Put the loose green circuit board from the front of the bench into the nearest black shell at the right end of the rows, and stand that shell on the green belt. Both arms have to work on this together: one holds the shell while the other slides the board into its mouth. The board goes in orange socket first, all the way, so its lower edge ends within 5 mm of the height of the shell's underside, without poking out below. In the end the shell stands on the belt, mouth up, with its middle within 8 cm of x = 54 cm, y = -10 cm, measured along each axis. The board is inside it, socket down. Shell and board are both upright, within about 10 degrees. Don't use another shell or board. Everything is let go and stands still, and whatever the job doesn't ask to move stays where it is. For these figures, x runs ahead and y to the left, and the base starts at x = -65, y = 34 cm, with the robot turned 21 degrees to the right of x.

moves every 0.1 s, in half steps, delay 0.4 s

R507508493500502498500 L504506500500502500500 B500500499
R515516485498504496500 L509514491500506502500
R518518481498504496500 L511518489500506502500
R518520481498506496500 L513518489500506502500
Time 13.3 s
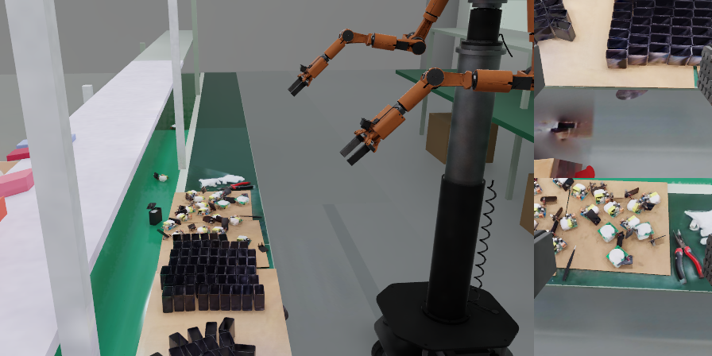C521 R523610800429570492489500599073e658562817 L553618603428569491490502600073e692564611 E500552

R518520479498506496500 L511518489500506502500
R518520479498504496500 L511518487498506502500
R518520481498504496500 L511516489498508502500
R515518485498504498500 L511514491500506500500
R515518485498504498500 L509516489500504500500
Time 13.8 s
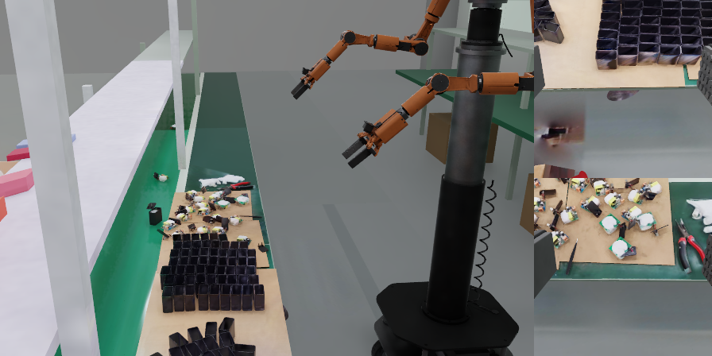C521 R527613795431573495493501600073e660562813 L555621603426567497496500600073e695563606 E500552

R517518483498506496500 L509516489500506502500
R518518479496506496500 L511518489500508502500
R518520479496504496500 L511518489498506502500
R518520481498504496500 L511516489498506502500
R518520481498506496500 L511516489500506502500
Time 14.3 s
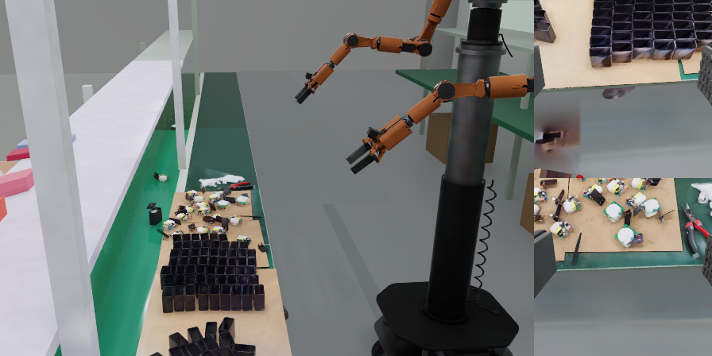C521 R531617791433574497498503600073e662563808 L557624603424565502502498600073e698561600 E500552

R518520481498506496500 L511516489500506502500
R515516483 L509514489500506502500
R515516483498502496500 L509514489498506502500
R517520483498504496500 L509516489498506502500
R518520481498506496500 L511518491500506502500
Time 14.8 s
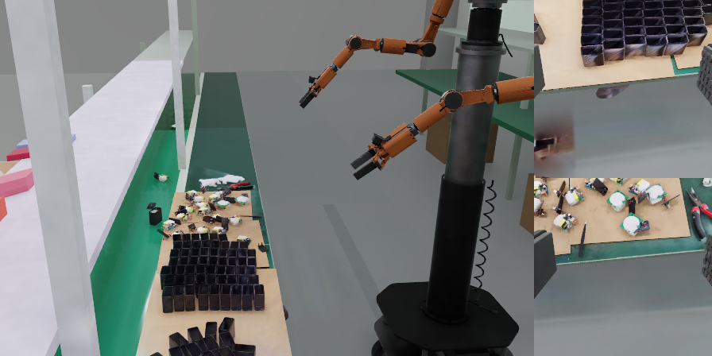C521 R534621786436576498503505600073e664563802 L560628602423564508508497600073e700559593 E500552

R520520482498506496500 L511516489500508502500
R520520480498504496500 L511516489500508502500
R520520480498504496500 L509516487498506502500
R518520481498506496500 L511516489498506502500
R515518483498504496500 L509514489500506502500
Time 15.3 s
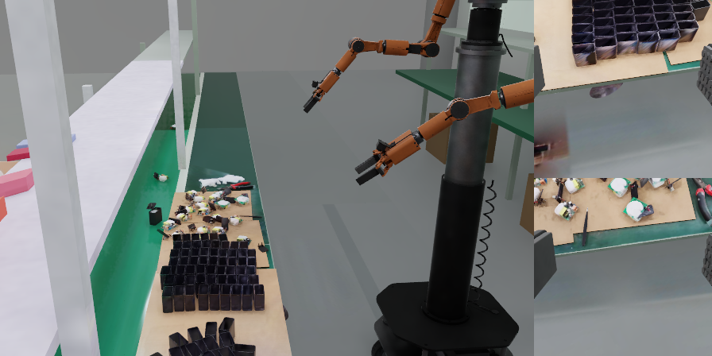C521 R538625782438579500507506600073e666563797 L563632602423562514514495599073e701557587 E500552

R515516483498504496500 L509516489500506502500
R517518483498504496500 L509516489498506502500
R518520479498504496500 L509516489498506502500
R518520481498506496500 L509516489500506502500
R518518479496504496500 L509514489500508502500
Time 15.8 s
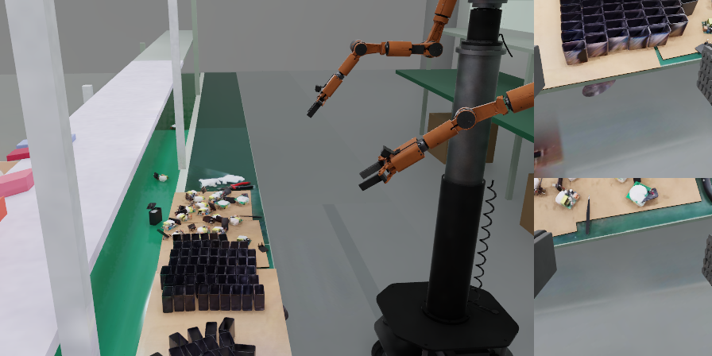C521 R542629778441581501512507599073e667562792 L565636602422560519520494598073e701553580 E500552

R520520480496504496500 L509514489500508502500
R520520482498506496500 L507514487500506504500
R515516483e502500500 L507514489498504504500
R515516483498504496500e499502506 L507514491498506502500
R517520485498504496500 L507514491500508502500
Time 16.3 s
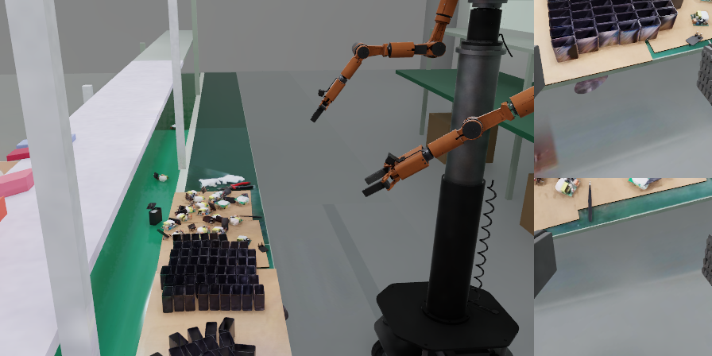C521 R546633774444583502516508598073e668562789 L568639602423559525525493596073e699551574 E500552

R518518481498504496500 L507514487500506502500
R518520479498504496500 L509514489500506502500
R518520479498504496500 L509514489500506504500
R520518480498504496500 L509514489498508504500
R518518479498504496500e500502504 L507514491500508502500
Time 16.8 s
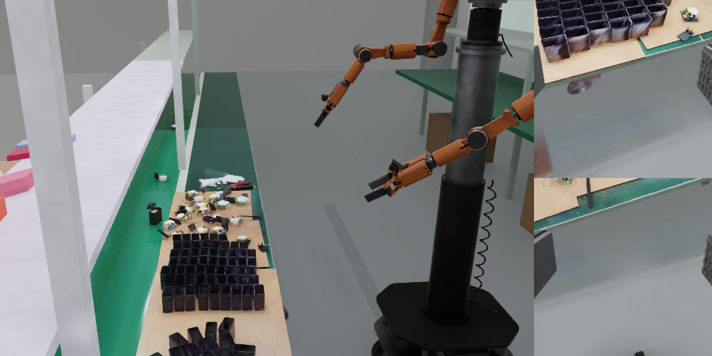C521 R550637770447585504522509597073e669562787 L571643602423556530531492595073e696548569 E500552

R515516483498504496500e497504510 L505512488
R515516487500504496500 L505512488498506502500
R515518483498504498500 L509514491500508504500
R518520479496504496500 L507512489500506504500
R520518482498506496500 L507514491500506502500
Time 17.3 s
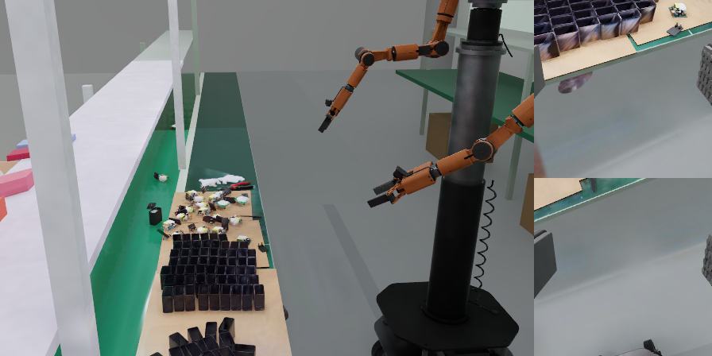C521 R554641765450586504526510596073e670561784 L573647601424554535537491593073e691546566 E500552

R520518480498504496500e496502504 L507514491500508502500
R518520477498504496500e493504509 L507512491498508504500
R517520483498504496500 L507514491500506504500
R515516485 L507512491500506502500
R515516483498504496500 L505510492500506502500
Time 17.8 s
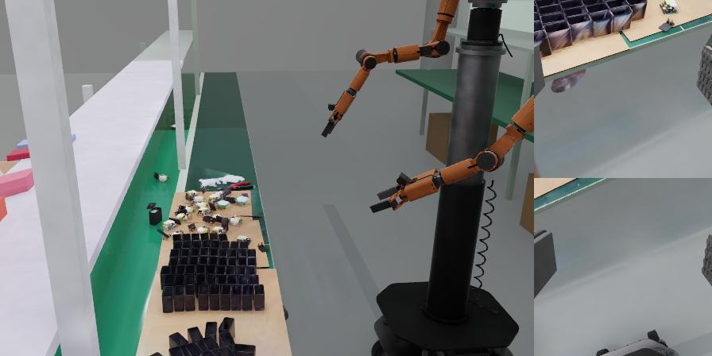C521 R559645759453588505531511594073e669560782 L576651601425552541543490590073e686545566 E500552

R518518481498506496500 L507512491500506504500
R518518479498504496500e494502503 L509514493500508504500
R520518482498504496500e491502509 L509514493500508502500
R517518483498504496500 L507512493500506502500
R520518482498504496500 L507514493500506504500
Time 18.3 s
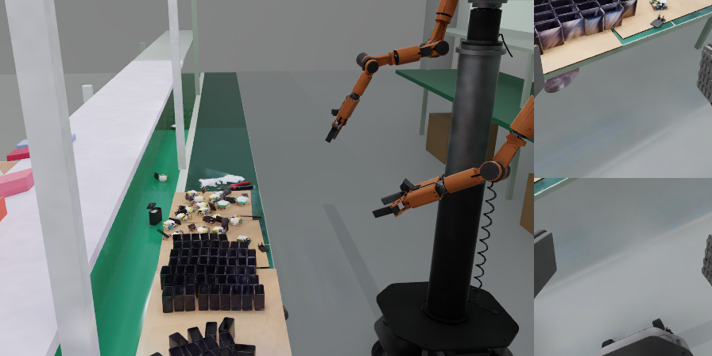C521 R562649756456590506536511593073e668560782 L579654600426549546548491587073e680546568 E500552

R520518480498504496500 L507514493500508504500
R516516483498504496500 L505510494500506502500
R516516483498504496500e490502505 L505510494500506502500
R518518481498504496500e489502507 L508510495498504500500
R511512491
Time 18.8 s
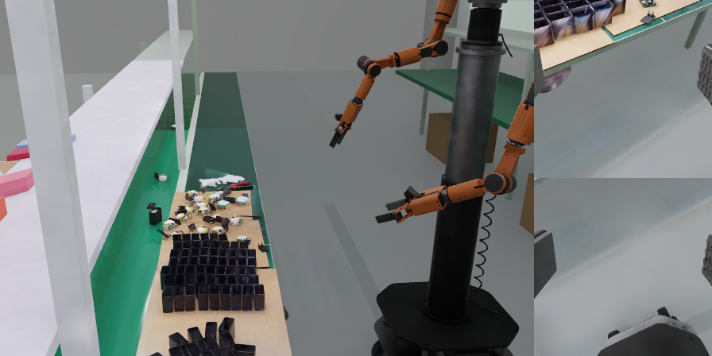C521 R567654752460591507540511591073e667560781 L581658599428547551553491584073e671549575 E500552

R504506496 L501502494
R504504498 L501502492
R504502500 L501502492
R504502498 L501500494
R502504498 L501500494
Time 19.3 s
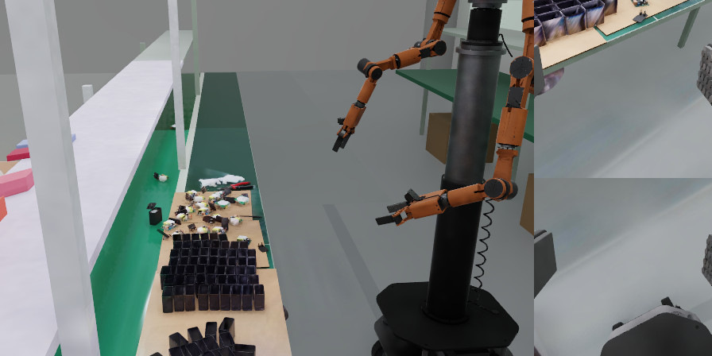C521 R569656748462592507543511590073e665560780 L582659600429547553556491583073e663552584 E500552

L500500496
hold
hold
hold
R509506493498502500500 L504508498500504502500
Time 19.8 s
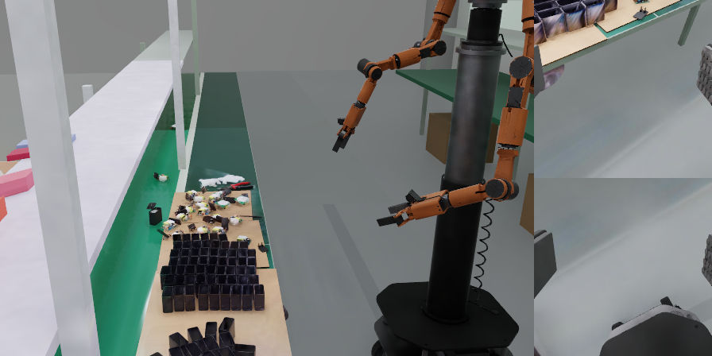C521 R569656748463592507543511590073e665560780 L583660599429547553556491583073e663552584 E500552

R513512485498506498500 L508514497502506504500
R517516483498506496500 L508516495504508504500
R516520481498504496500 L510520495504510504500
R518520481498504496500e500548504 L510520495504508504500
R516518483498504498500e495542510 L510518497504506502500
R513518487500504498500 L510516497502506502500e494530499
R514518483498506496500 L510516497502508502500e490530501
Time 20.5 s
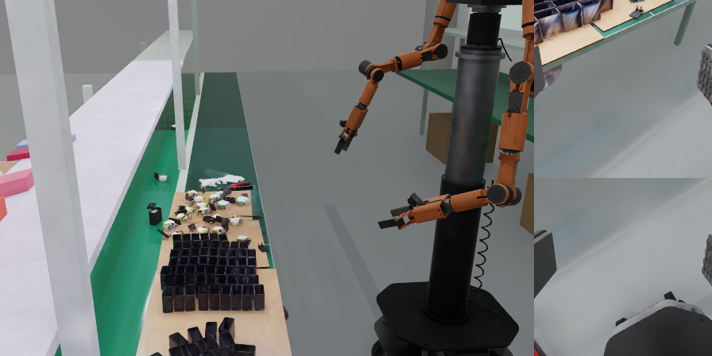C521 R572659745464593507546511588073e666565778 L584662598431545557560492580073e663556582 E500552

R516518479498504496500 L510518501502508502500
R516518481498504496500e494534503 L508516499502506502500
R516518481498506496500e489534507 L510516497502506502500
R514518483498504496500 L510518497502506502500
R516518481498504496500 L510518499502506502500
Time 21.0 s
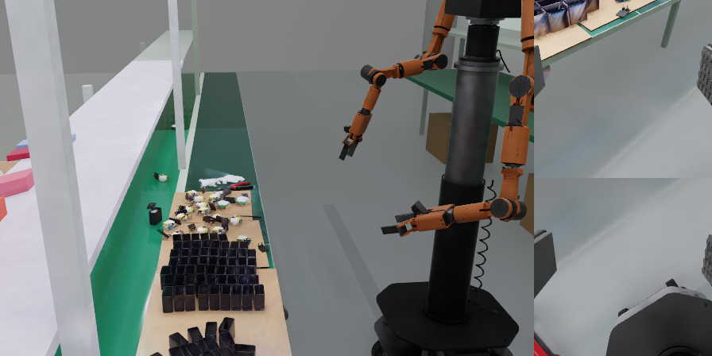C521 R576663740468594507550510586073e667574777 L587666598434542562565492575073e663564579 E500552

R514514483 L510514499502506502500
R513516485498504498500e492530505 L508514499502506502500
R516518483498506496500e487534509 L510516497500506502500
R513518485498504496500 L510518497500508502500
R514516481498504496500 L512518495502508502500e485534507
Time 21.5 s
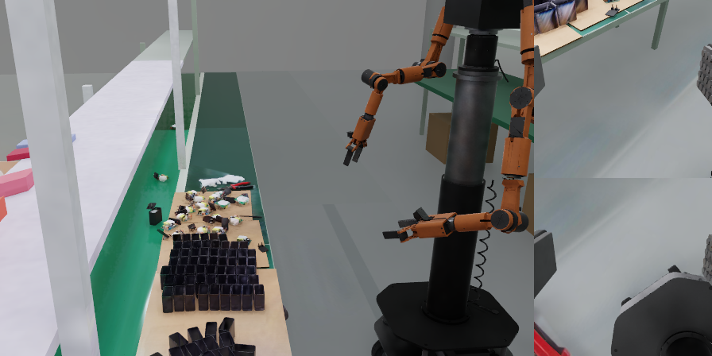C521 R580667736471596507554510583073e666581776 L589669597436539566569492572073e663570576 E500552

R516520481498506496500 L510518497502506502500e479538516
R516518481498506498500e490532501 L508516501502506502500
R516518481498504498500e485536507 L510516499502506502500
R511516487498502496500 L508514499502506502500
R513516485498504496500 L508514499502506502500
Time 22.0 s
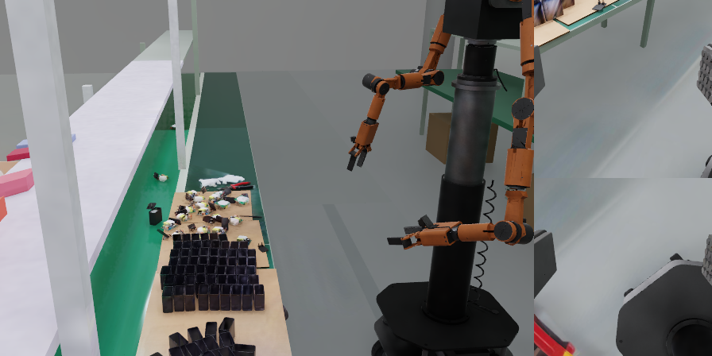C521 R584671731475597507559509580073e664589775 L592673597440537571574492567073e663577574 E500552

R514516483498506496500 L508516499502506502500
R516518481498506496500e486534501 L510516499502508502500
R516518481e483534507 L510516497502508502500
R514518483498504498500 L510518497502506504500
R516518481498506496500 L510518497502506504500
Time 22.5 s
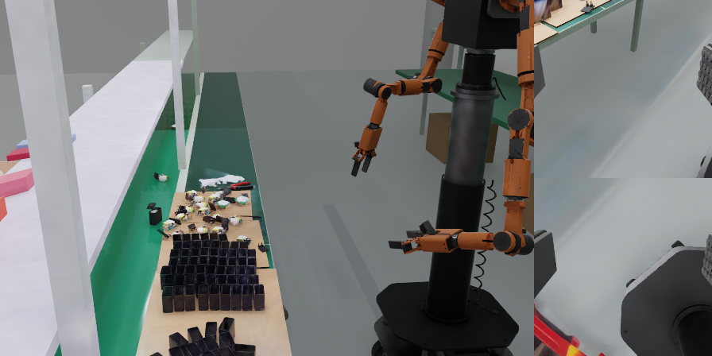C521 R588675728479597507562508578073e663596775 L594676597443535574577493563073e662583573 E500552

R516518481498504496500 L510516499502506502500
R514516483498504496500e484526505 L508514499500506502500
R513516485e477528508 L508514499500506502500
R511516485498504498500 L510516497502506502500
R515518483498506496500 L512518497502508502500e485534507
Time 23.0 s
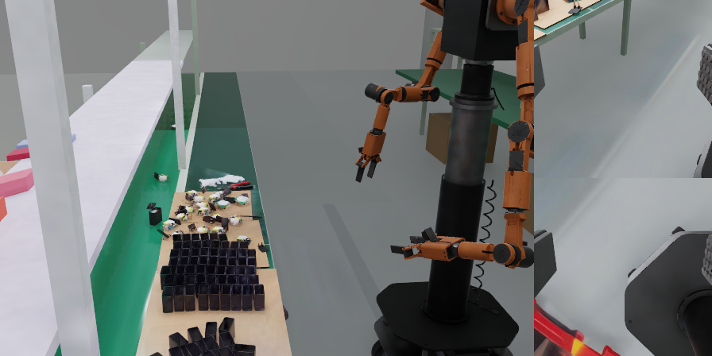C521 R593679722482598506566507575073e661605773 L597680596447532579581494558073e662591570 E500552

R516520481498506496500 L512518497502508502500e479534510
R516518481498504496500e484530499 L508516501502506502500
R516518481498504496500e480530504 L508518499502506502500
R514518483498504496500 L510516499502506502500
R511516485 L508514499502506502500
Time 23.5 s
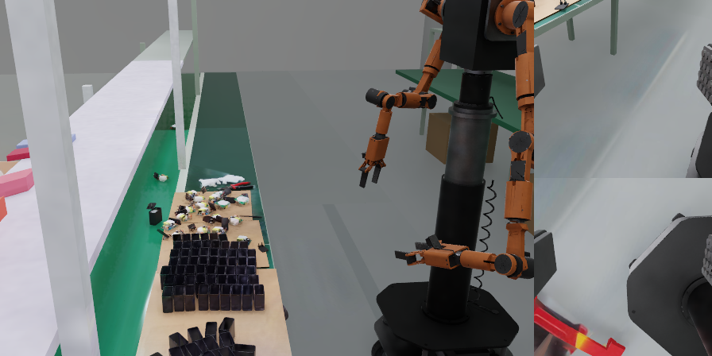C521 R597683718486599505570506571073e658611772 L600684596452530582585495552073e662597568 E500552

R514514483498504498500 L508514499502506502500
R515518483498506496500e484528501 L510516497502506502500
R516518481498506496500e478530502 L510516497502508502500
R512518483498504498500 L510516499500508502500
R515520483498504496500 L510518499500506504500
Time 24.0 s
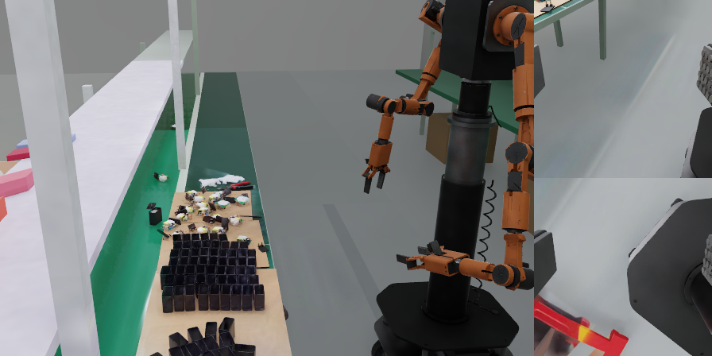C521 R600687714489599504573505568073e656618770 L602687596455527585588496547073e661604567 E500552

R518516481498504496500e487532493 L510516497502506502500
R516518481498504496500e482534496 L510518497502506502500
R511514485498504498500 L508514495502506502500e486532505
R511514487498504498500 L510514497502506500500e472536524
R511514487498504498500 L501510506502506502500
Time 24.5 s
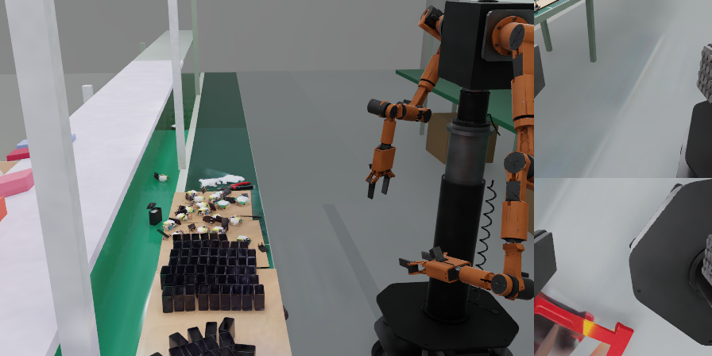C521 R605691708493600503577503564073e653624768 L605691596460525588591498541073e660610565 E500552

R511512487e478518502 L504512498502504502500
R509512489500502498500e473516506 L506510499502504502500
R505510492500502498500 L506510499
R507508491 L504508498502504502500
R507510491498502498500 L504508500
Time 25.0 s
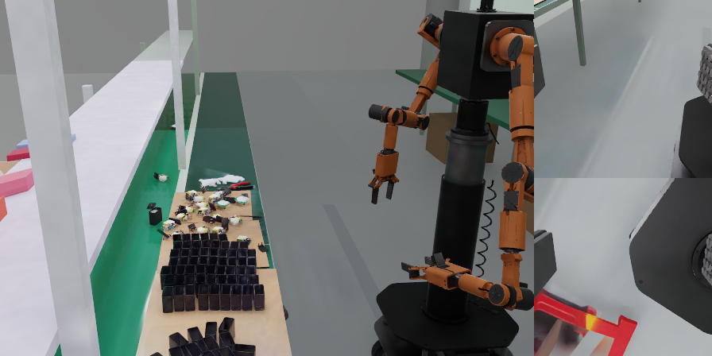C521 R608694705496600501579503561073e651631767 L607694595464523590593498537073e659616564 E500552

R507508493e481508506 L504508498
R506506495500502498500e477502510 L504506498500502500500
R502506496 L504506500
R503506494500502498500 L502506500500504500500
R504506496 L502504498
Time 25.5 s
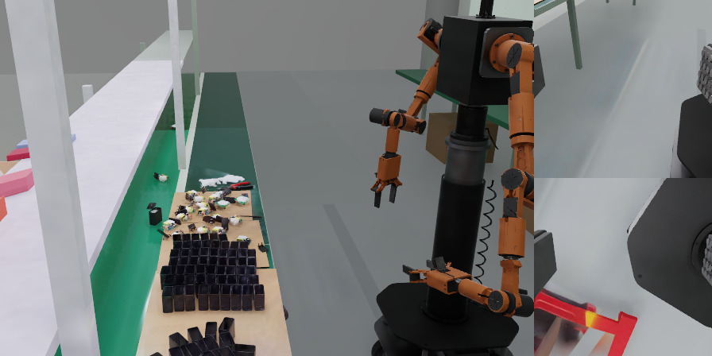C521 R610696702497600501580502560073e648634766 L608696595466522591594499535073e659619563 E500552

R505506494e485508507 L502506498500502502500
R505506494498502500500e479510508 L502506500
R502504496 L504506498502502500500
R504506496 L504506498
R505506494500502498500 L502504498502502502500
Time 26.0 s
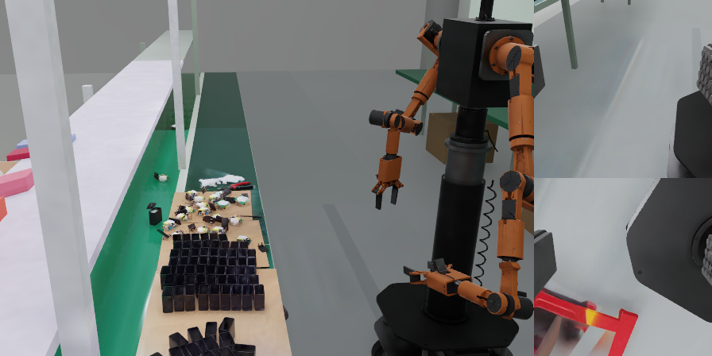C521 R611697701499600501581500558073e645635767 L609697595468522592595500533073e659621563 E500552

R504506496e482512500 L502504500e494516499
R505508494e479508506 L502508500500504500500
R500504496 L502504500
hold
hold
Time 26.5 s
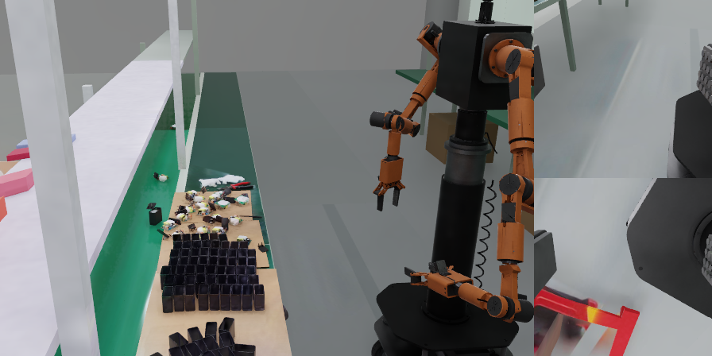C521 R612698700499600500582501557073e643636767 L610698594469521593595500532073e659622563 E500552

hold
hold
L503504506e502502500
L512510523504502496500e508508505
L524518546509504491500e513514509
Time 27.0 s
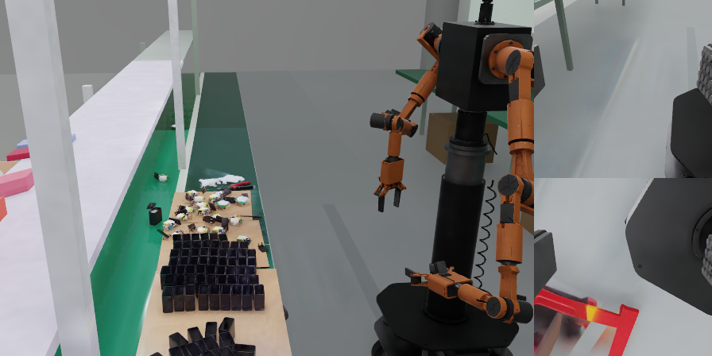C521 R613699699499600501582500557073e641637767 L611698595470522593595500530073e658623563 E500552

L538526572513506487500e523522512
L550530595515508483500e533530517
L562530614518512481500e542536522
L571524629520514482500e548538526
L576518641522514482500e560540525
L582510648521514484500e568540526
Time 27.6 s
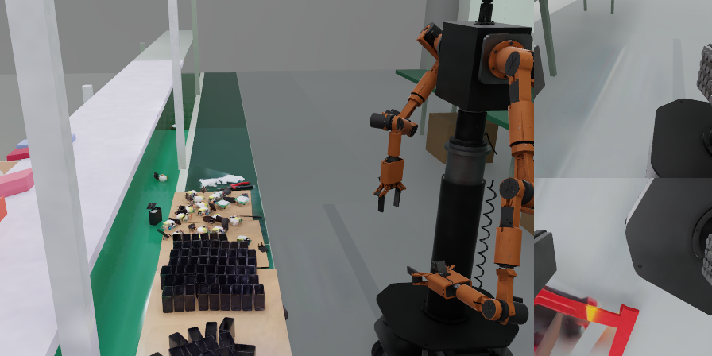C521 R612699699499600500582500557073e641636767 L616702606475517595596491526073e662626565 E500552

L583500652519514488500e578538529
L580490649515512489500e590536530
L574480641513510493500e593532534
L565474632508508497500e595530540
L554472621e601524545
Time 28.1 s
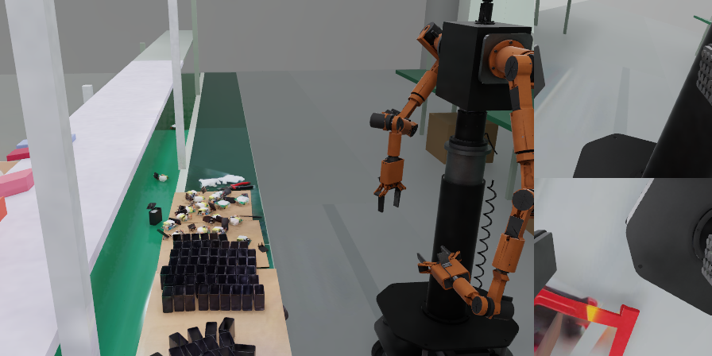C521 R612699699499600500582500557073e641636768 L638707646491500600595471509073e678637575 E500552

L541470606498500504500e604518547
L525472588493494507500e604510547
L508474569489488507500e604502549
L496478548483484507500e606494549
L486482527479480506500e604488549
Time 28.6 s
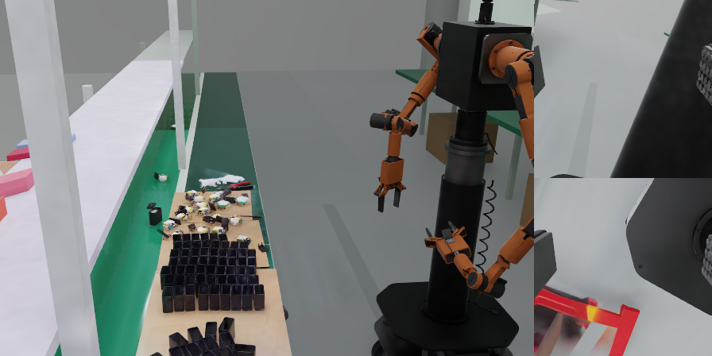C521 R612699699499600500582500557073e641636768 L653700680496495600595469502073e702643586 E500552

L476486504475476506500e600480549
L469490483473474506500e594476548
L467492465471472506500e588472548
L466492451471470506500e580468545
L467490441471470506500e573466540
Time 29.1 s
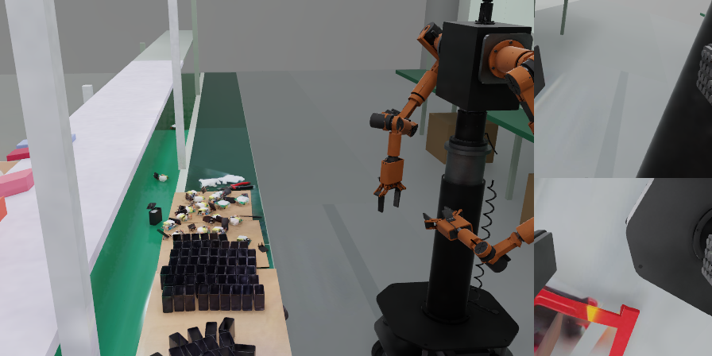C521 R612699699499600500582500557073e641636768 L650694691480510598595477522073e727641599 E500552

L473490436472472504500e563466537
L479490436476476502500e553470533
L483488440480480502500e542474528
L486488449482484500500e534478523
L493492461488488501500e525484516
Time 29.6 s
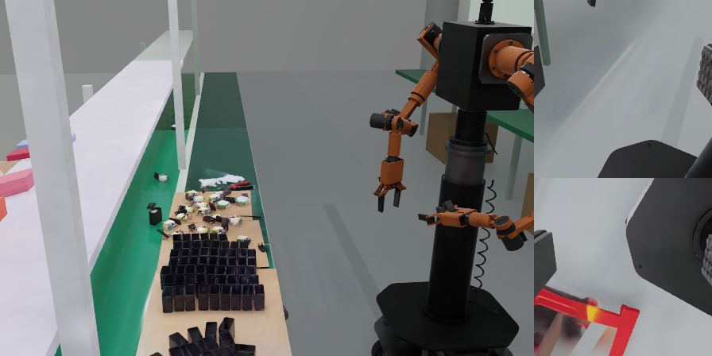C521 R612699699499600500582500557073e641636768 L640691677455533583586491550073e747633610 E500552

L496494478494492501500e515490509
L499496492e508498503
hold
hold
hold
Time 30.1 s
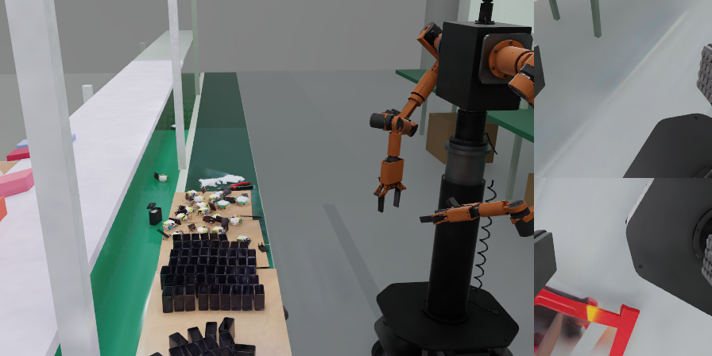C521 R612699699499600500582500557073e641636768 L637689666444543571578500562073e755627615 E500552

hold
B504502498
B509503496
B514505495
B517507495
B518508494
B518508494
B518508494
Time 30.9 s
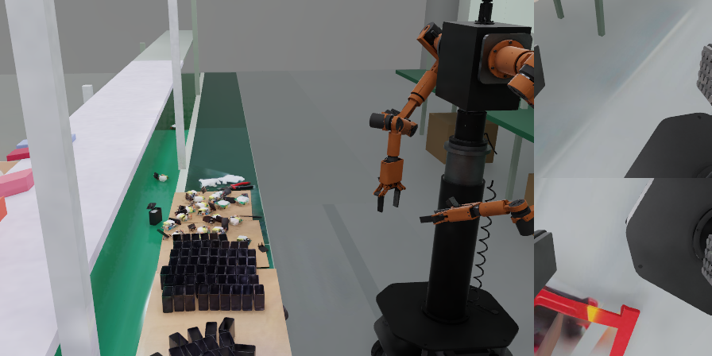C521 R612699699499600500582500557073e641636767 L636689665444543571578500562073e754627615 E500552

B518508494
B518508494
B518508494
B518508494
B518508494
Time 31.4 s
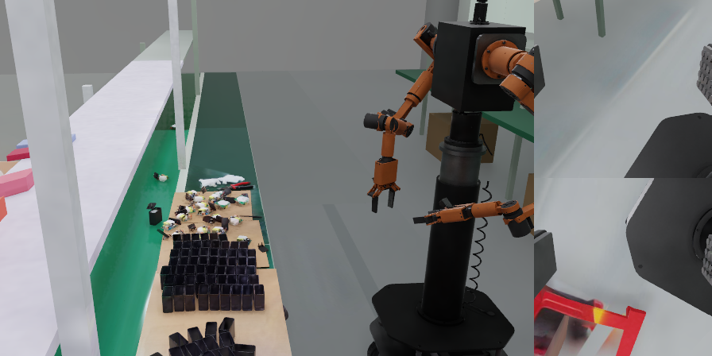C521 R606699698499600500583500556073e636636766 L630689663445543572579500561073e748627612 E500552

B518508494
B518508494
B518508494
B518508494
B518509494
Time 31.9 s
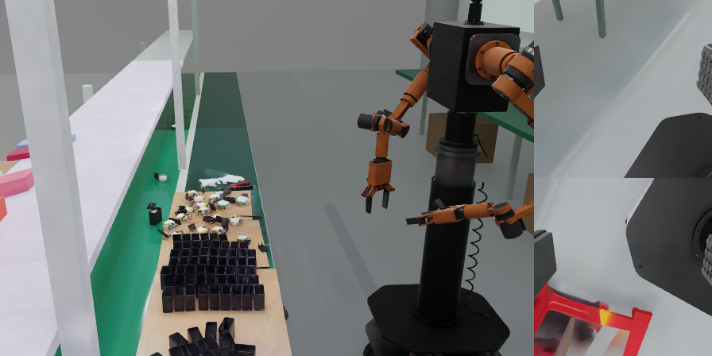C521 R600699696499600501584500554073e631636763 L623689661446543573580500560073e740627608 E500552

B518509494
B518509494
B518508494
B518508494
B518508494
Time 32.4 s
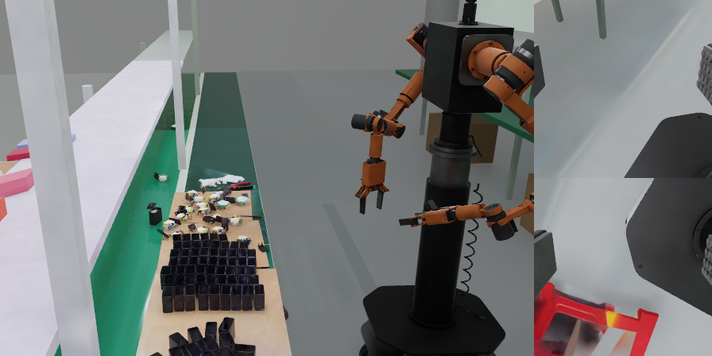C521 R594699695499600501585500553073e626636761 L617689660447543573581500559073e733627604 E500552

B518508494
B518508494
B518508494
B518508494
B518508494
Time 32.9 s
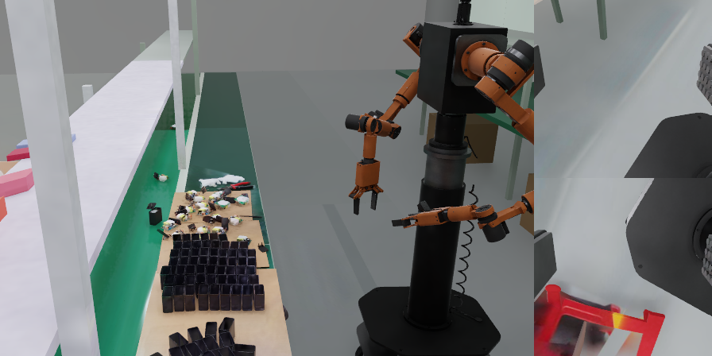C521 R588699693499600501586500552073e622636759 L611689658448543574582500557073e726627601 E500552

B518508494
B518508494
B518508494
B518508494
B518509494
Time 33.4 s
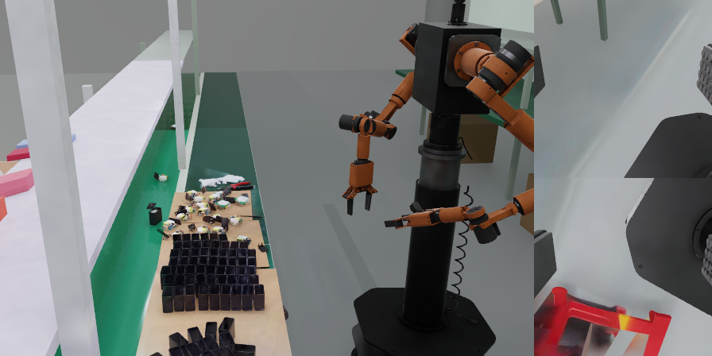C521 R583699692499600501586500551073e617636758 L604689656449543575583500556073e719627597 E500552

B518509494
B518509494
B518508494
B518508494
B518508494
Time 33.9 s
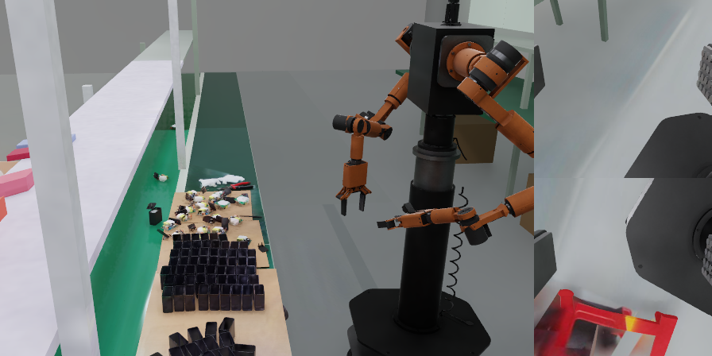C521 R577699691499600501587500549073e612636756 L598689655450543576584500555073e712627594 E500552

B518508494
B518508494
B518508494
B518508494
B518508494
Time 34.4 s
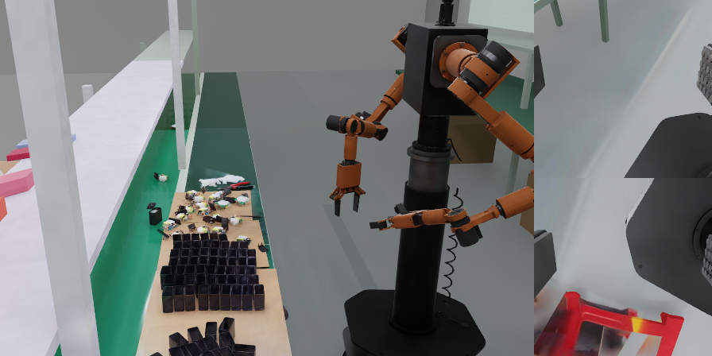C521 R572699690499600501588500548073e608636754 L592689653451543576584500554073e705627591 E500552

B518508494
B518508494
B518508494
B518508494
B518508494
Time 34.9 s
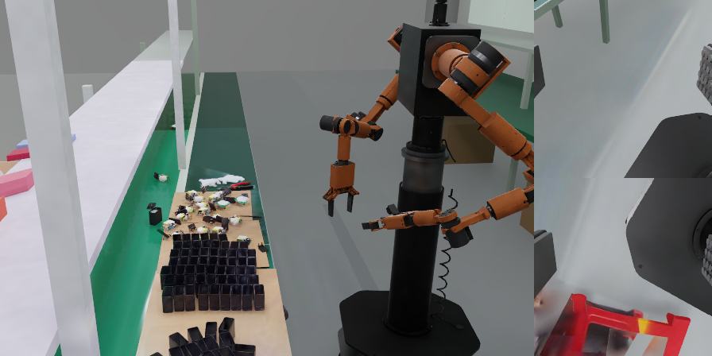C521 R565699689499600501588500547073e602636753 L585689652453543577585500552073e697627588 E500552

B518509494
B518509493
B518509493
B518508494
B518508494
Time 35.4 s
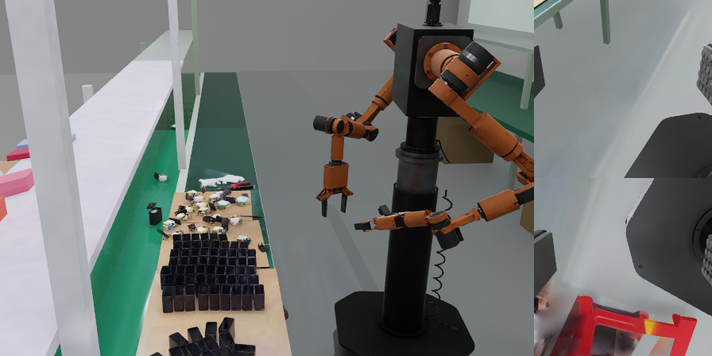C521 R560699688499600501589500545073e598636751 L580689651454543578586500551073e690627585 E500552

B518508494
B518508494
B518508494
B518508494
B518508494
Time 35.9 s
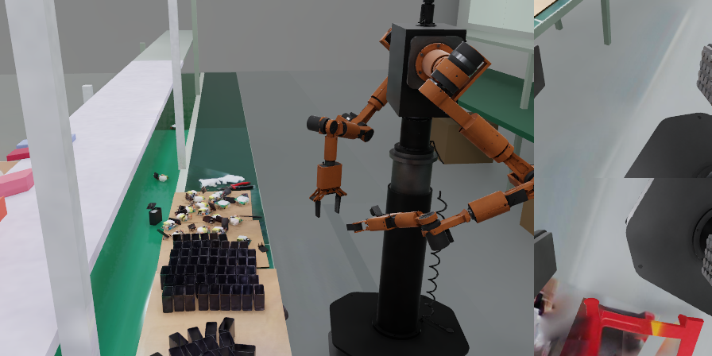C521 R553699687499600501590500544073e593636750 L572689649455543578587500550073e682627582 E500552

B518508494
B518508494
B518508494
B518509494
B518509494
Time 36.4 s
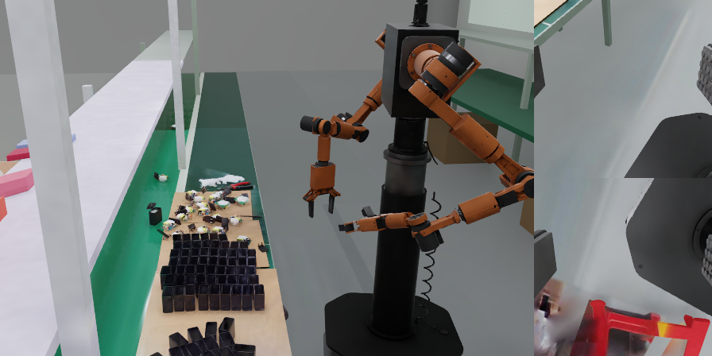C521 R548699686499600501591500543073e588636748 L566689648456543579587500548073e675627579 E500552

B518509494
B518508494
B518508494
B518508494
B518508494
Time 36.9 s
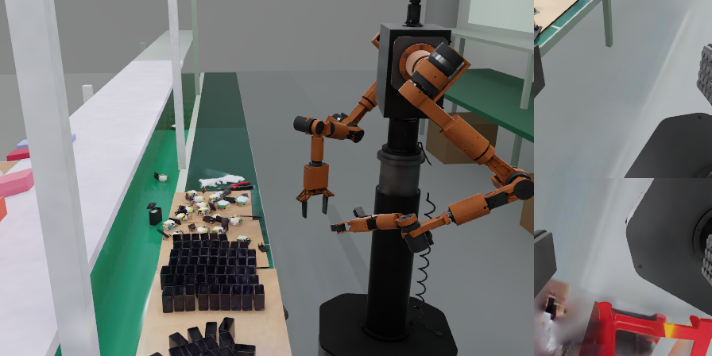C521 R542699685499600501591500541073e583636747 L560689647457543580588500547073e668627577 E500552

B518508494
B517508494
B517508494
B517508494
B518508494
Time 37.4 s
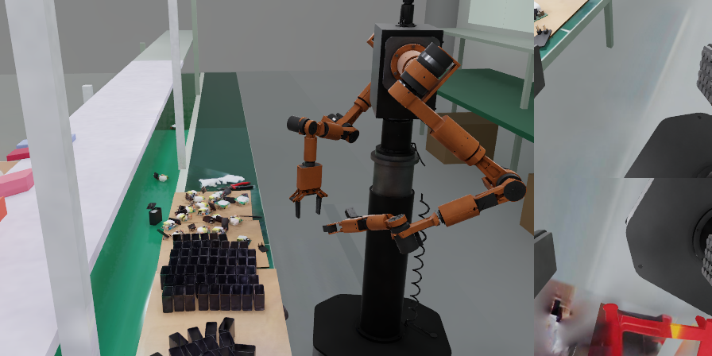C521 R536699685499600501592500540073e578636746 L553689647459543580589500546073e660627574 E500552

B518508494
B518508494
B518509494
B518509494
B518509494
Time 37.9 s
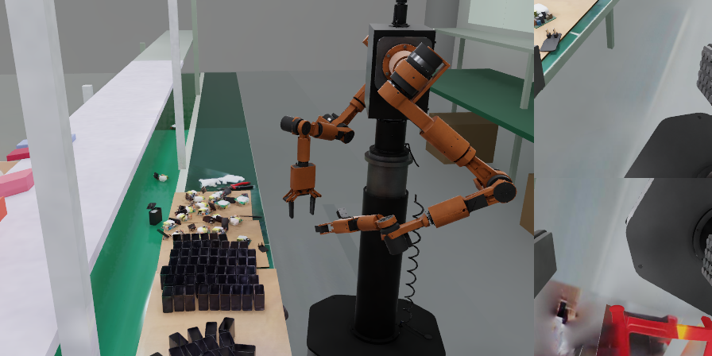C521 R530699684499600501592500538073e573636745 L547689646460543581590500544073e652627572 E500552

B518508494
B518508494
B518508494
B518508494
B518508494
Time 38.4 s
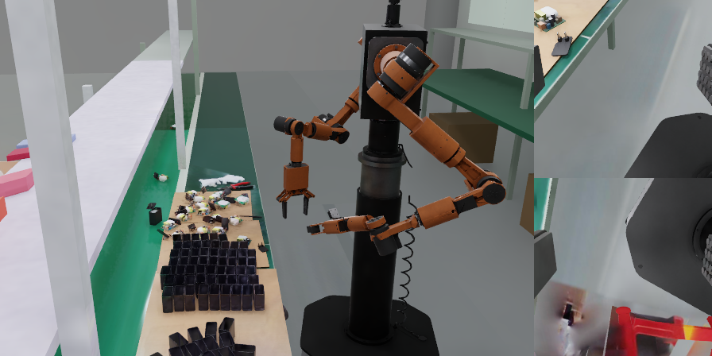C521 R524699684499600501593500537073e568636744 L540689645461543582590500543073e645627570 E500552

B518508494
B517508494
B517508494
B517508494
B518508494
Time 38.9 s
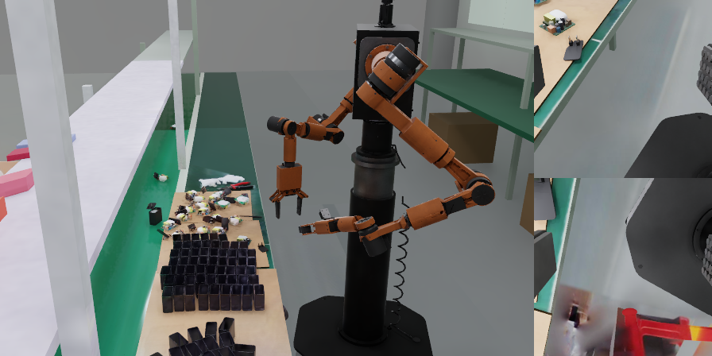C521 R518699684499600501593500536073e563636743 L534689645462543582591500542073e637627568 E500552

B518508494
B518509494
B518509494
B518509494
B518508494
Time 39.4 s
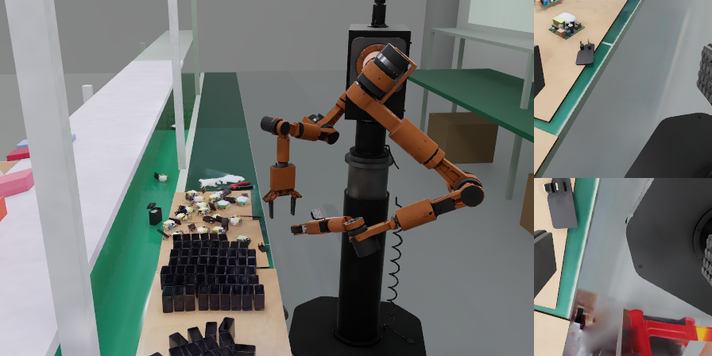C521 R512699683499600501594500534073e558636742 L527689644464543583591500540073e629627566 E500552

B518508493
B518508494
B518508494
B517508494
B517508494
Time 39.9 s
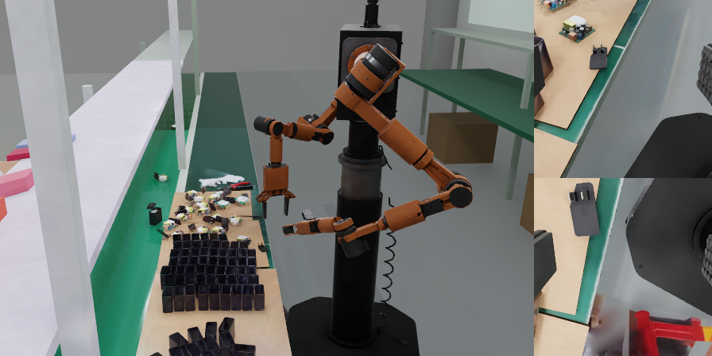C521 R506699683499600501594500533073e553636741 L521689644465543583592500539073e622627564 E500552

B517508494
B518508494
B518508494
B518508494
B518508494
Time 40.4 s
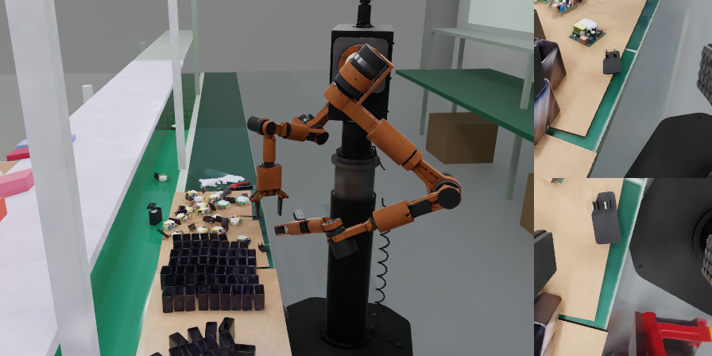C521 R501699683499600501595500531073e548636740 L514689644466543584593500538073e614627562 E500552

B518509494
B518509494
B518509494
B518508494
B517508494
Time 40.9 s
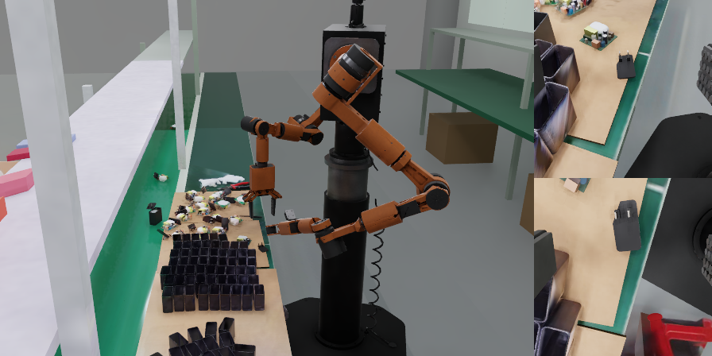C521 R495699683500600501595500530073e543636740 L508689643467543584593500536073e606627560 E500552

B517508494
B517508494
B518508494
B518508494
B518508494
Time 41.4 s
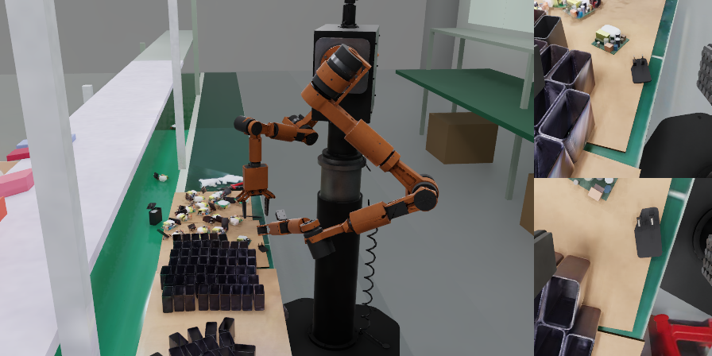C521 R489699683500600501596500529073e538636739 L502689643469543585594500535073e599627559 E500552

B518508494
B518508494
B518508494
B517508494
B517509494
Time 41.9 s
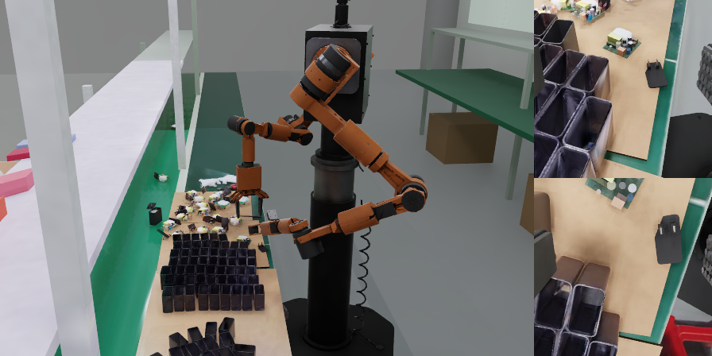C521 R483699684500600501596500527073e533636738 L495689643470543585594500533073e591627557 E500552

B517509494
B518509494
B518508494
B518508494
B518508493
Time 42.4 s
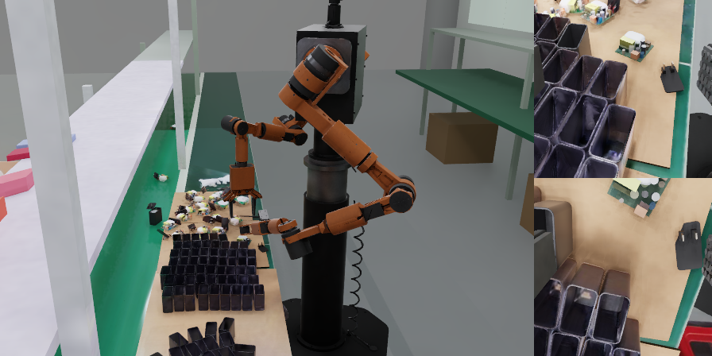C521 R478699684500600501597500526073e528636738 L489689643471543586595500532073e584627556 E500552

B518508493
B518508494
B517508494
B517508494
B513506496
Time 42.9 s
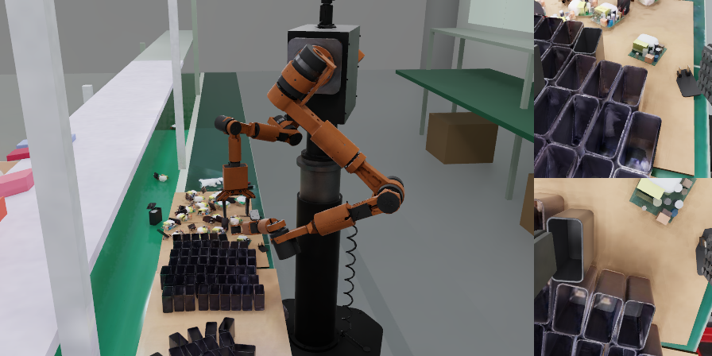C521 R471699684500600501597500524073e523636738 L482689644473543586595500530073e575627555 E500552

B508505497
B504503498
hold
hold
hold
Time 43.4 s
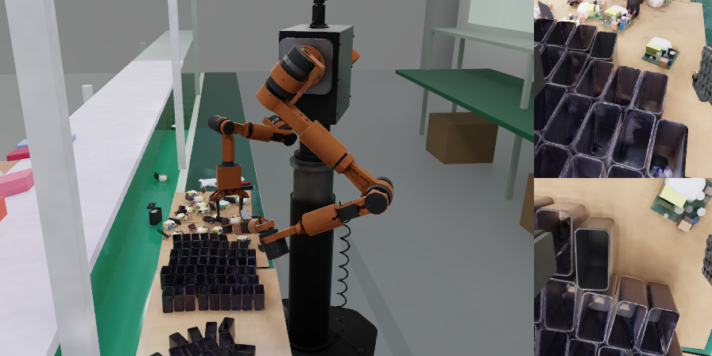C521 R466699685500600501597500523073e519636737 L476689644474543586596500529073e569627554 E500552

hold
R499506496499502498493 L494498508
R499512490498502499493 L489496518
R498516488498502501486 L487494525
R496516487500502500486 L487494525
R497512489500502500486e487492504 L489496520
R498512488500502500486e485492507 L489496520
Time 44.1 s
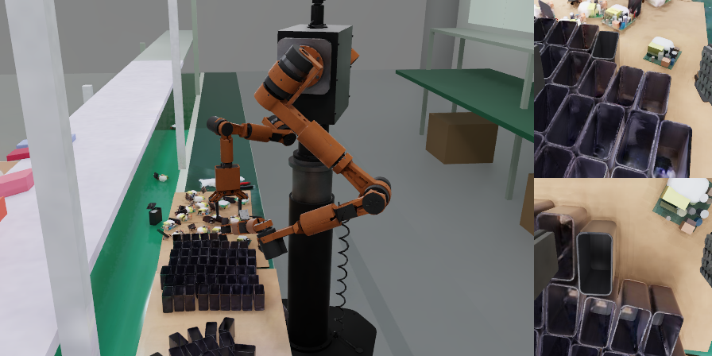C521 R465701684500600500598500522066e518636737 L475689645474543586596499529073e567627554 E500552

R495514491500500500486 L488494522
R497512490500502500486 L489494520
R497512490500502500486 L491496517
R499512490500500500486 L491496517
R499510490500500500491e488492502 L491496517
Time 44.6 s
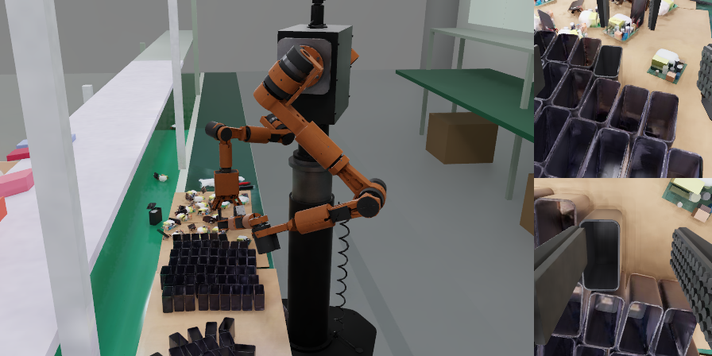C521 R465705681500600500598500520038e516635737 L472688651474543586596499529073e565630557 E500552

R498508492e485492507 L491496513
R497510497 L493496511
R499512498 L495498510
R499512498 L495498512
R499510498 L495496510
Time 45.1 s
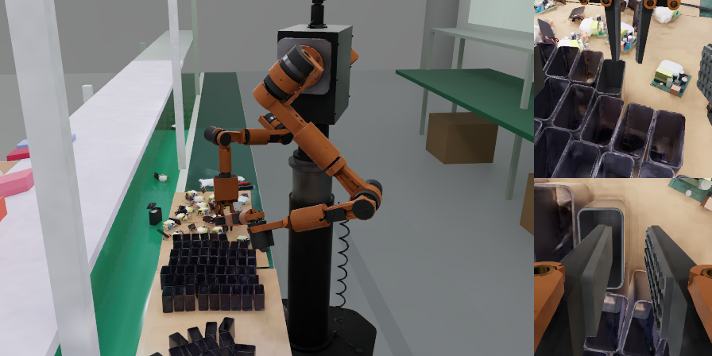C521 R465707679500600500598500519018e516634736 L470687655474543586596499529073e563633559 E500552

R499510498 L494498508
R499510498 L496498507
R499508498e492496507 L496498507
R500504500e490496509 L497498505
R498504501 L499498502
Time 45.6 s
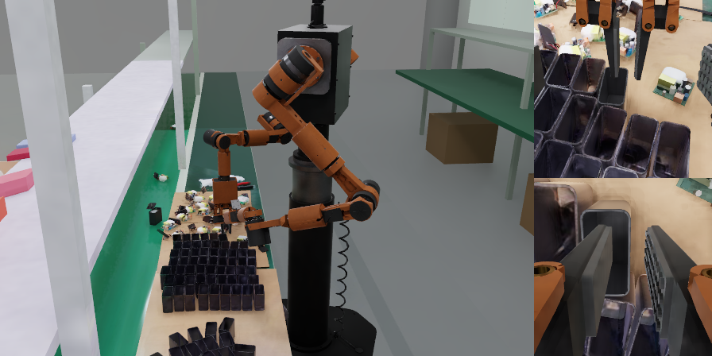C521 R464710679500600500598500519018e515634736 L468686658474543586596500529073e561634561 E500552

R501508502 L499498504
R500508500 L497498505
R500506500 L497498505
R500506500 L497498505e502502512
R500508500 L497498505
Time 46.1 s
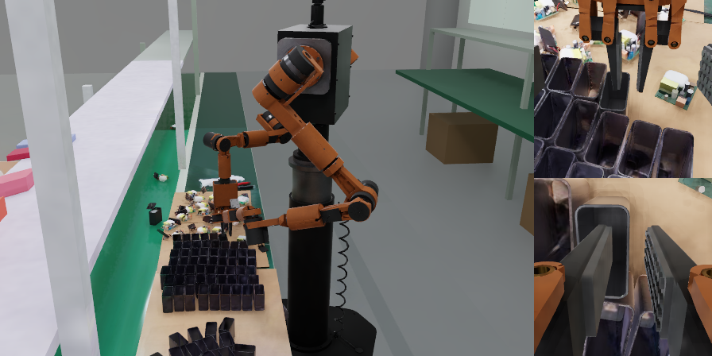C521 R464712678500600500598500519018e514634737 L468686659474543586596500529073e561635562 E500552

R500508500 L497498505
R500508500 L497500505
R500508500 L497500505
R502504499 L497498503
R502500499500502500493
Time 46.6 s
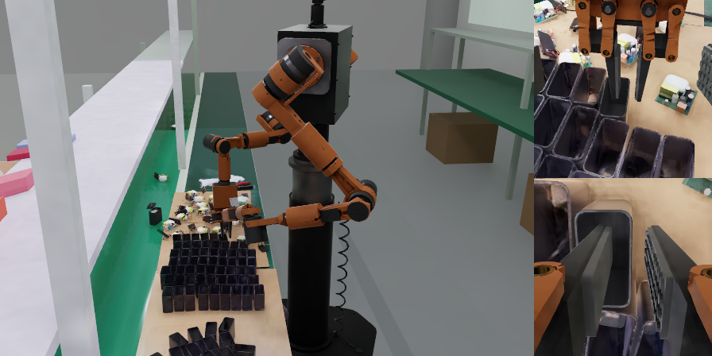C521 R464714678500600500598500519018e514634737 L467686661474543586596500529073e560636564 E500552

R500500500500502500493
R500500500500500500490
R500500500500500500493
R500500500500500500495
hold
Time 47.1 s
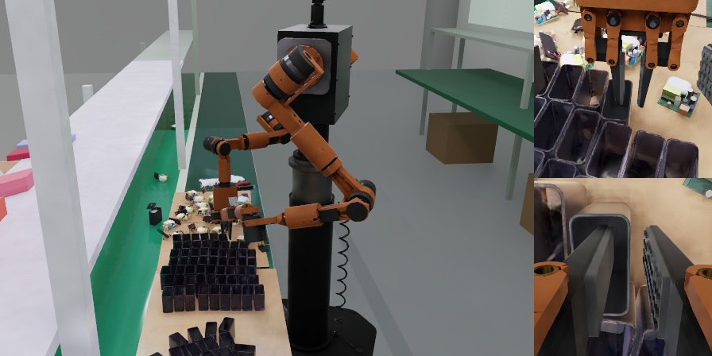C521 R464716678500600500598500518011e515634736 L466686661474543586596500529073e560636565 E500552

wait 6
R501490502
R501480502
R501464502
R501450504
R501444504
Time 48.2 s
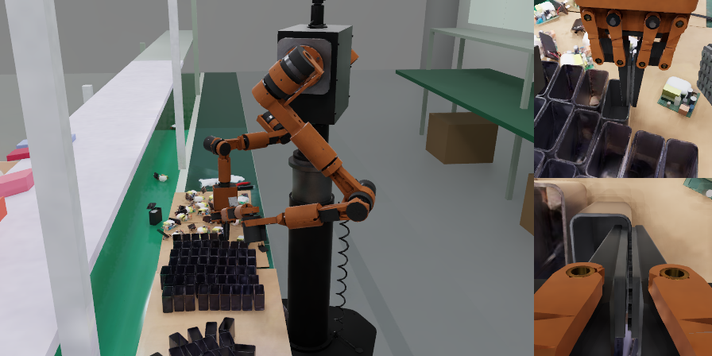C521 R464716678500600500598500519001e514634737 L466686661474543586596500529073e560636565 E500552

R502442506500498500500
R502446506500490500500
R500454506500484500500
R499468504500486500500
R499480502500490500500
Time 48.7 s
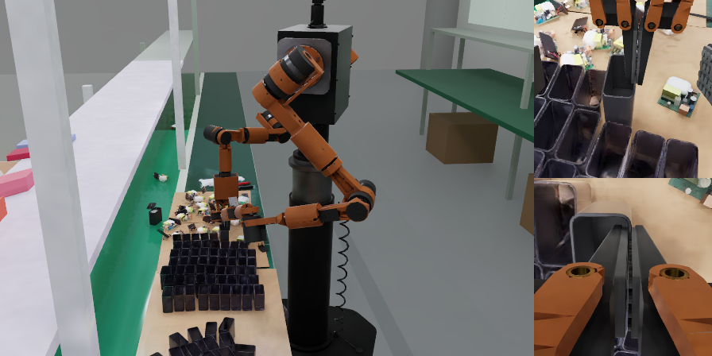C521 R465705679500600500598500519001e513633738 L466686661474543586596500529073e560636565 E500552

R499492502
Re490494507
Re492496507
hold
hold
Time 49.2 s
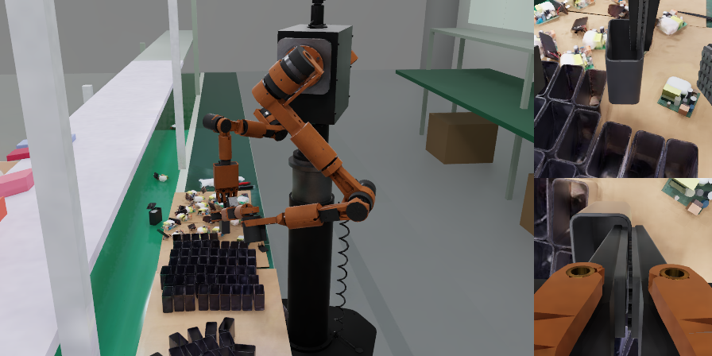C521 R465696680500600500596500529001e510631739 L466686661474543586596500529073e560636565 E500552

hold
L498510507498500501495
L498520513498500501495
L497514511500500500493
L497514509500500500493
L496518514500500500493
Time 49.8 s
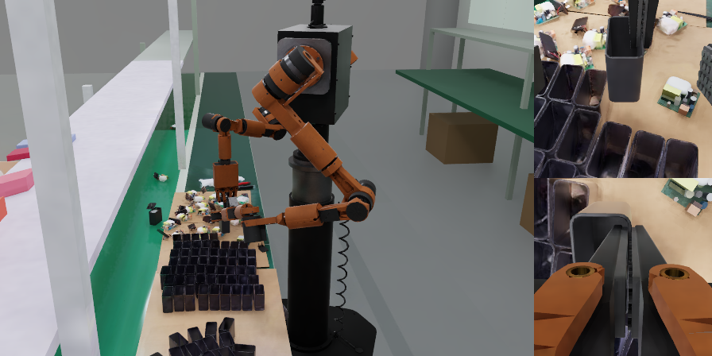C521 R465696680501600500596499529001e509631740 L466686662474543586596500529072e560636565 E500552

L495520516500500500493
L495522516500500500493
L496522516500500500493
L497516511500500500493
L495514512
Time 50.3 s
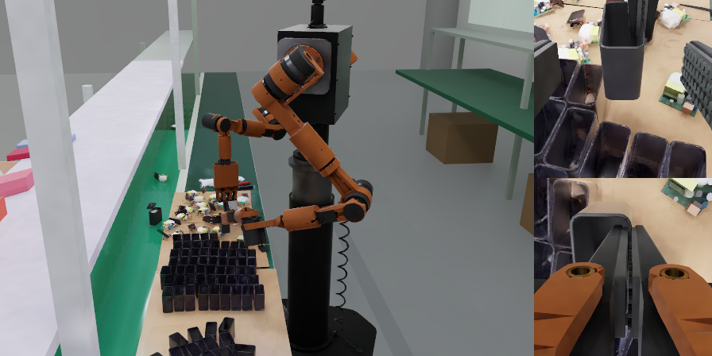C521 R465696680501600500596499529001e509631740 L466692665474544586596500529059e558638568 E500552

L494516514e487506498
L494516514e486506496
L497514511
L497512511
L497512511
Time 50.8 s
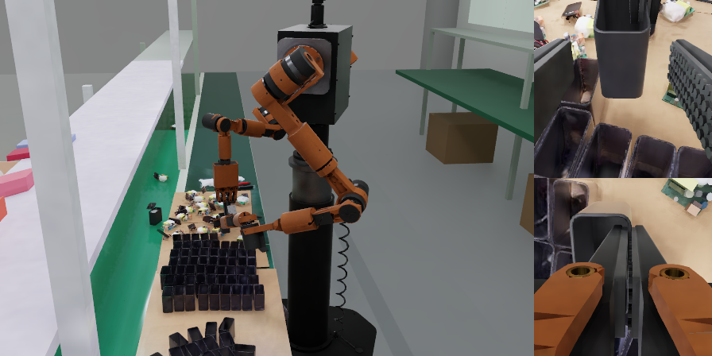C521 R465696680501600500596499529001e509631740 L464697669474544586596499530048e556640571 E500552

L497510509
L498506507
L497504509e491502490
L497504509e489504491
L498504507
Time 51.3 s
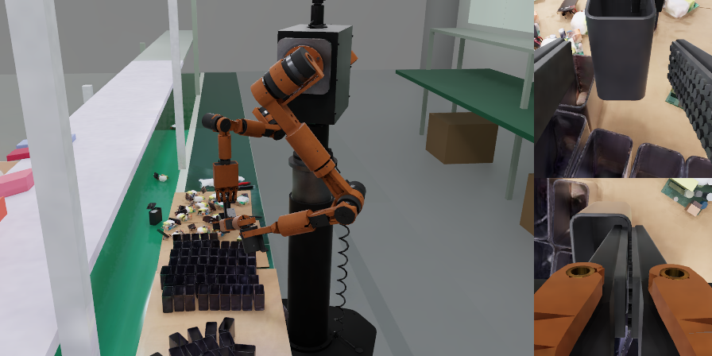C521 R465696680501600500596499529001e509631740 L464700672474544586596500529048e553641571 E500552

L498504507
L498502507
L496502507
L496502507
L498502507
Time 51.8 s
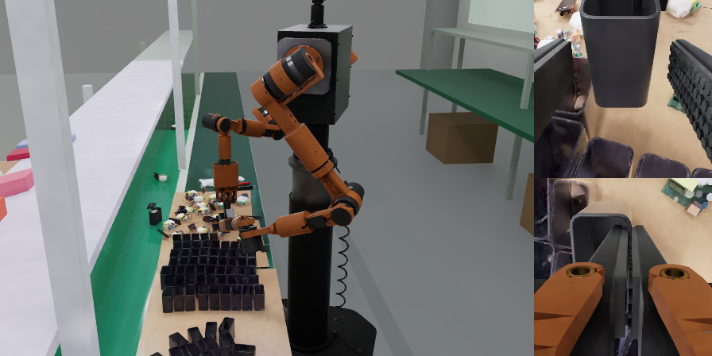C521 R465696680501600500596499529001e509631740 L463702674474544586596499529048e551642571 E500552

L498504507e491502492
L498502507e490502488
L497502505
L498502507
L498502507
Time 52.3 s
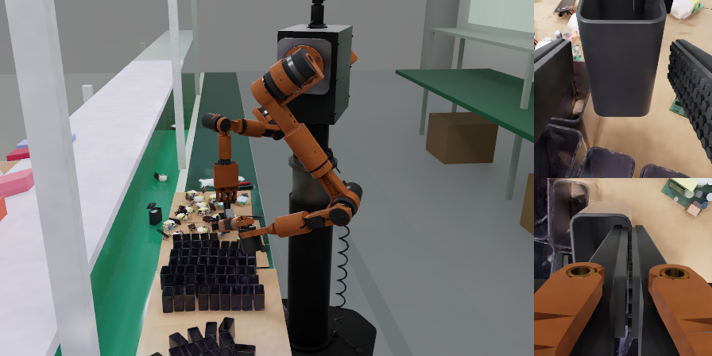C521 R465696680501600500596499529001e509631740 L462702676474544586596500529048e550643572 E500552

L498500507
L499500504500500500495
L501500502500500500495
L500500500500500500493
L500498500501500502493
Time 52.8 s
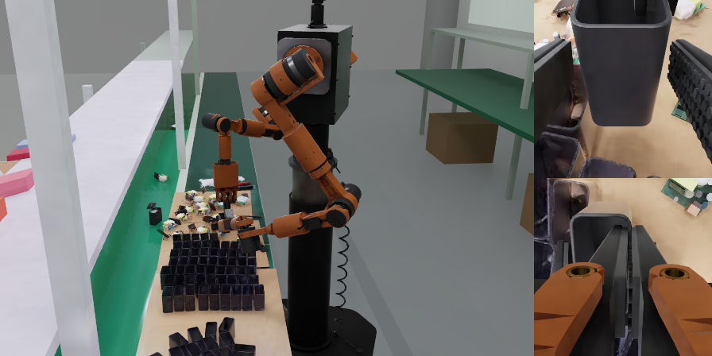C521 R465696680501600500596499529001e509631740 L462703678474544586596500529048e549643572 E500552

L500498500501500502493
L500500500500500500493
L500500500500500500493
L500498500500500500493
L500500500500500500493
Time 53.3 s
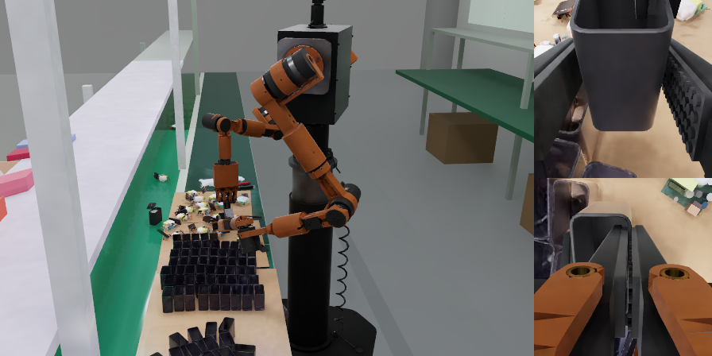C521 R465696680501600500596499529001e509631740 L462703678474544586596500529035e549643572 E500552

L500500500500500500493
L500498500500500500495
L500500500500500500495
L500500500500500500506
hold
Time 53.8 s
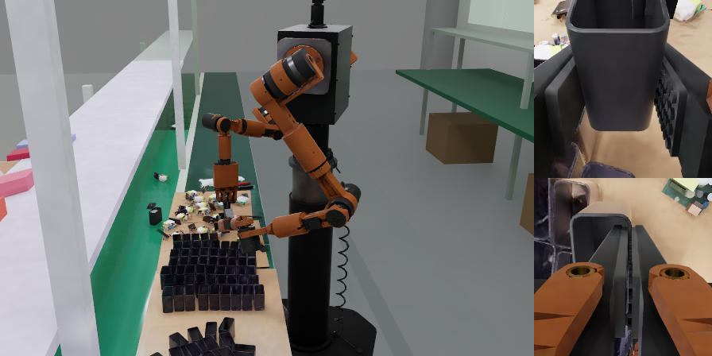C521 R465696680501600500596500529001e509631740 L462703678474544586596500529027e549643572 E500552

hold
hold
R500498500500500500516
R500498500500500500516
R500500500500500500513
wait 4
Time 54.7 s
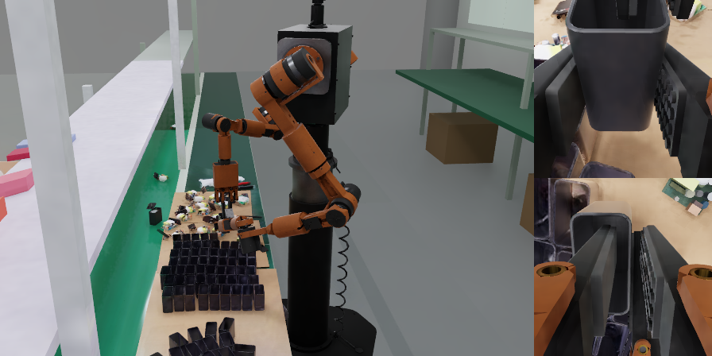C521 R465696680500600500596500529015e509631740 L462703678474544586596500529027e549643572 E500552

R500488500
R500476500
R507476508500506500540
R515480514500510500540
R516484518500510500540
R516496518500512500521
R518508519500514500509e508510525
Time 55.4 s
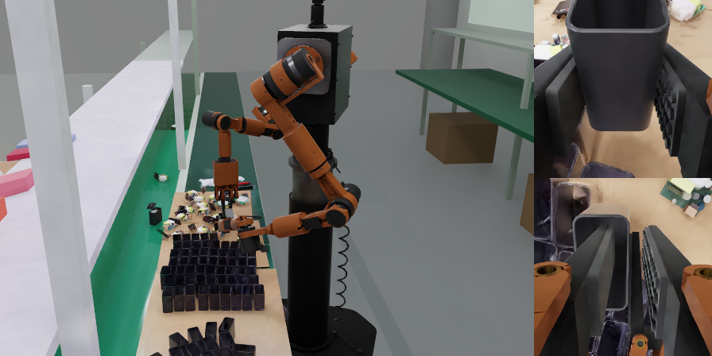C521 R465693680500600500596500529021e508631741 L462703678474544586596500529027e549643572 E500552

R518512519500512500500e508512527 Le494500487
R517512522500512500500 Le494500487
R518510519500514500500
R515510516500510500500
R512514513500510500500
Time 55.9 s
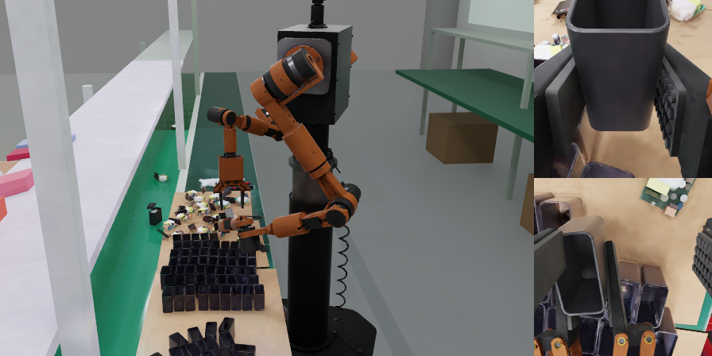C521 R469691685500600499599500517065e511634745 L462703678474543586596500529027e548643572 E500552

R512520513499512498500
R512522513499512498500
R512522513500512500500
R512522513500512500500
R512522513502512499500
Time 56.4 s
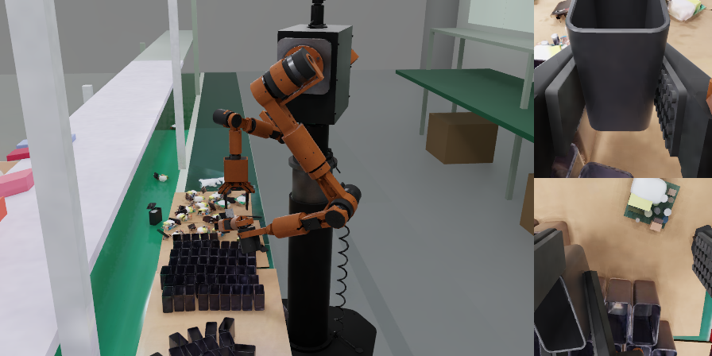C521 R473695689500600500600500507065e515637748 L462703678474544586596500529027e548644571 E500552

R509514510502508499500
R506516506500506500500e508506512 L498500499
R506524506500508500500e510506514 L496498499501498498500
R507528508500510500500 L496498499
R507526508500510500500 L496500499501498498500
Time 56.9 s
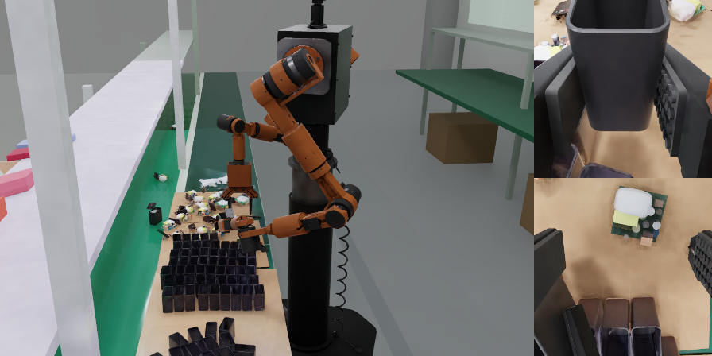C521 R476700692501600500600499496065e520640751 L462703678474544586596500529027e548644571 E500552

R509526508500510500500 L496500499
R508526506500510500500 L496498499501498498500
R506522506500508500500 L496498499
R506522506500508500500 L485498498505496490500e486504496
R506526506500510500500 L474496497507492483500
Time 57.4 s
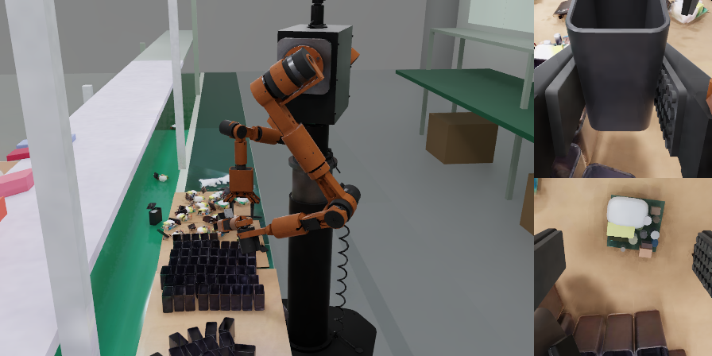C521 R478707694500600500599500487065e524643753 L461703678473543586595498530027e547644571 E500552

R506522505500510500500 L474494497506492486500
R503512503 L476496497508492485500
L472496498509490483500
L470494497507490483500
L483496499504494493500
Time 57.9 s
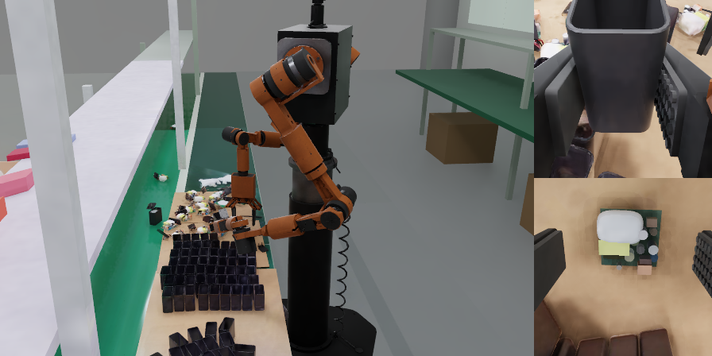C521 R479712695500600500598500479065e527644753 L457702678473542587593488534027e545645571 E500552

L483498499506494492500
L479496498508492485500
L474494497506492486500
L480496498503494491500
L484498496505496490500
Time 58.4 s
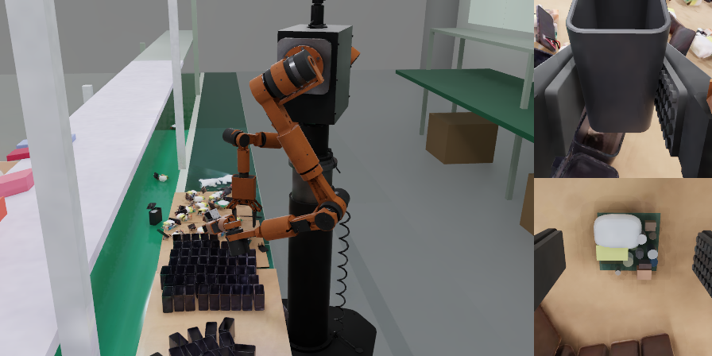C521 R479713696500600500597500478065e528645754 L451702677472540587587473540027e541646573 E500552

L483498499505494490500
L481496499505494490500
L485498498503496491500
L487498498504496493500
L489498499503496495500
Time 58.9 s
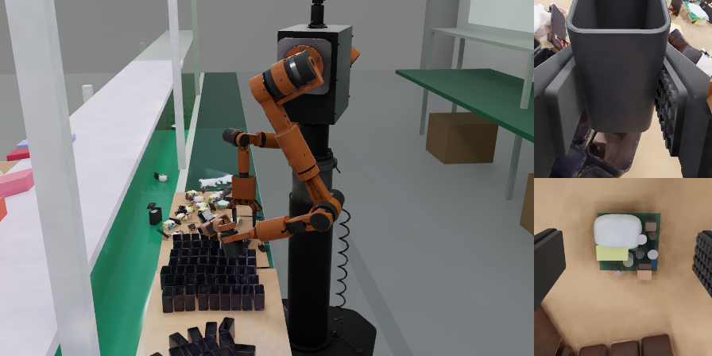C521 R479713696500600500597500478065e528645754 L446701677471538588581461544027e538647574 E500552

L489498499503496495500
L489498499503496495500
L491498498505496494500e489502493
L491498498503498495500e489502491
L491498498503498495500
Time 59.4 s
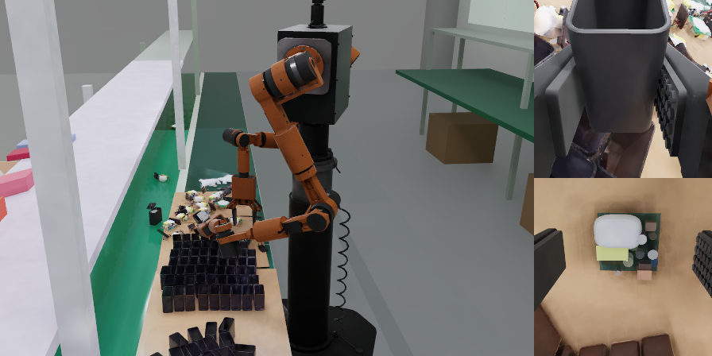C521 R479713696500600500597500478065e528645754 L443700676470537588576454545027e536648574 E500552

L491498498503498495500
L493498498503498495500
L491498498501498496500
L491498498501496496500
L491498498503496495500
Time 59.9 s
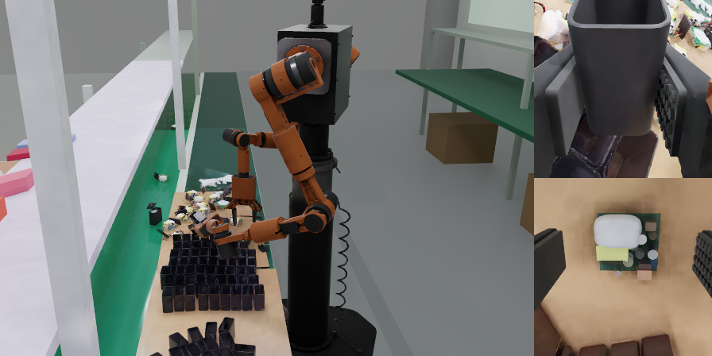C521 R479713696500600500597500478065e528645754 L441700676470536588573449546027e534648574 E500552

L492498500503498495500
L492498500503498495500
L493498498
L496500499
hold
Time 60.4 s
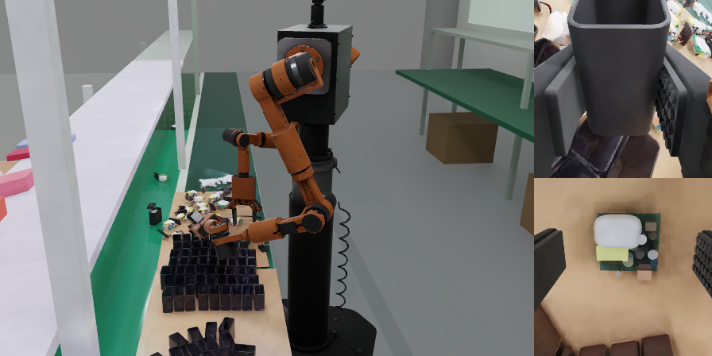C521 R479713696500600500597500478065e528645754 L438700676469536588569444547027e533649574 E500552

hold
hold
R501510502
R501520504
R502520506
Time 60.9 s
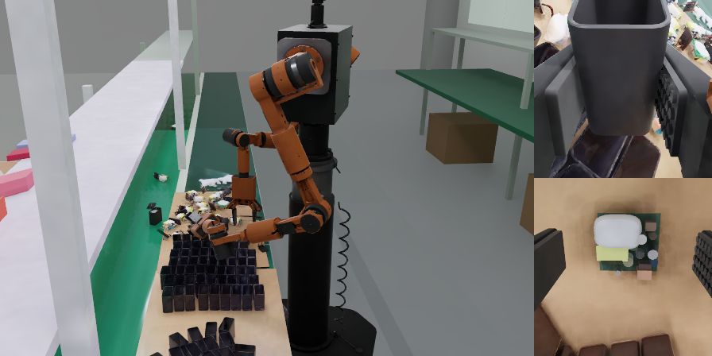C521 R479713696500600500597500478065e528645754 L437700676469536588568443547027e532649575 E500552

R501518504
R501518504
R501516504
R501516504
R501514502
R501510502
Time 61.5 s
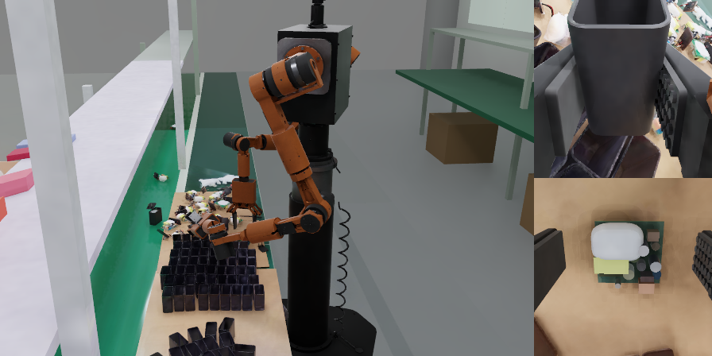C521 R480718697500600499597500477065e530645754 L437700676469536588568443547027e532649575 E500552

R500508500
R500510500e510502491
R500510500e510502491
R500508500
R500508500
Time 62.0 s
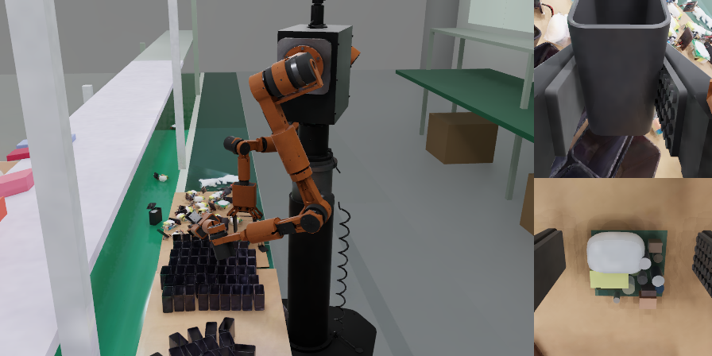C521 R480722697500600500597500477065e531646755 L437700676469536588568443547027e532649575 E500552

R500508500
R500506500
R500506500
R500508500
R500508500
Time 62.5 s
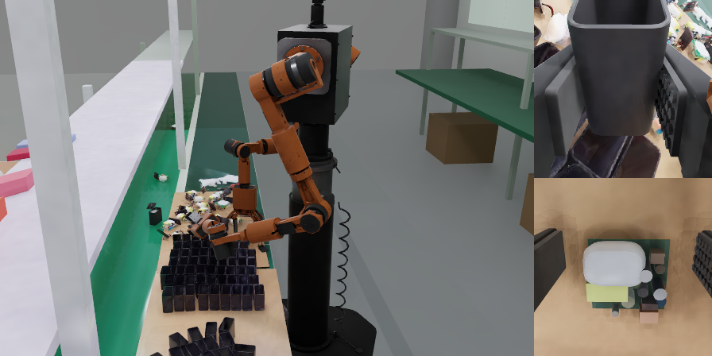C521 R480725698500600500597500477065e532646754 L437700676469536588568443547027e532649575 E500552

R500508500
R500508500
R502506499
R500502500500500500495
R499500498500500500495
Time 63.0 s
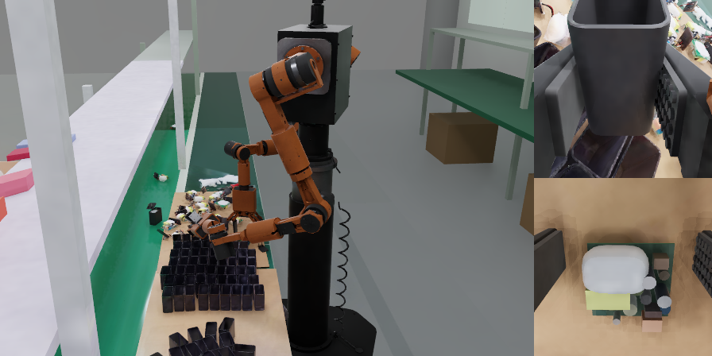C521 R480727698500600500597500477065e532646754 L437700676469536588568443547027e532649575 E500552

R500500500500500500492
R500498500500500500492
R500498500500500500492
R499500498500500500492
R500500500500500500492
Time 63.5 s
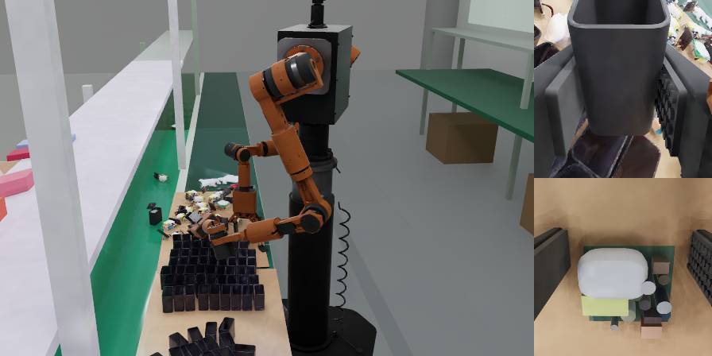C521 R480728698500600500597500477059e533647754 L437700676469536588568443547027e532649575 E500552

R500498500500500500492
R500498500500500500495
R500500500500500500495
R500500500500500500506
hold
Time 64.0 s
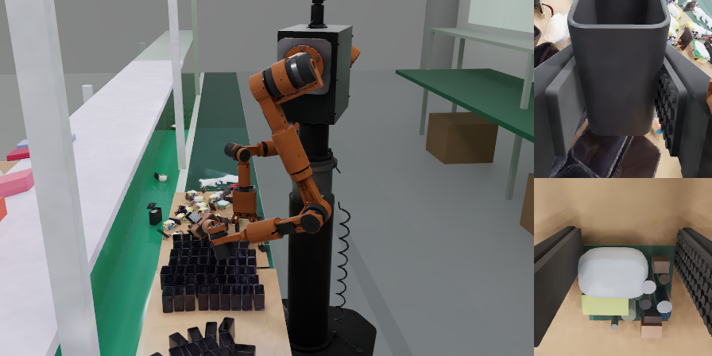C521 R480727698500600500597500477049e533647754 L437700676469536588568443547027e532649575 E500552

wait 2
R500488500
R500478500
R498460499500496500500
R496446499500492500500
R491444497499480502500
R488448493497472503500
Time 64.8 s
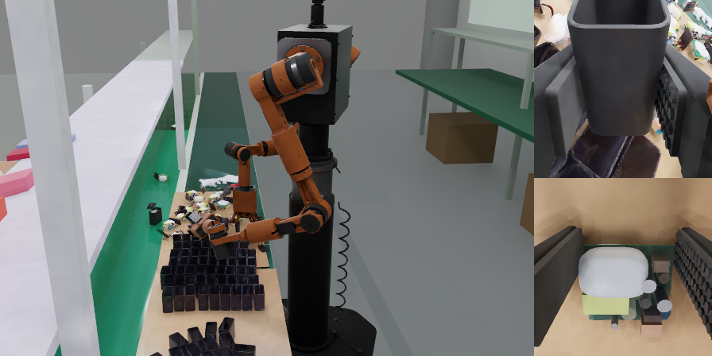C521 R480726697500600500597500478048e532646754 L437700676469536588568443547027e532649575 E500552

R485450492497468505500
R483452493499464504500
R481456491498464507500e480490502
R478458490498464507500e484492503
R480460489498466507500
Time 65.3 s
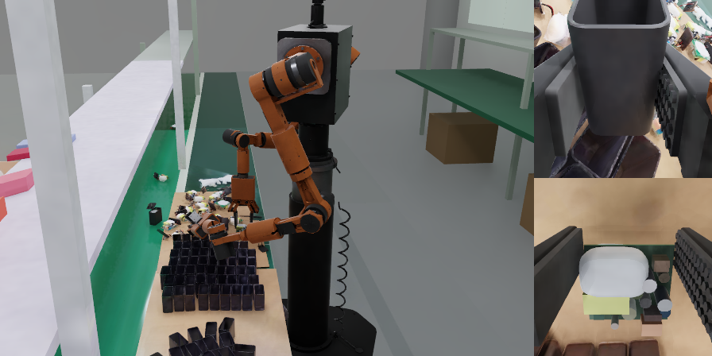C521 R478712696498600498600502497048e527644755 L437700676469536588568443547027e532649575 E500552

R476458489497466509500
R476462489497466511500
R473466487498466513500
R473468487500466513500
R473468487500466515500e489492503
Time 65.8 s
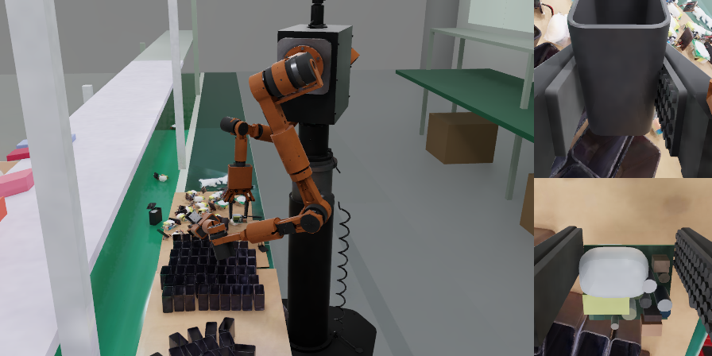C521 R472701693493600494595508531048e521641757 L437700676469536588568443547027e532649575 E500552

R473468485498466515500e495496504
R474470485498466513500
R473470485498466515500
R473470487498468515500
R473472487500468515500e492494509
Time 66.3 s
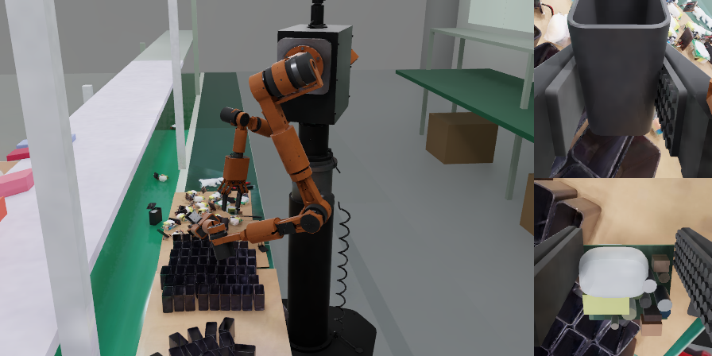C521 R466693690484598490578519560048e515638761 L437700676469536588568443547027e532649575 E500552

R471472486501468516500e495496504
R474478485501472516500
R478484488501476516500
R481488491502482514500
R483488491502482514500e508504498
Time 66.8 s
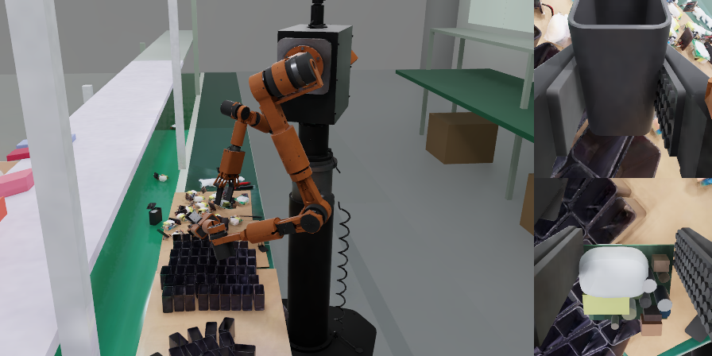C521 R459686687475596484554528579048e512636764 L437700676469536588568443547027e532649575 E500552

R479486487503478516500e512508498
R482488489502482512500
R481486491502482512500
R478486490503478516500
R481488491502480514500e515508502
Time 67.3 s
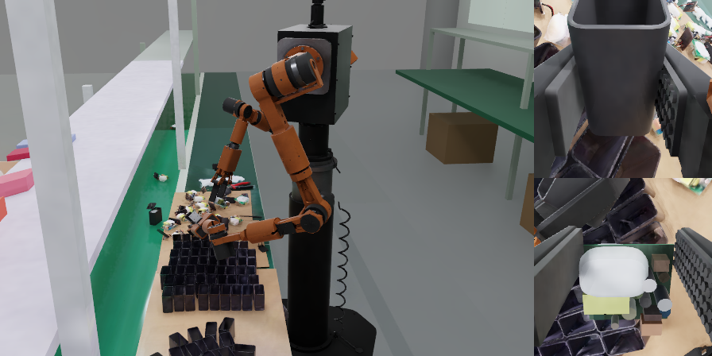C521 R454682683465591478529533590048e511636766 L437700676469536588568443547027e532649575 E500552

R480488489500482515500e520512498
R481488487500480515500
R483490491502482514500
R481490491503484516500e511506503
R478490488503480518500e516510499
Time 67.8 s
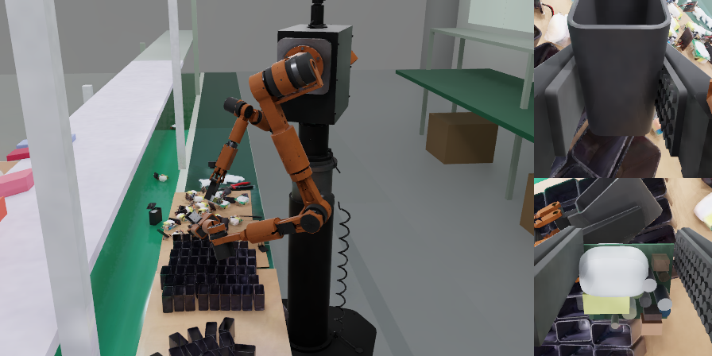C521 R448678680458587472508534594048e512636768 L437700676469536588568443547027e532649575 E500552

R482492489502484514500
R481494491505486517500
R476494489506482521500
R480496489505486517500e523514493
R481496491505486517500e532520488
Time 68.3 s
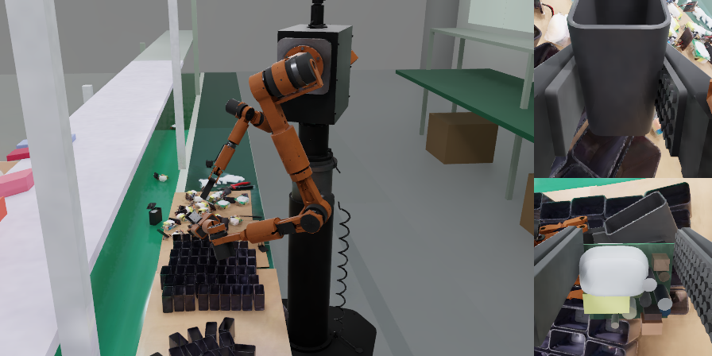C521 R443676677451581466486531594048e515638769 L437700676469536588568443547027e532649575 E500552

R481496485504484520500
R480496489503488518500
R481496491505486517500
R476494489506482521500e524512497
R481496491505486517500e534518490
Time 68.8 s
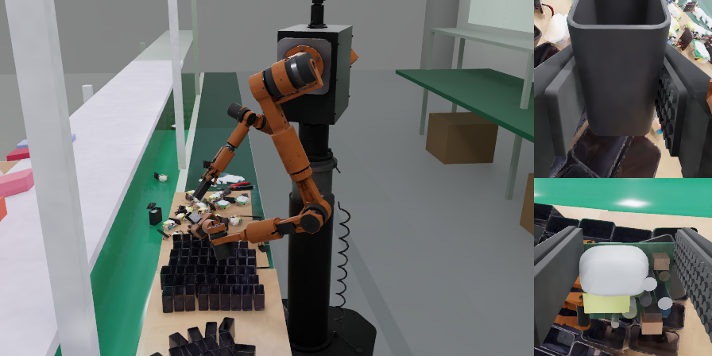C521 R437674673442573462467522592048e518640770 L437700676469536588568443547027e532649575 E500552

R484498490503490516500
R480496489506486519500
R480498489505486517500
R484502490503490511500e525512486
R487508491502494506500e534518473
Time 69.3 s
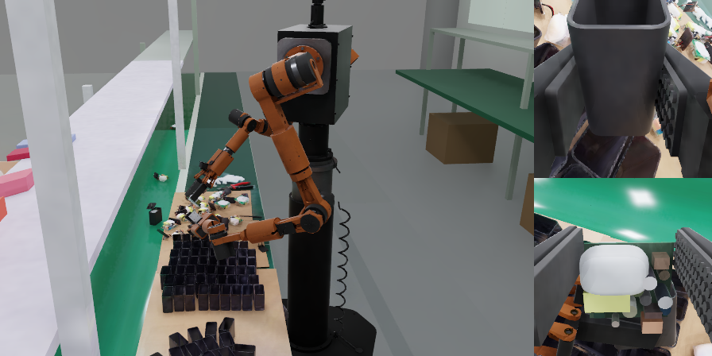C521 R432673670436564457452511587048e522642770 L437700676469536588568443547027e532649575 E500552

R493510490499498502500
R491508490499498504500
R491506490501496504500
R491506492501496504500e516508483
R494506495e524512476
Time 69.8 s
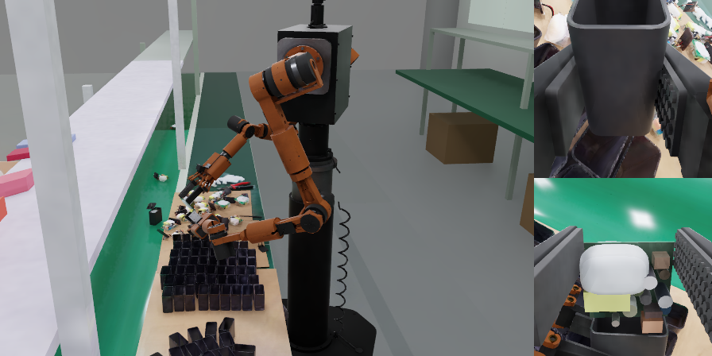C521 R428675668434559454444503583048e525643769 L437700676469536588568443547027e532649575 E500552

R501510496
R499508496
R497506497
R499508498e514506483
R499508496e518508482
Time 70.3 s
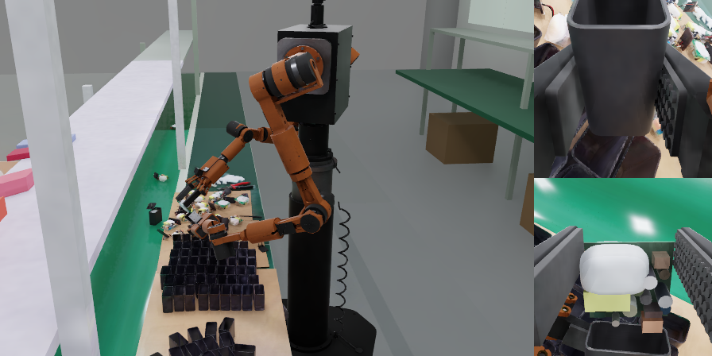C521 R426677667434558453443501582047e527645766 L437700676469536588568443547027e532649575 E500552

R499508496
R499506496
R499506498
R500506500
R502508501e515506489
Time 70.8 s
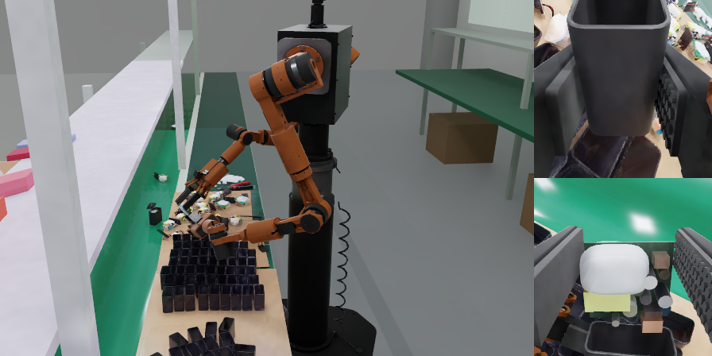C521 R426679666434558453442501582047e529646764 L437700676469536588568443547027e532649575 E500552

R502508501e517506488
R502504499
hold
hold
hold
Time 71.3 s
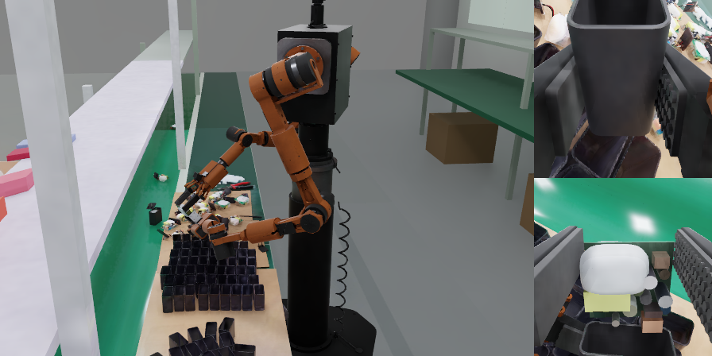C521 R426681666434558453442500582047e531646763 L437700676469536588568443547027e532649575 E500552

R501500502501502502500
R501498502501504502500
R501500504502508501500
R499500504503510503500
R503504503501508502500
R506506505
R504504505501504502500
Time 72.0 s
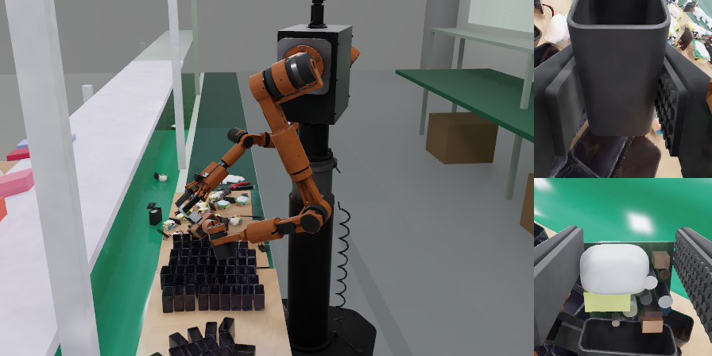C521 R425681666431557455445499583047e533647761 L437700676469536588568443547027e532649575 E500552

R502504506
R503506503
R503504503
R504504505
R506506505
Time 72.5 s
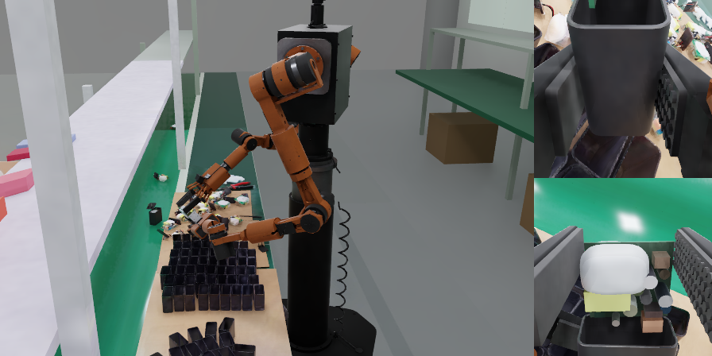C521 R426682667429557458448498585047e536648759 L437700676469536588568443547027e532649575 E500552

R506508505
R504506505
R503506503
R505506503
R505506503
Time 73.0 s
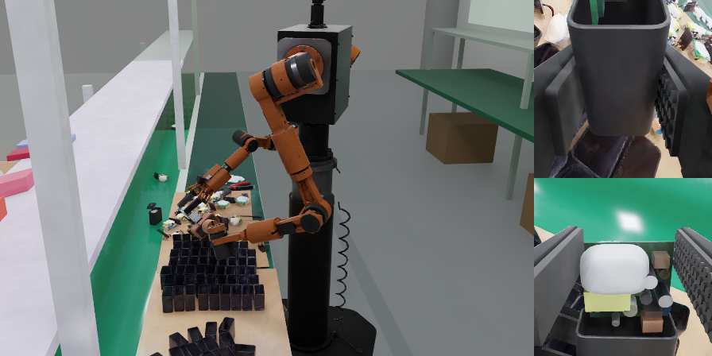C521 R427683668429557458449498586047e538649759 L437700676469536588568443547027e532649575 E500552

R504506505
R504506505
R504506505
R505506503
R505506503
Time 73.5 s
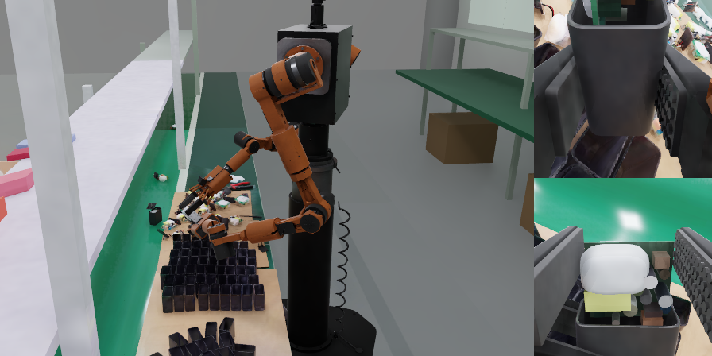C521 R428685668429556458449499586047e539649760 L437700676469536588568443547027e532649575 E500552

R504506505
R504506505
R503506503
R504508505
R506506505
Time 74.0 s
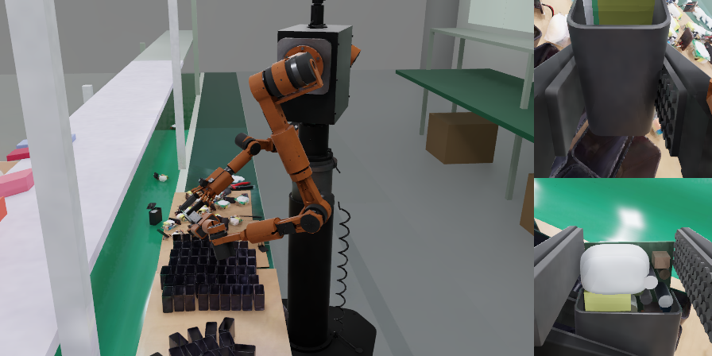C521 R429687669429556458449499586047e541649760 L437700676469536588568443547027e532649575 E500552

R506506505
R503506503
R501504504
hold
Re510502493
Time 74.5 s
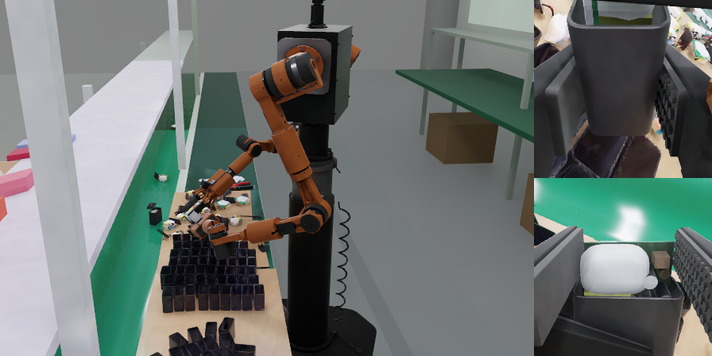C521 R430688670429556458449499586047e542650761 L437700676469536588568443547027e532649575 E500552

Re510502491
hold
hold
R500500500500500500506
R500498500500500500514
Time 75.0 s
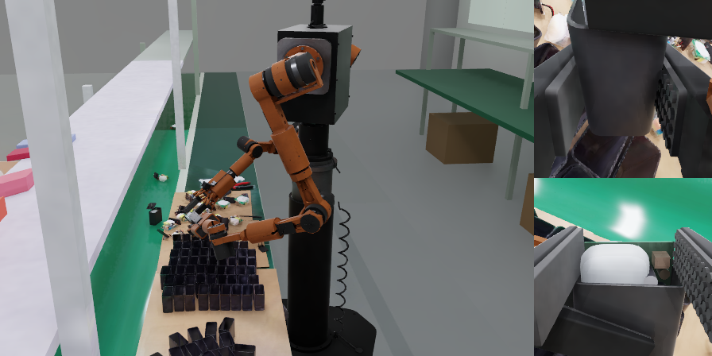C521 R431690670429557458449498586047e543650761 L437700676469536588567443547027e532649575 E500552

R500498500500500500512
R500500500500500500509
hold
hold
hold
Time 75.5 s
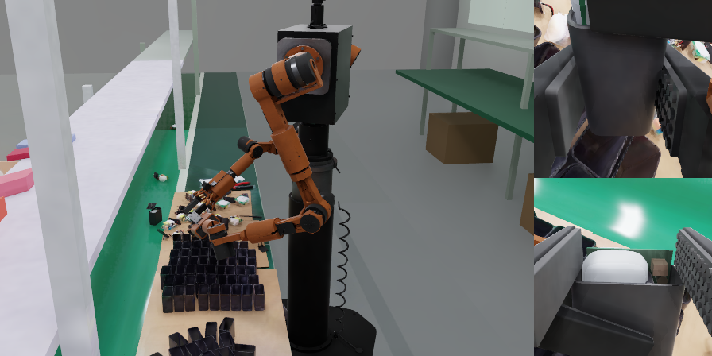C521 R431690670429557459449498586053e543650761 L437700676469536588567443547027e532649575 E500552

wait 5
R501490502
R503480503
R506474505
R506474506
R507474508
R507474508
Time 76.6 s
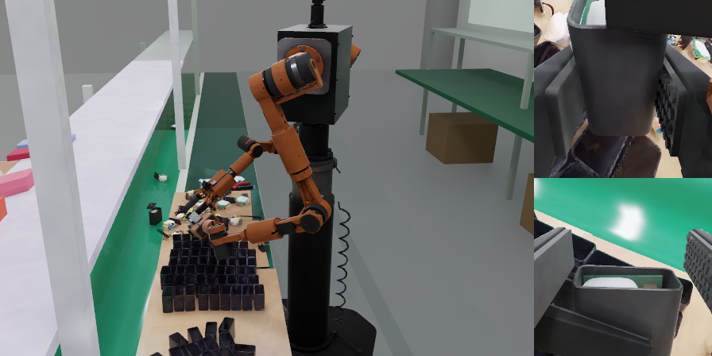C521 R431687670429556458449498586058e544650761 L437700676469536588567443547027e532649575 E500552

R510478512 L496500499
R512482517 L490500501499498502500
R512484519 L488500502
R512484519 L490500501499500502500
R512484517 L490500501
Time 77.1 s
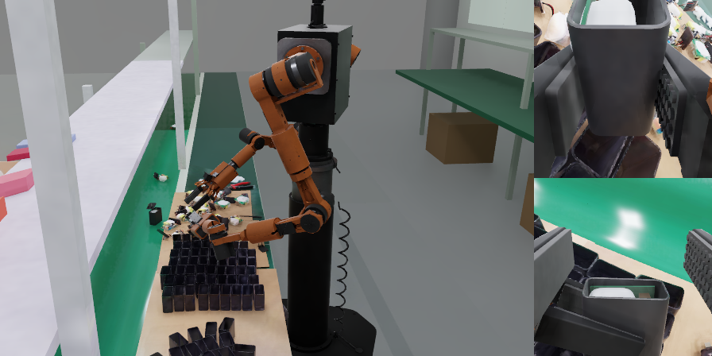C521 R433681672429556458448498586058e544650762 L437700676469536588567443547027e531649575 E500552

R512486517 L482500503497500503500
R512488519 L474502504494500506500
R515488521 L471502502494498508500
R515488521 L472500504496498507500
R512488519 L476502503495500506500
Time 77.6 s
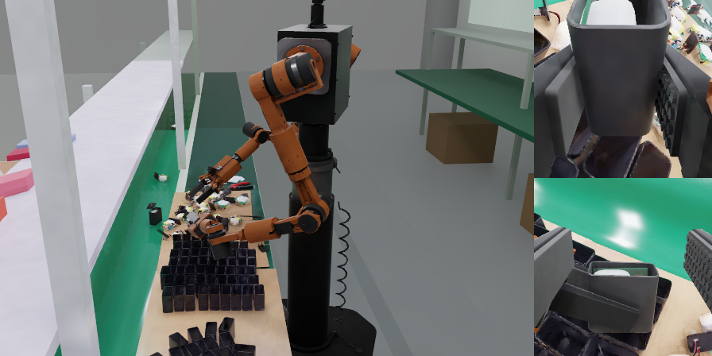C521 R436676676429556458449498586058e546650766 L434700676468537587568445548027e529649576 E500552

R508492514 L474502504494500506500
R505496509 L471500502494498508500
R504496505 L470500503496498507500
R504496505 L472502504495500506500
R504496505 L470502505494500508500
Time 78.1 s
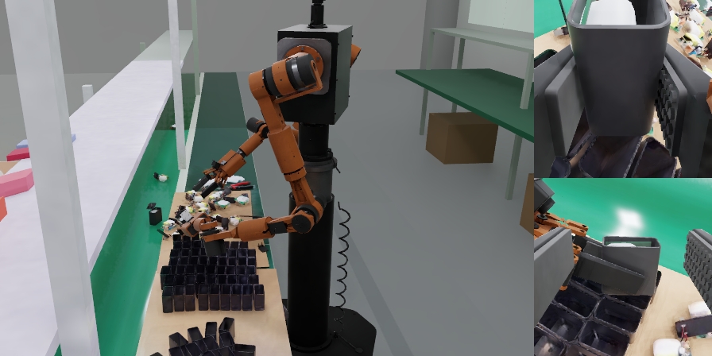C521 R439674681429556458449498586058e548651770 L427701677465539585571452551027e526650577 E500552

R504496507 L470502503494498508500
R504496505 L476500503495500506500
R501500504 L476500503495500506500
L474502504495498506500
L472500504496498507500
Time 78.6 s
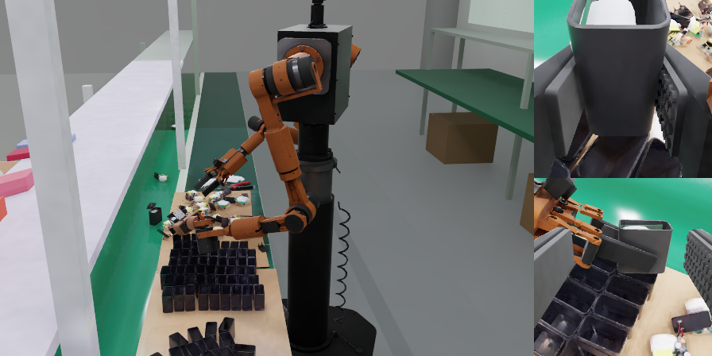C521 R440673682429556458449498586058e549651771 L419702677461541583573460555027e520651579 E500552

L472500504496500507500
L472502504496500507500e475500499
L470500503494500508500
L474500504495498506500
L476500503495498506500
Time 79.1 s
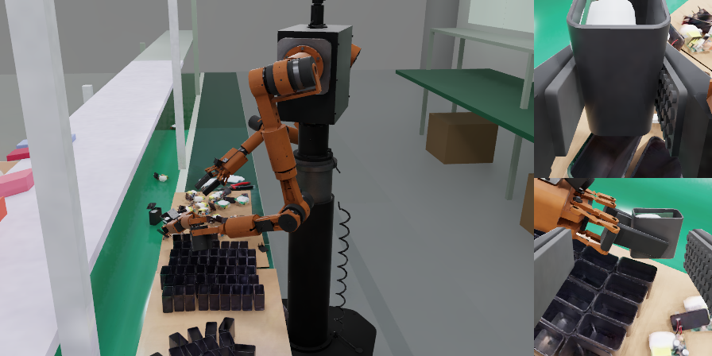C521 R441673683429556458449498586058e549651772 L413702678458542581575466557027e517651581 E500552

L474502504494500506500
L470500505494500506500
L470500503496498507500
L471502502496498507500
L472502504495500506500
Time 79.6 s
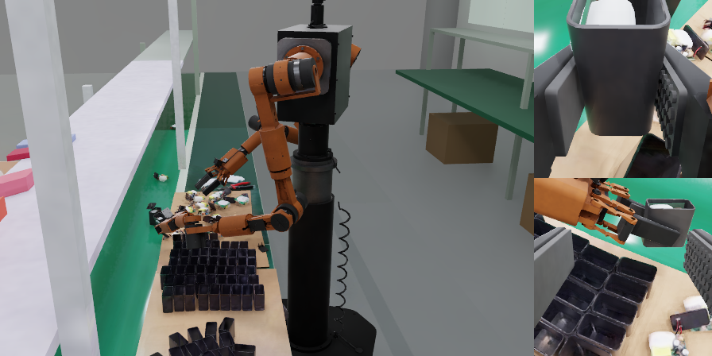C521 R441673683429556458449498586058e549651772 L406703679455543578576473559027e512651582 E500552

L476500503495500506500
L476502503495500506500
L474506504495500506500
L471506502496498507500
L471506502496498507500
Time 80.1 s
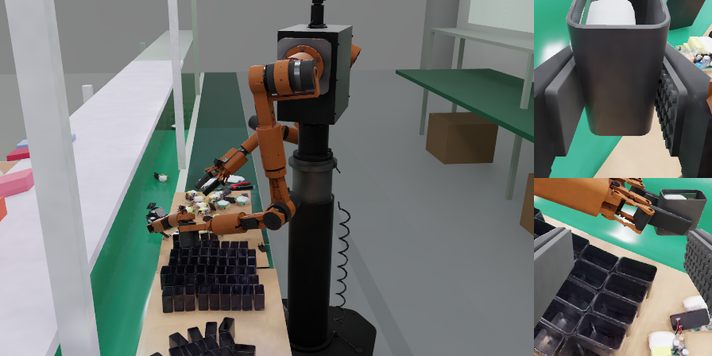C521 R441673683429556458449498586058e549651772 L399703680452543576577480560027e507651584 E500552

L473506502495498506500
L476506503e477496499
L475508501497500505500e474496497
L477514501497500505500
L477516499497500503500
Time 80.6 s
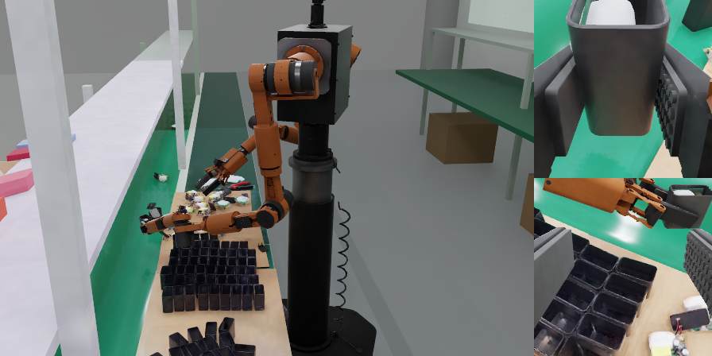C521 R441673683429556458449498586058e549651772 L392706681449544574578487562027e502651586 E500552

L477514499497500503500
L477514501497498503500
L485508500
L487510500
L483516499499500502500
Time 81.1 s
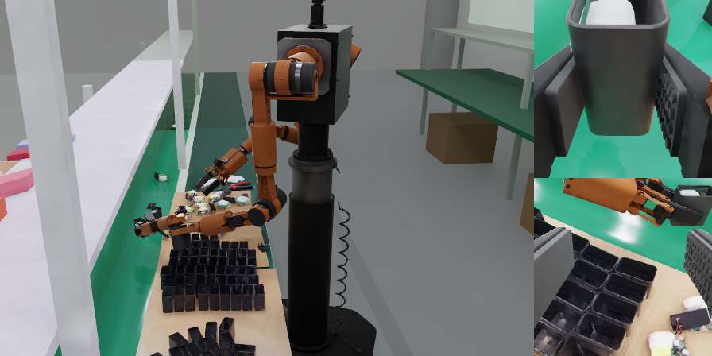C521 R441673683429556458449498586058e550651772 L385709681447544572578493562027e496650588 E500552

L481516499
L484514501501500502500
L485512500
L487512500500498500500
L489508499
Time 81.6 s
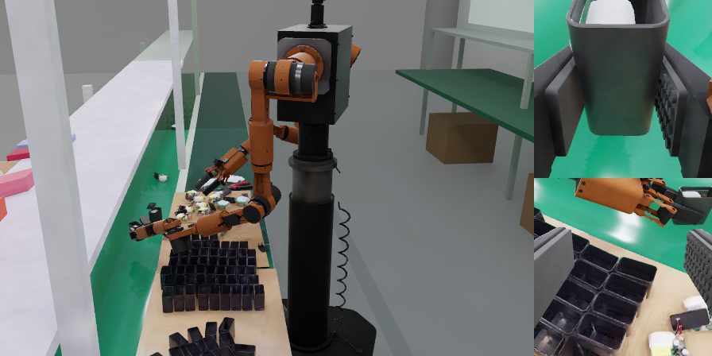C521 R441673683429556458449498586058e549651772 L381713681445544571578496563027e492649591 E500552

L492508500499500502500e487496500
L492508500e487496500
L492508500
L491506498
L492506500
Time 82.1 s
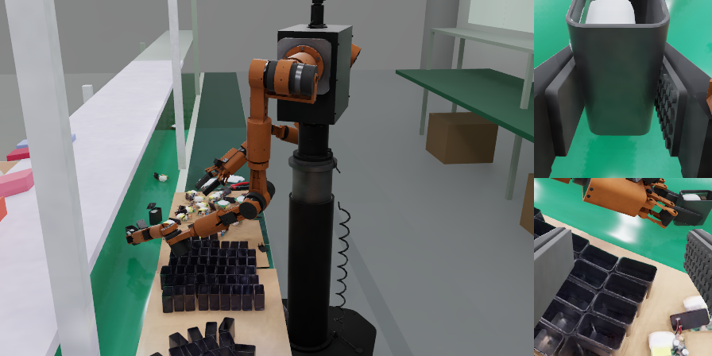C521 R441673683429556458449498586058e550651772 L378716681444544571578498563027e489648595 E500552

L494506500
L494504500499500502500
L494504500
L494504500
L494504500
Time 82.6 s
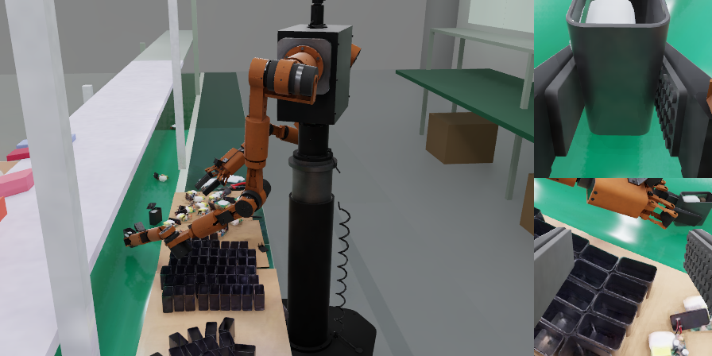C521 R441673683429556458449498586058e550651772 L376719680444544570578498563027e487647597 E500552

L496504501
L496502501
L494504500e492498494
L493506498e490498495
L494504500498498501500
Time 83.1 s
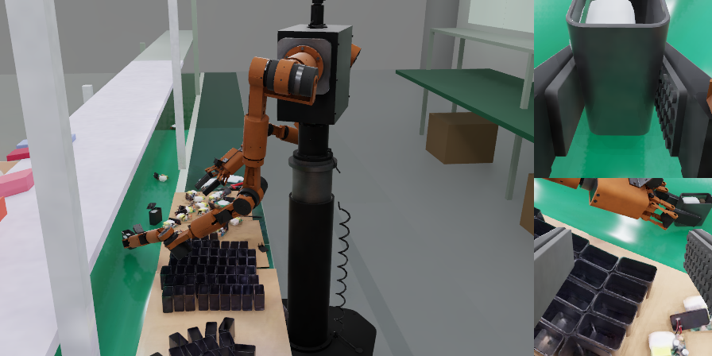C521 R441673683429556458449498586058e550651772 L375720680444544570578499563027e485646598 E500552

L496504499
hold
hold
hold
hold
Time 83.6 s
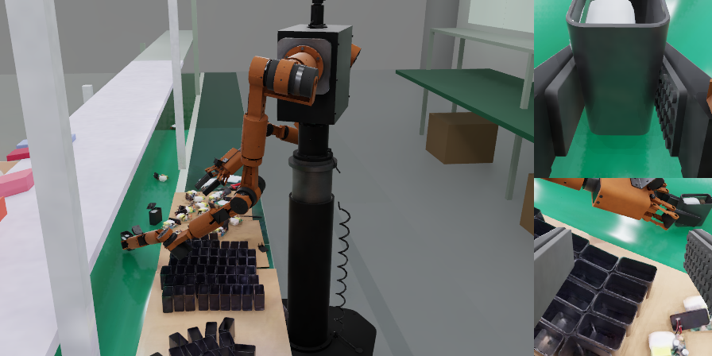C521 R441673683429556458449498586058e550651772 L373722680443544569577500563027e483646599 E500552

L499504502506500505500
L497506503509502508500
L495500506512500505500
L494500502507498504500
L497504503
L499504502
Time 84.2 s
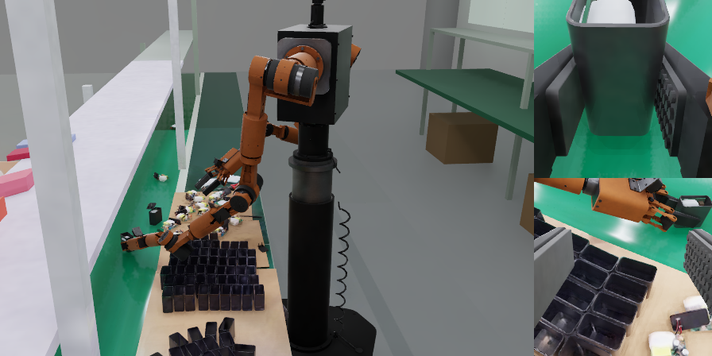C521 R441673683429556458449498586058e549651772 L374723680443541571578501562027e482645602 E500552

L498504501
L500506500
hold
L498504501
L500506500
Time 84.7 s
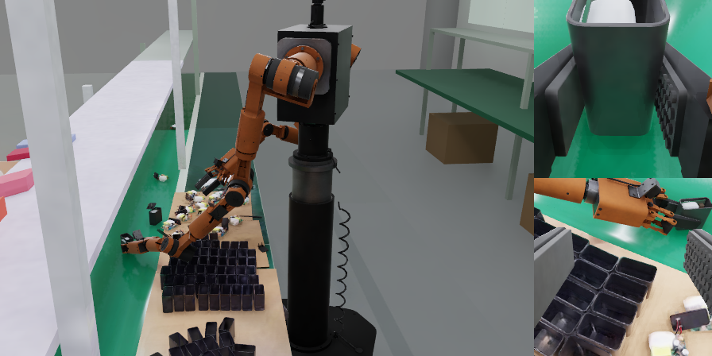C521 R441673683429556458449498586058e549651772 L373724680441538572578501563027e478642605 E500552

L498504501
L500506500e482494495
L500500500
L500500500
hold
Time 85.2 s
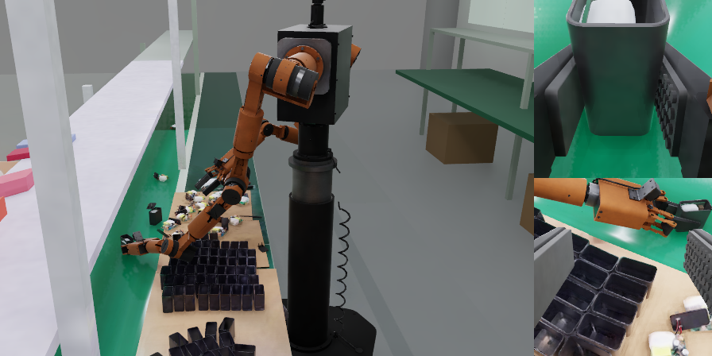C521 R441673683429556458449498586058e549651772 L372725681441537572578500563027e476641606 E500552

hold
hold
hold
L500500500500500500540
L500500500500500500540
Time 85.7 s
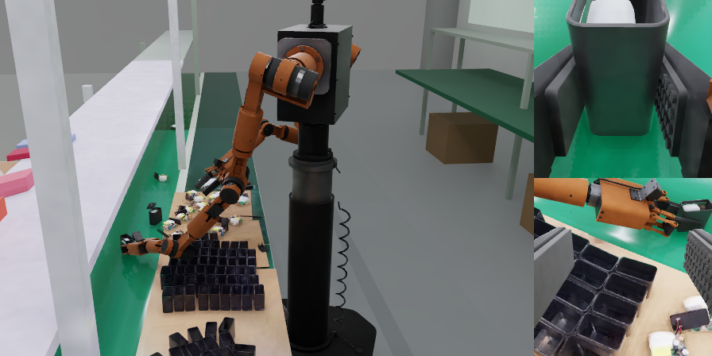C521 R441673683429556458449498586058e549651772 L372725681441537572577500563027e475641606 E500552

L500498500500500500536
L500500500500500500517
L500500500500500500506
hold
hold
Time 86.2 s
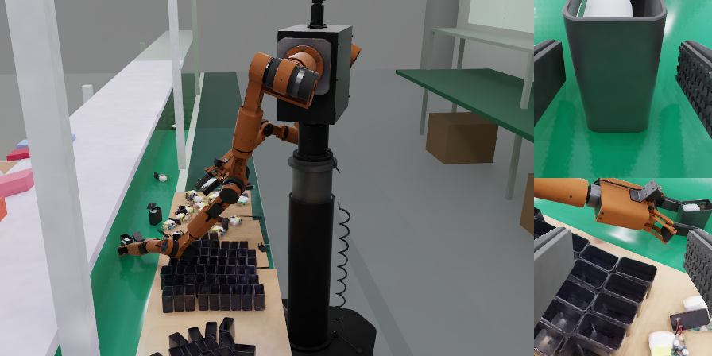C521 R441673683429556458449498586058e549651772 L372725681441537572577500563067e475641606 E500552

hold
L500492500
L500486500502500501500
L504476499504500505500
L503466497506500505500
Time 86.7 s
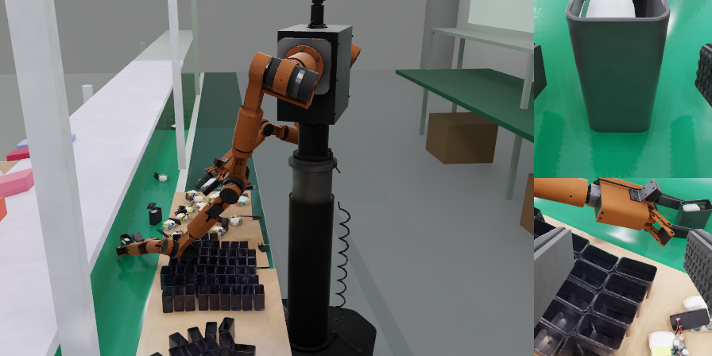C521 R441673683429556458449498586058e549651772 L372726681441537572577500563072e476641606 E500552

L507464496506500505500
L505458496506500506500
L512458490506502505500
L516458485504502505500
L522460477504500505500
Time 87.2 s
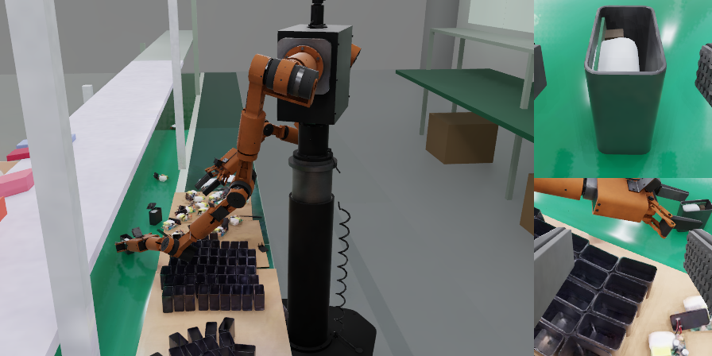C521 R441673683429556458449498586058e550651772 L372718680440532573577500564072e482644603 E500552

L523460474e548518450
L518474478e532512453
L516484485501500502500
L508492493
hold
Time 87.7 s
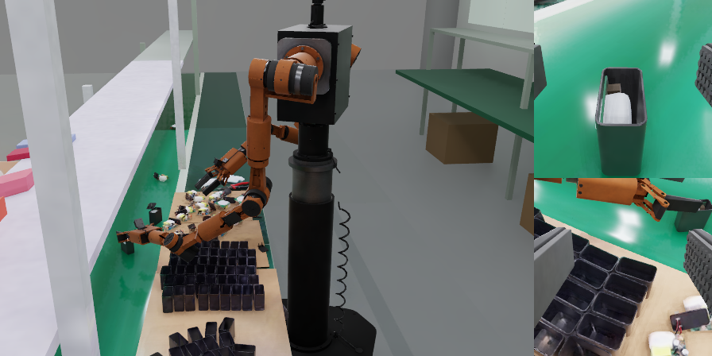C521 R441673683429556458449498586058e550651772 L376706676439526575577500563072e492648598 E500552

hold
hold
hold
hold
hold
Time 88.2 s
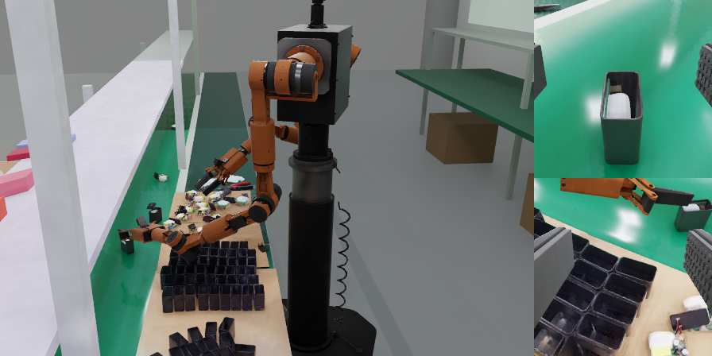C521 R441673683429556458449498586058e550651772 L378704674439525575577500563072e496650593 E500552

hold
hold
hold
hold
hold
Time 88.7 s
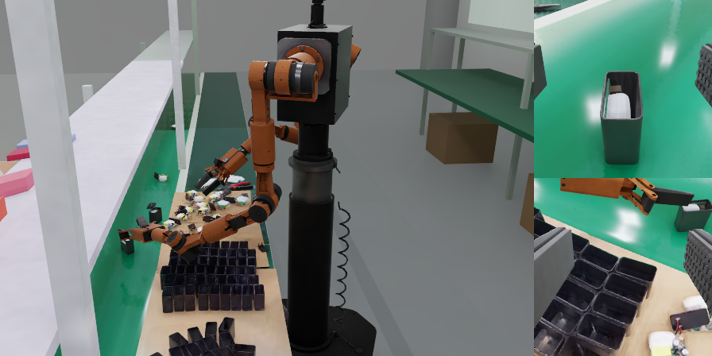C521 R441673683429556458449498586058e550651772 L378704674439525575577500563072e496650593 E500552

hold
hold
hold
hold
hold
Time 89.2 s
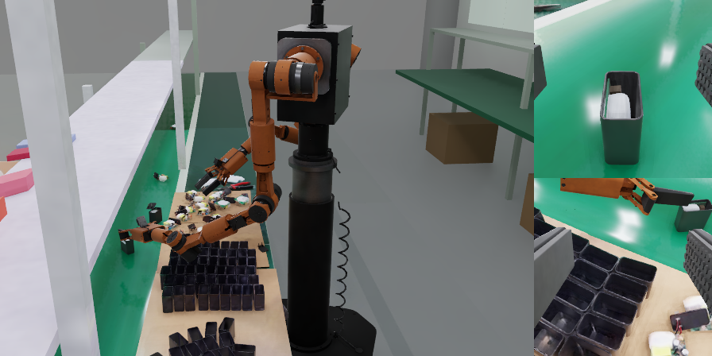C521 R441673683429556458449498586058e550651772 L378704674439525575577500563072e496650593 E500552

done
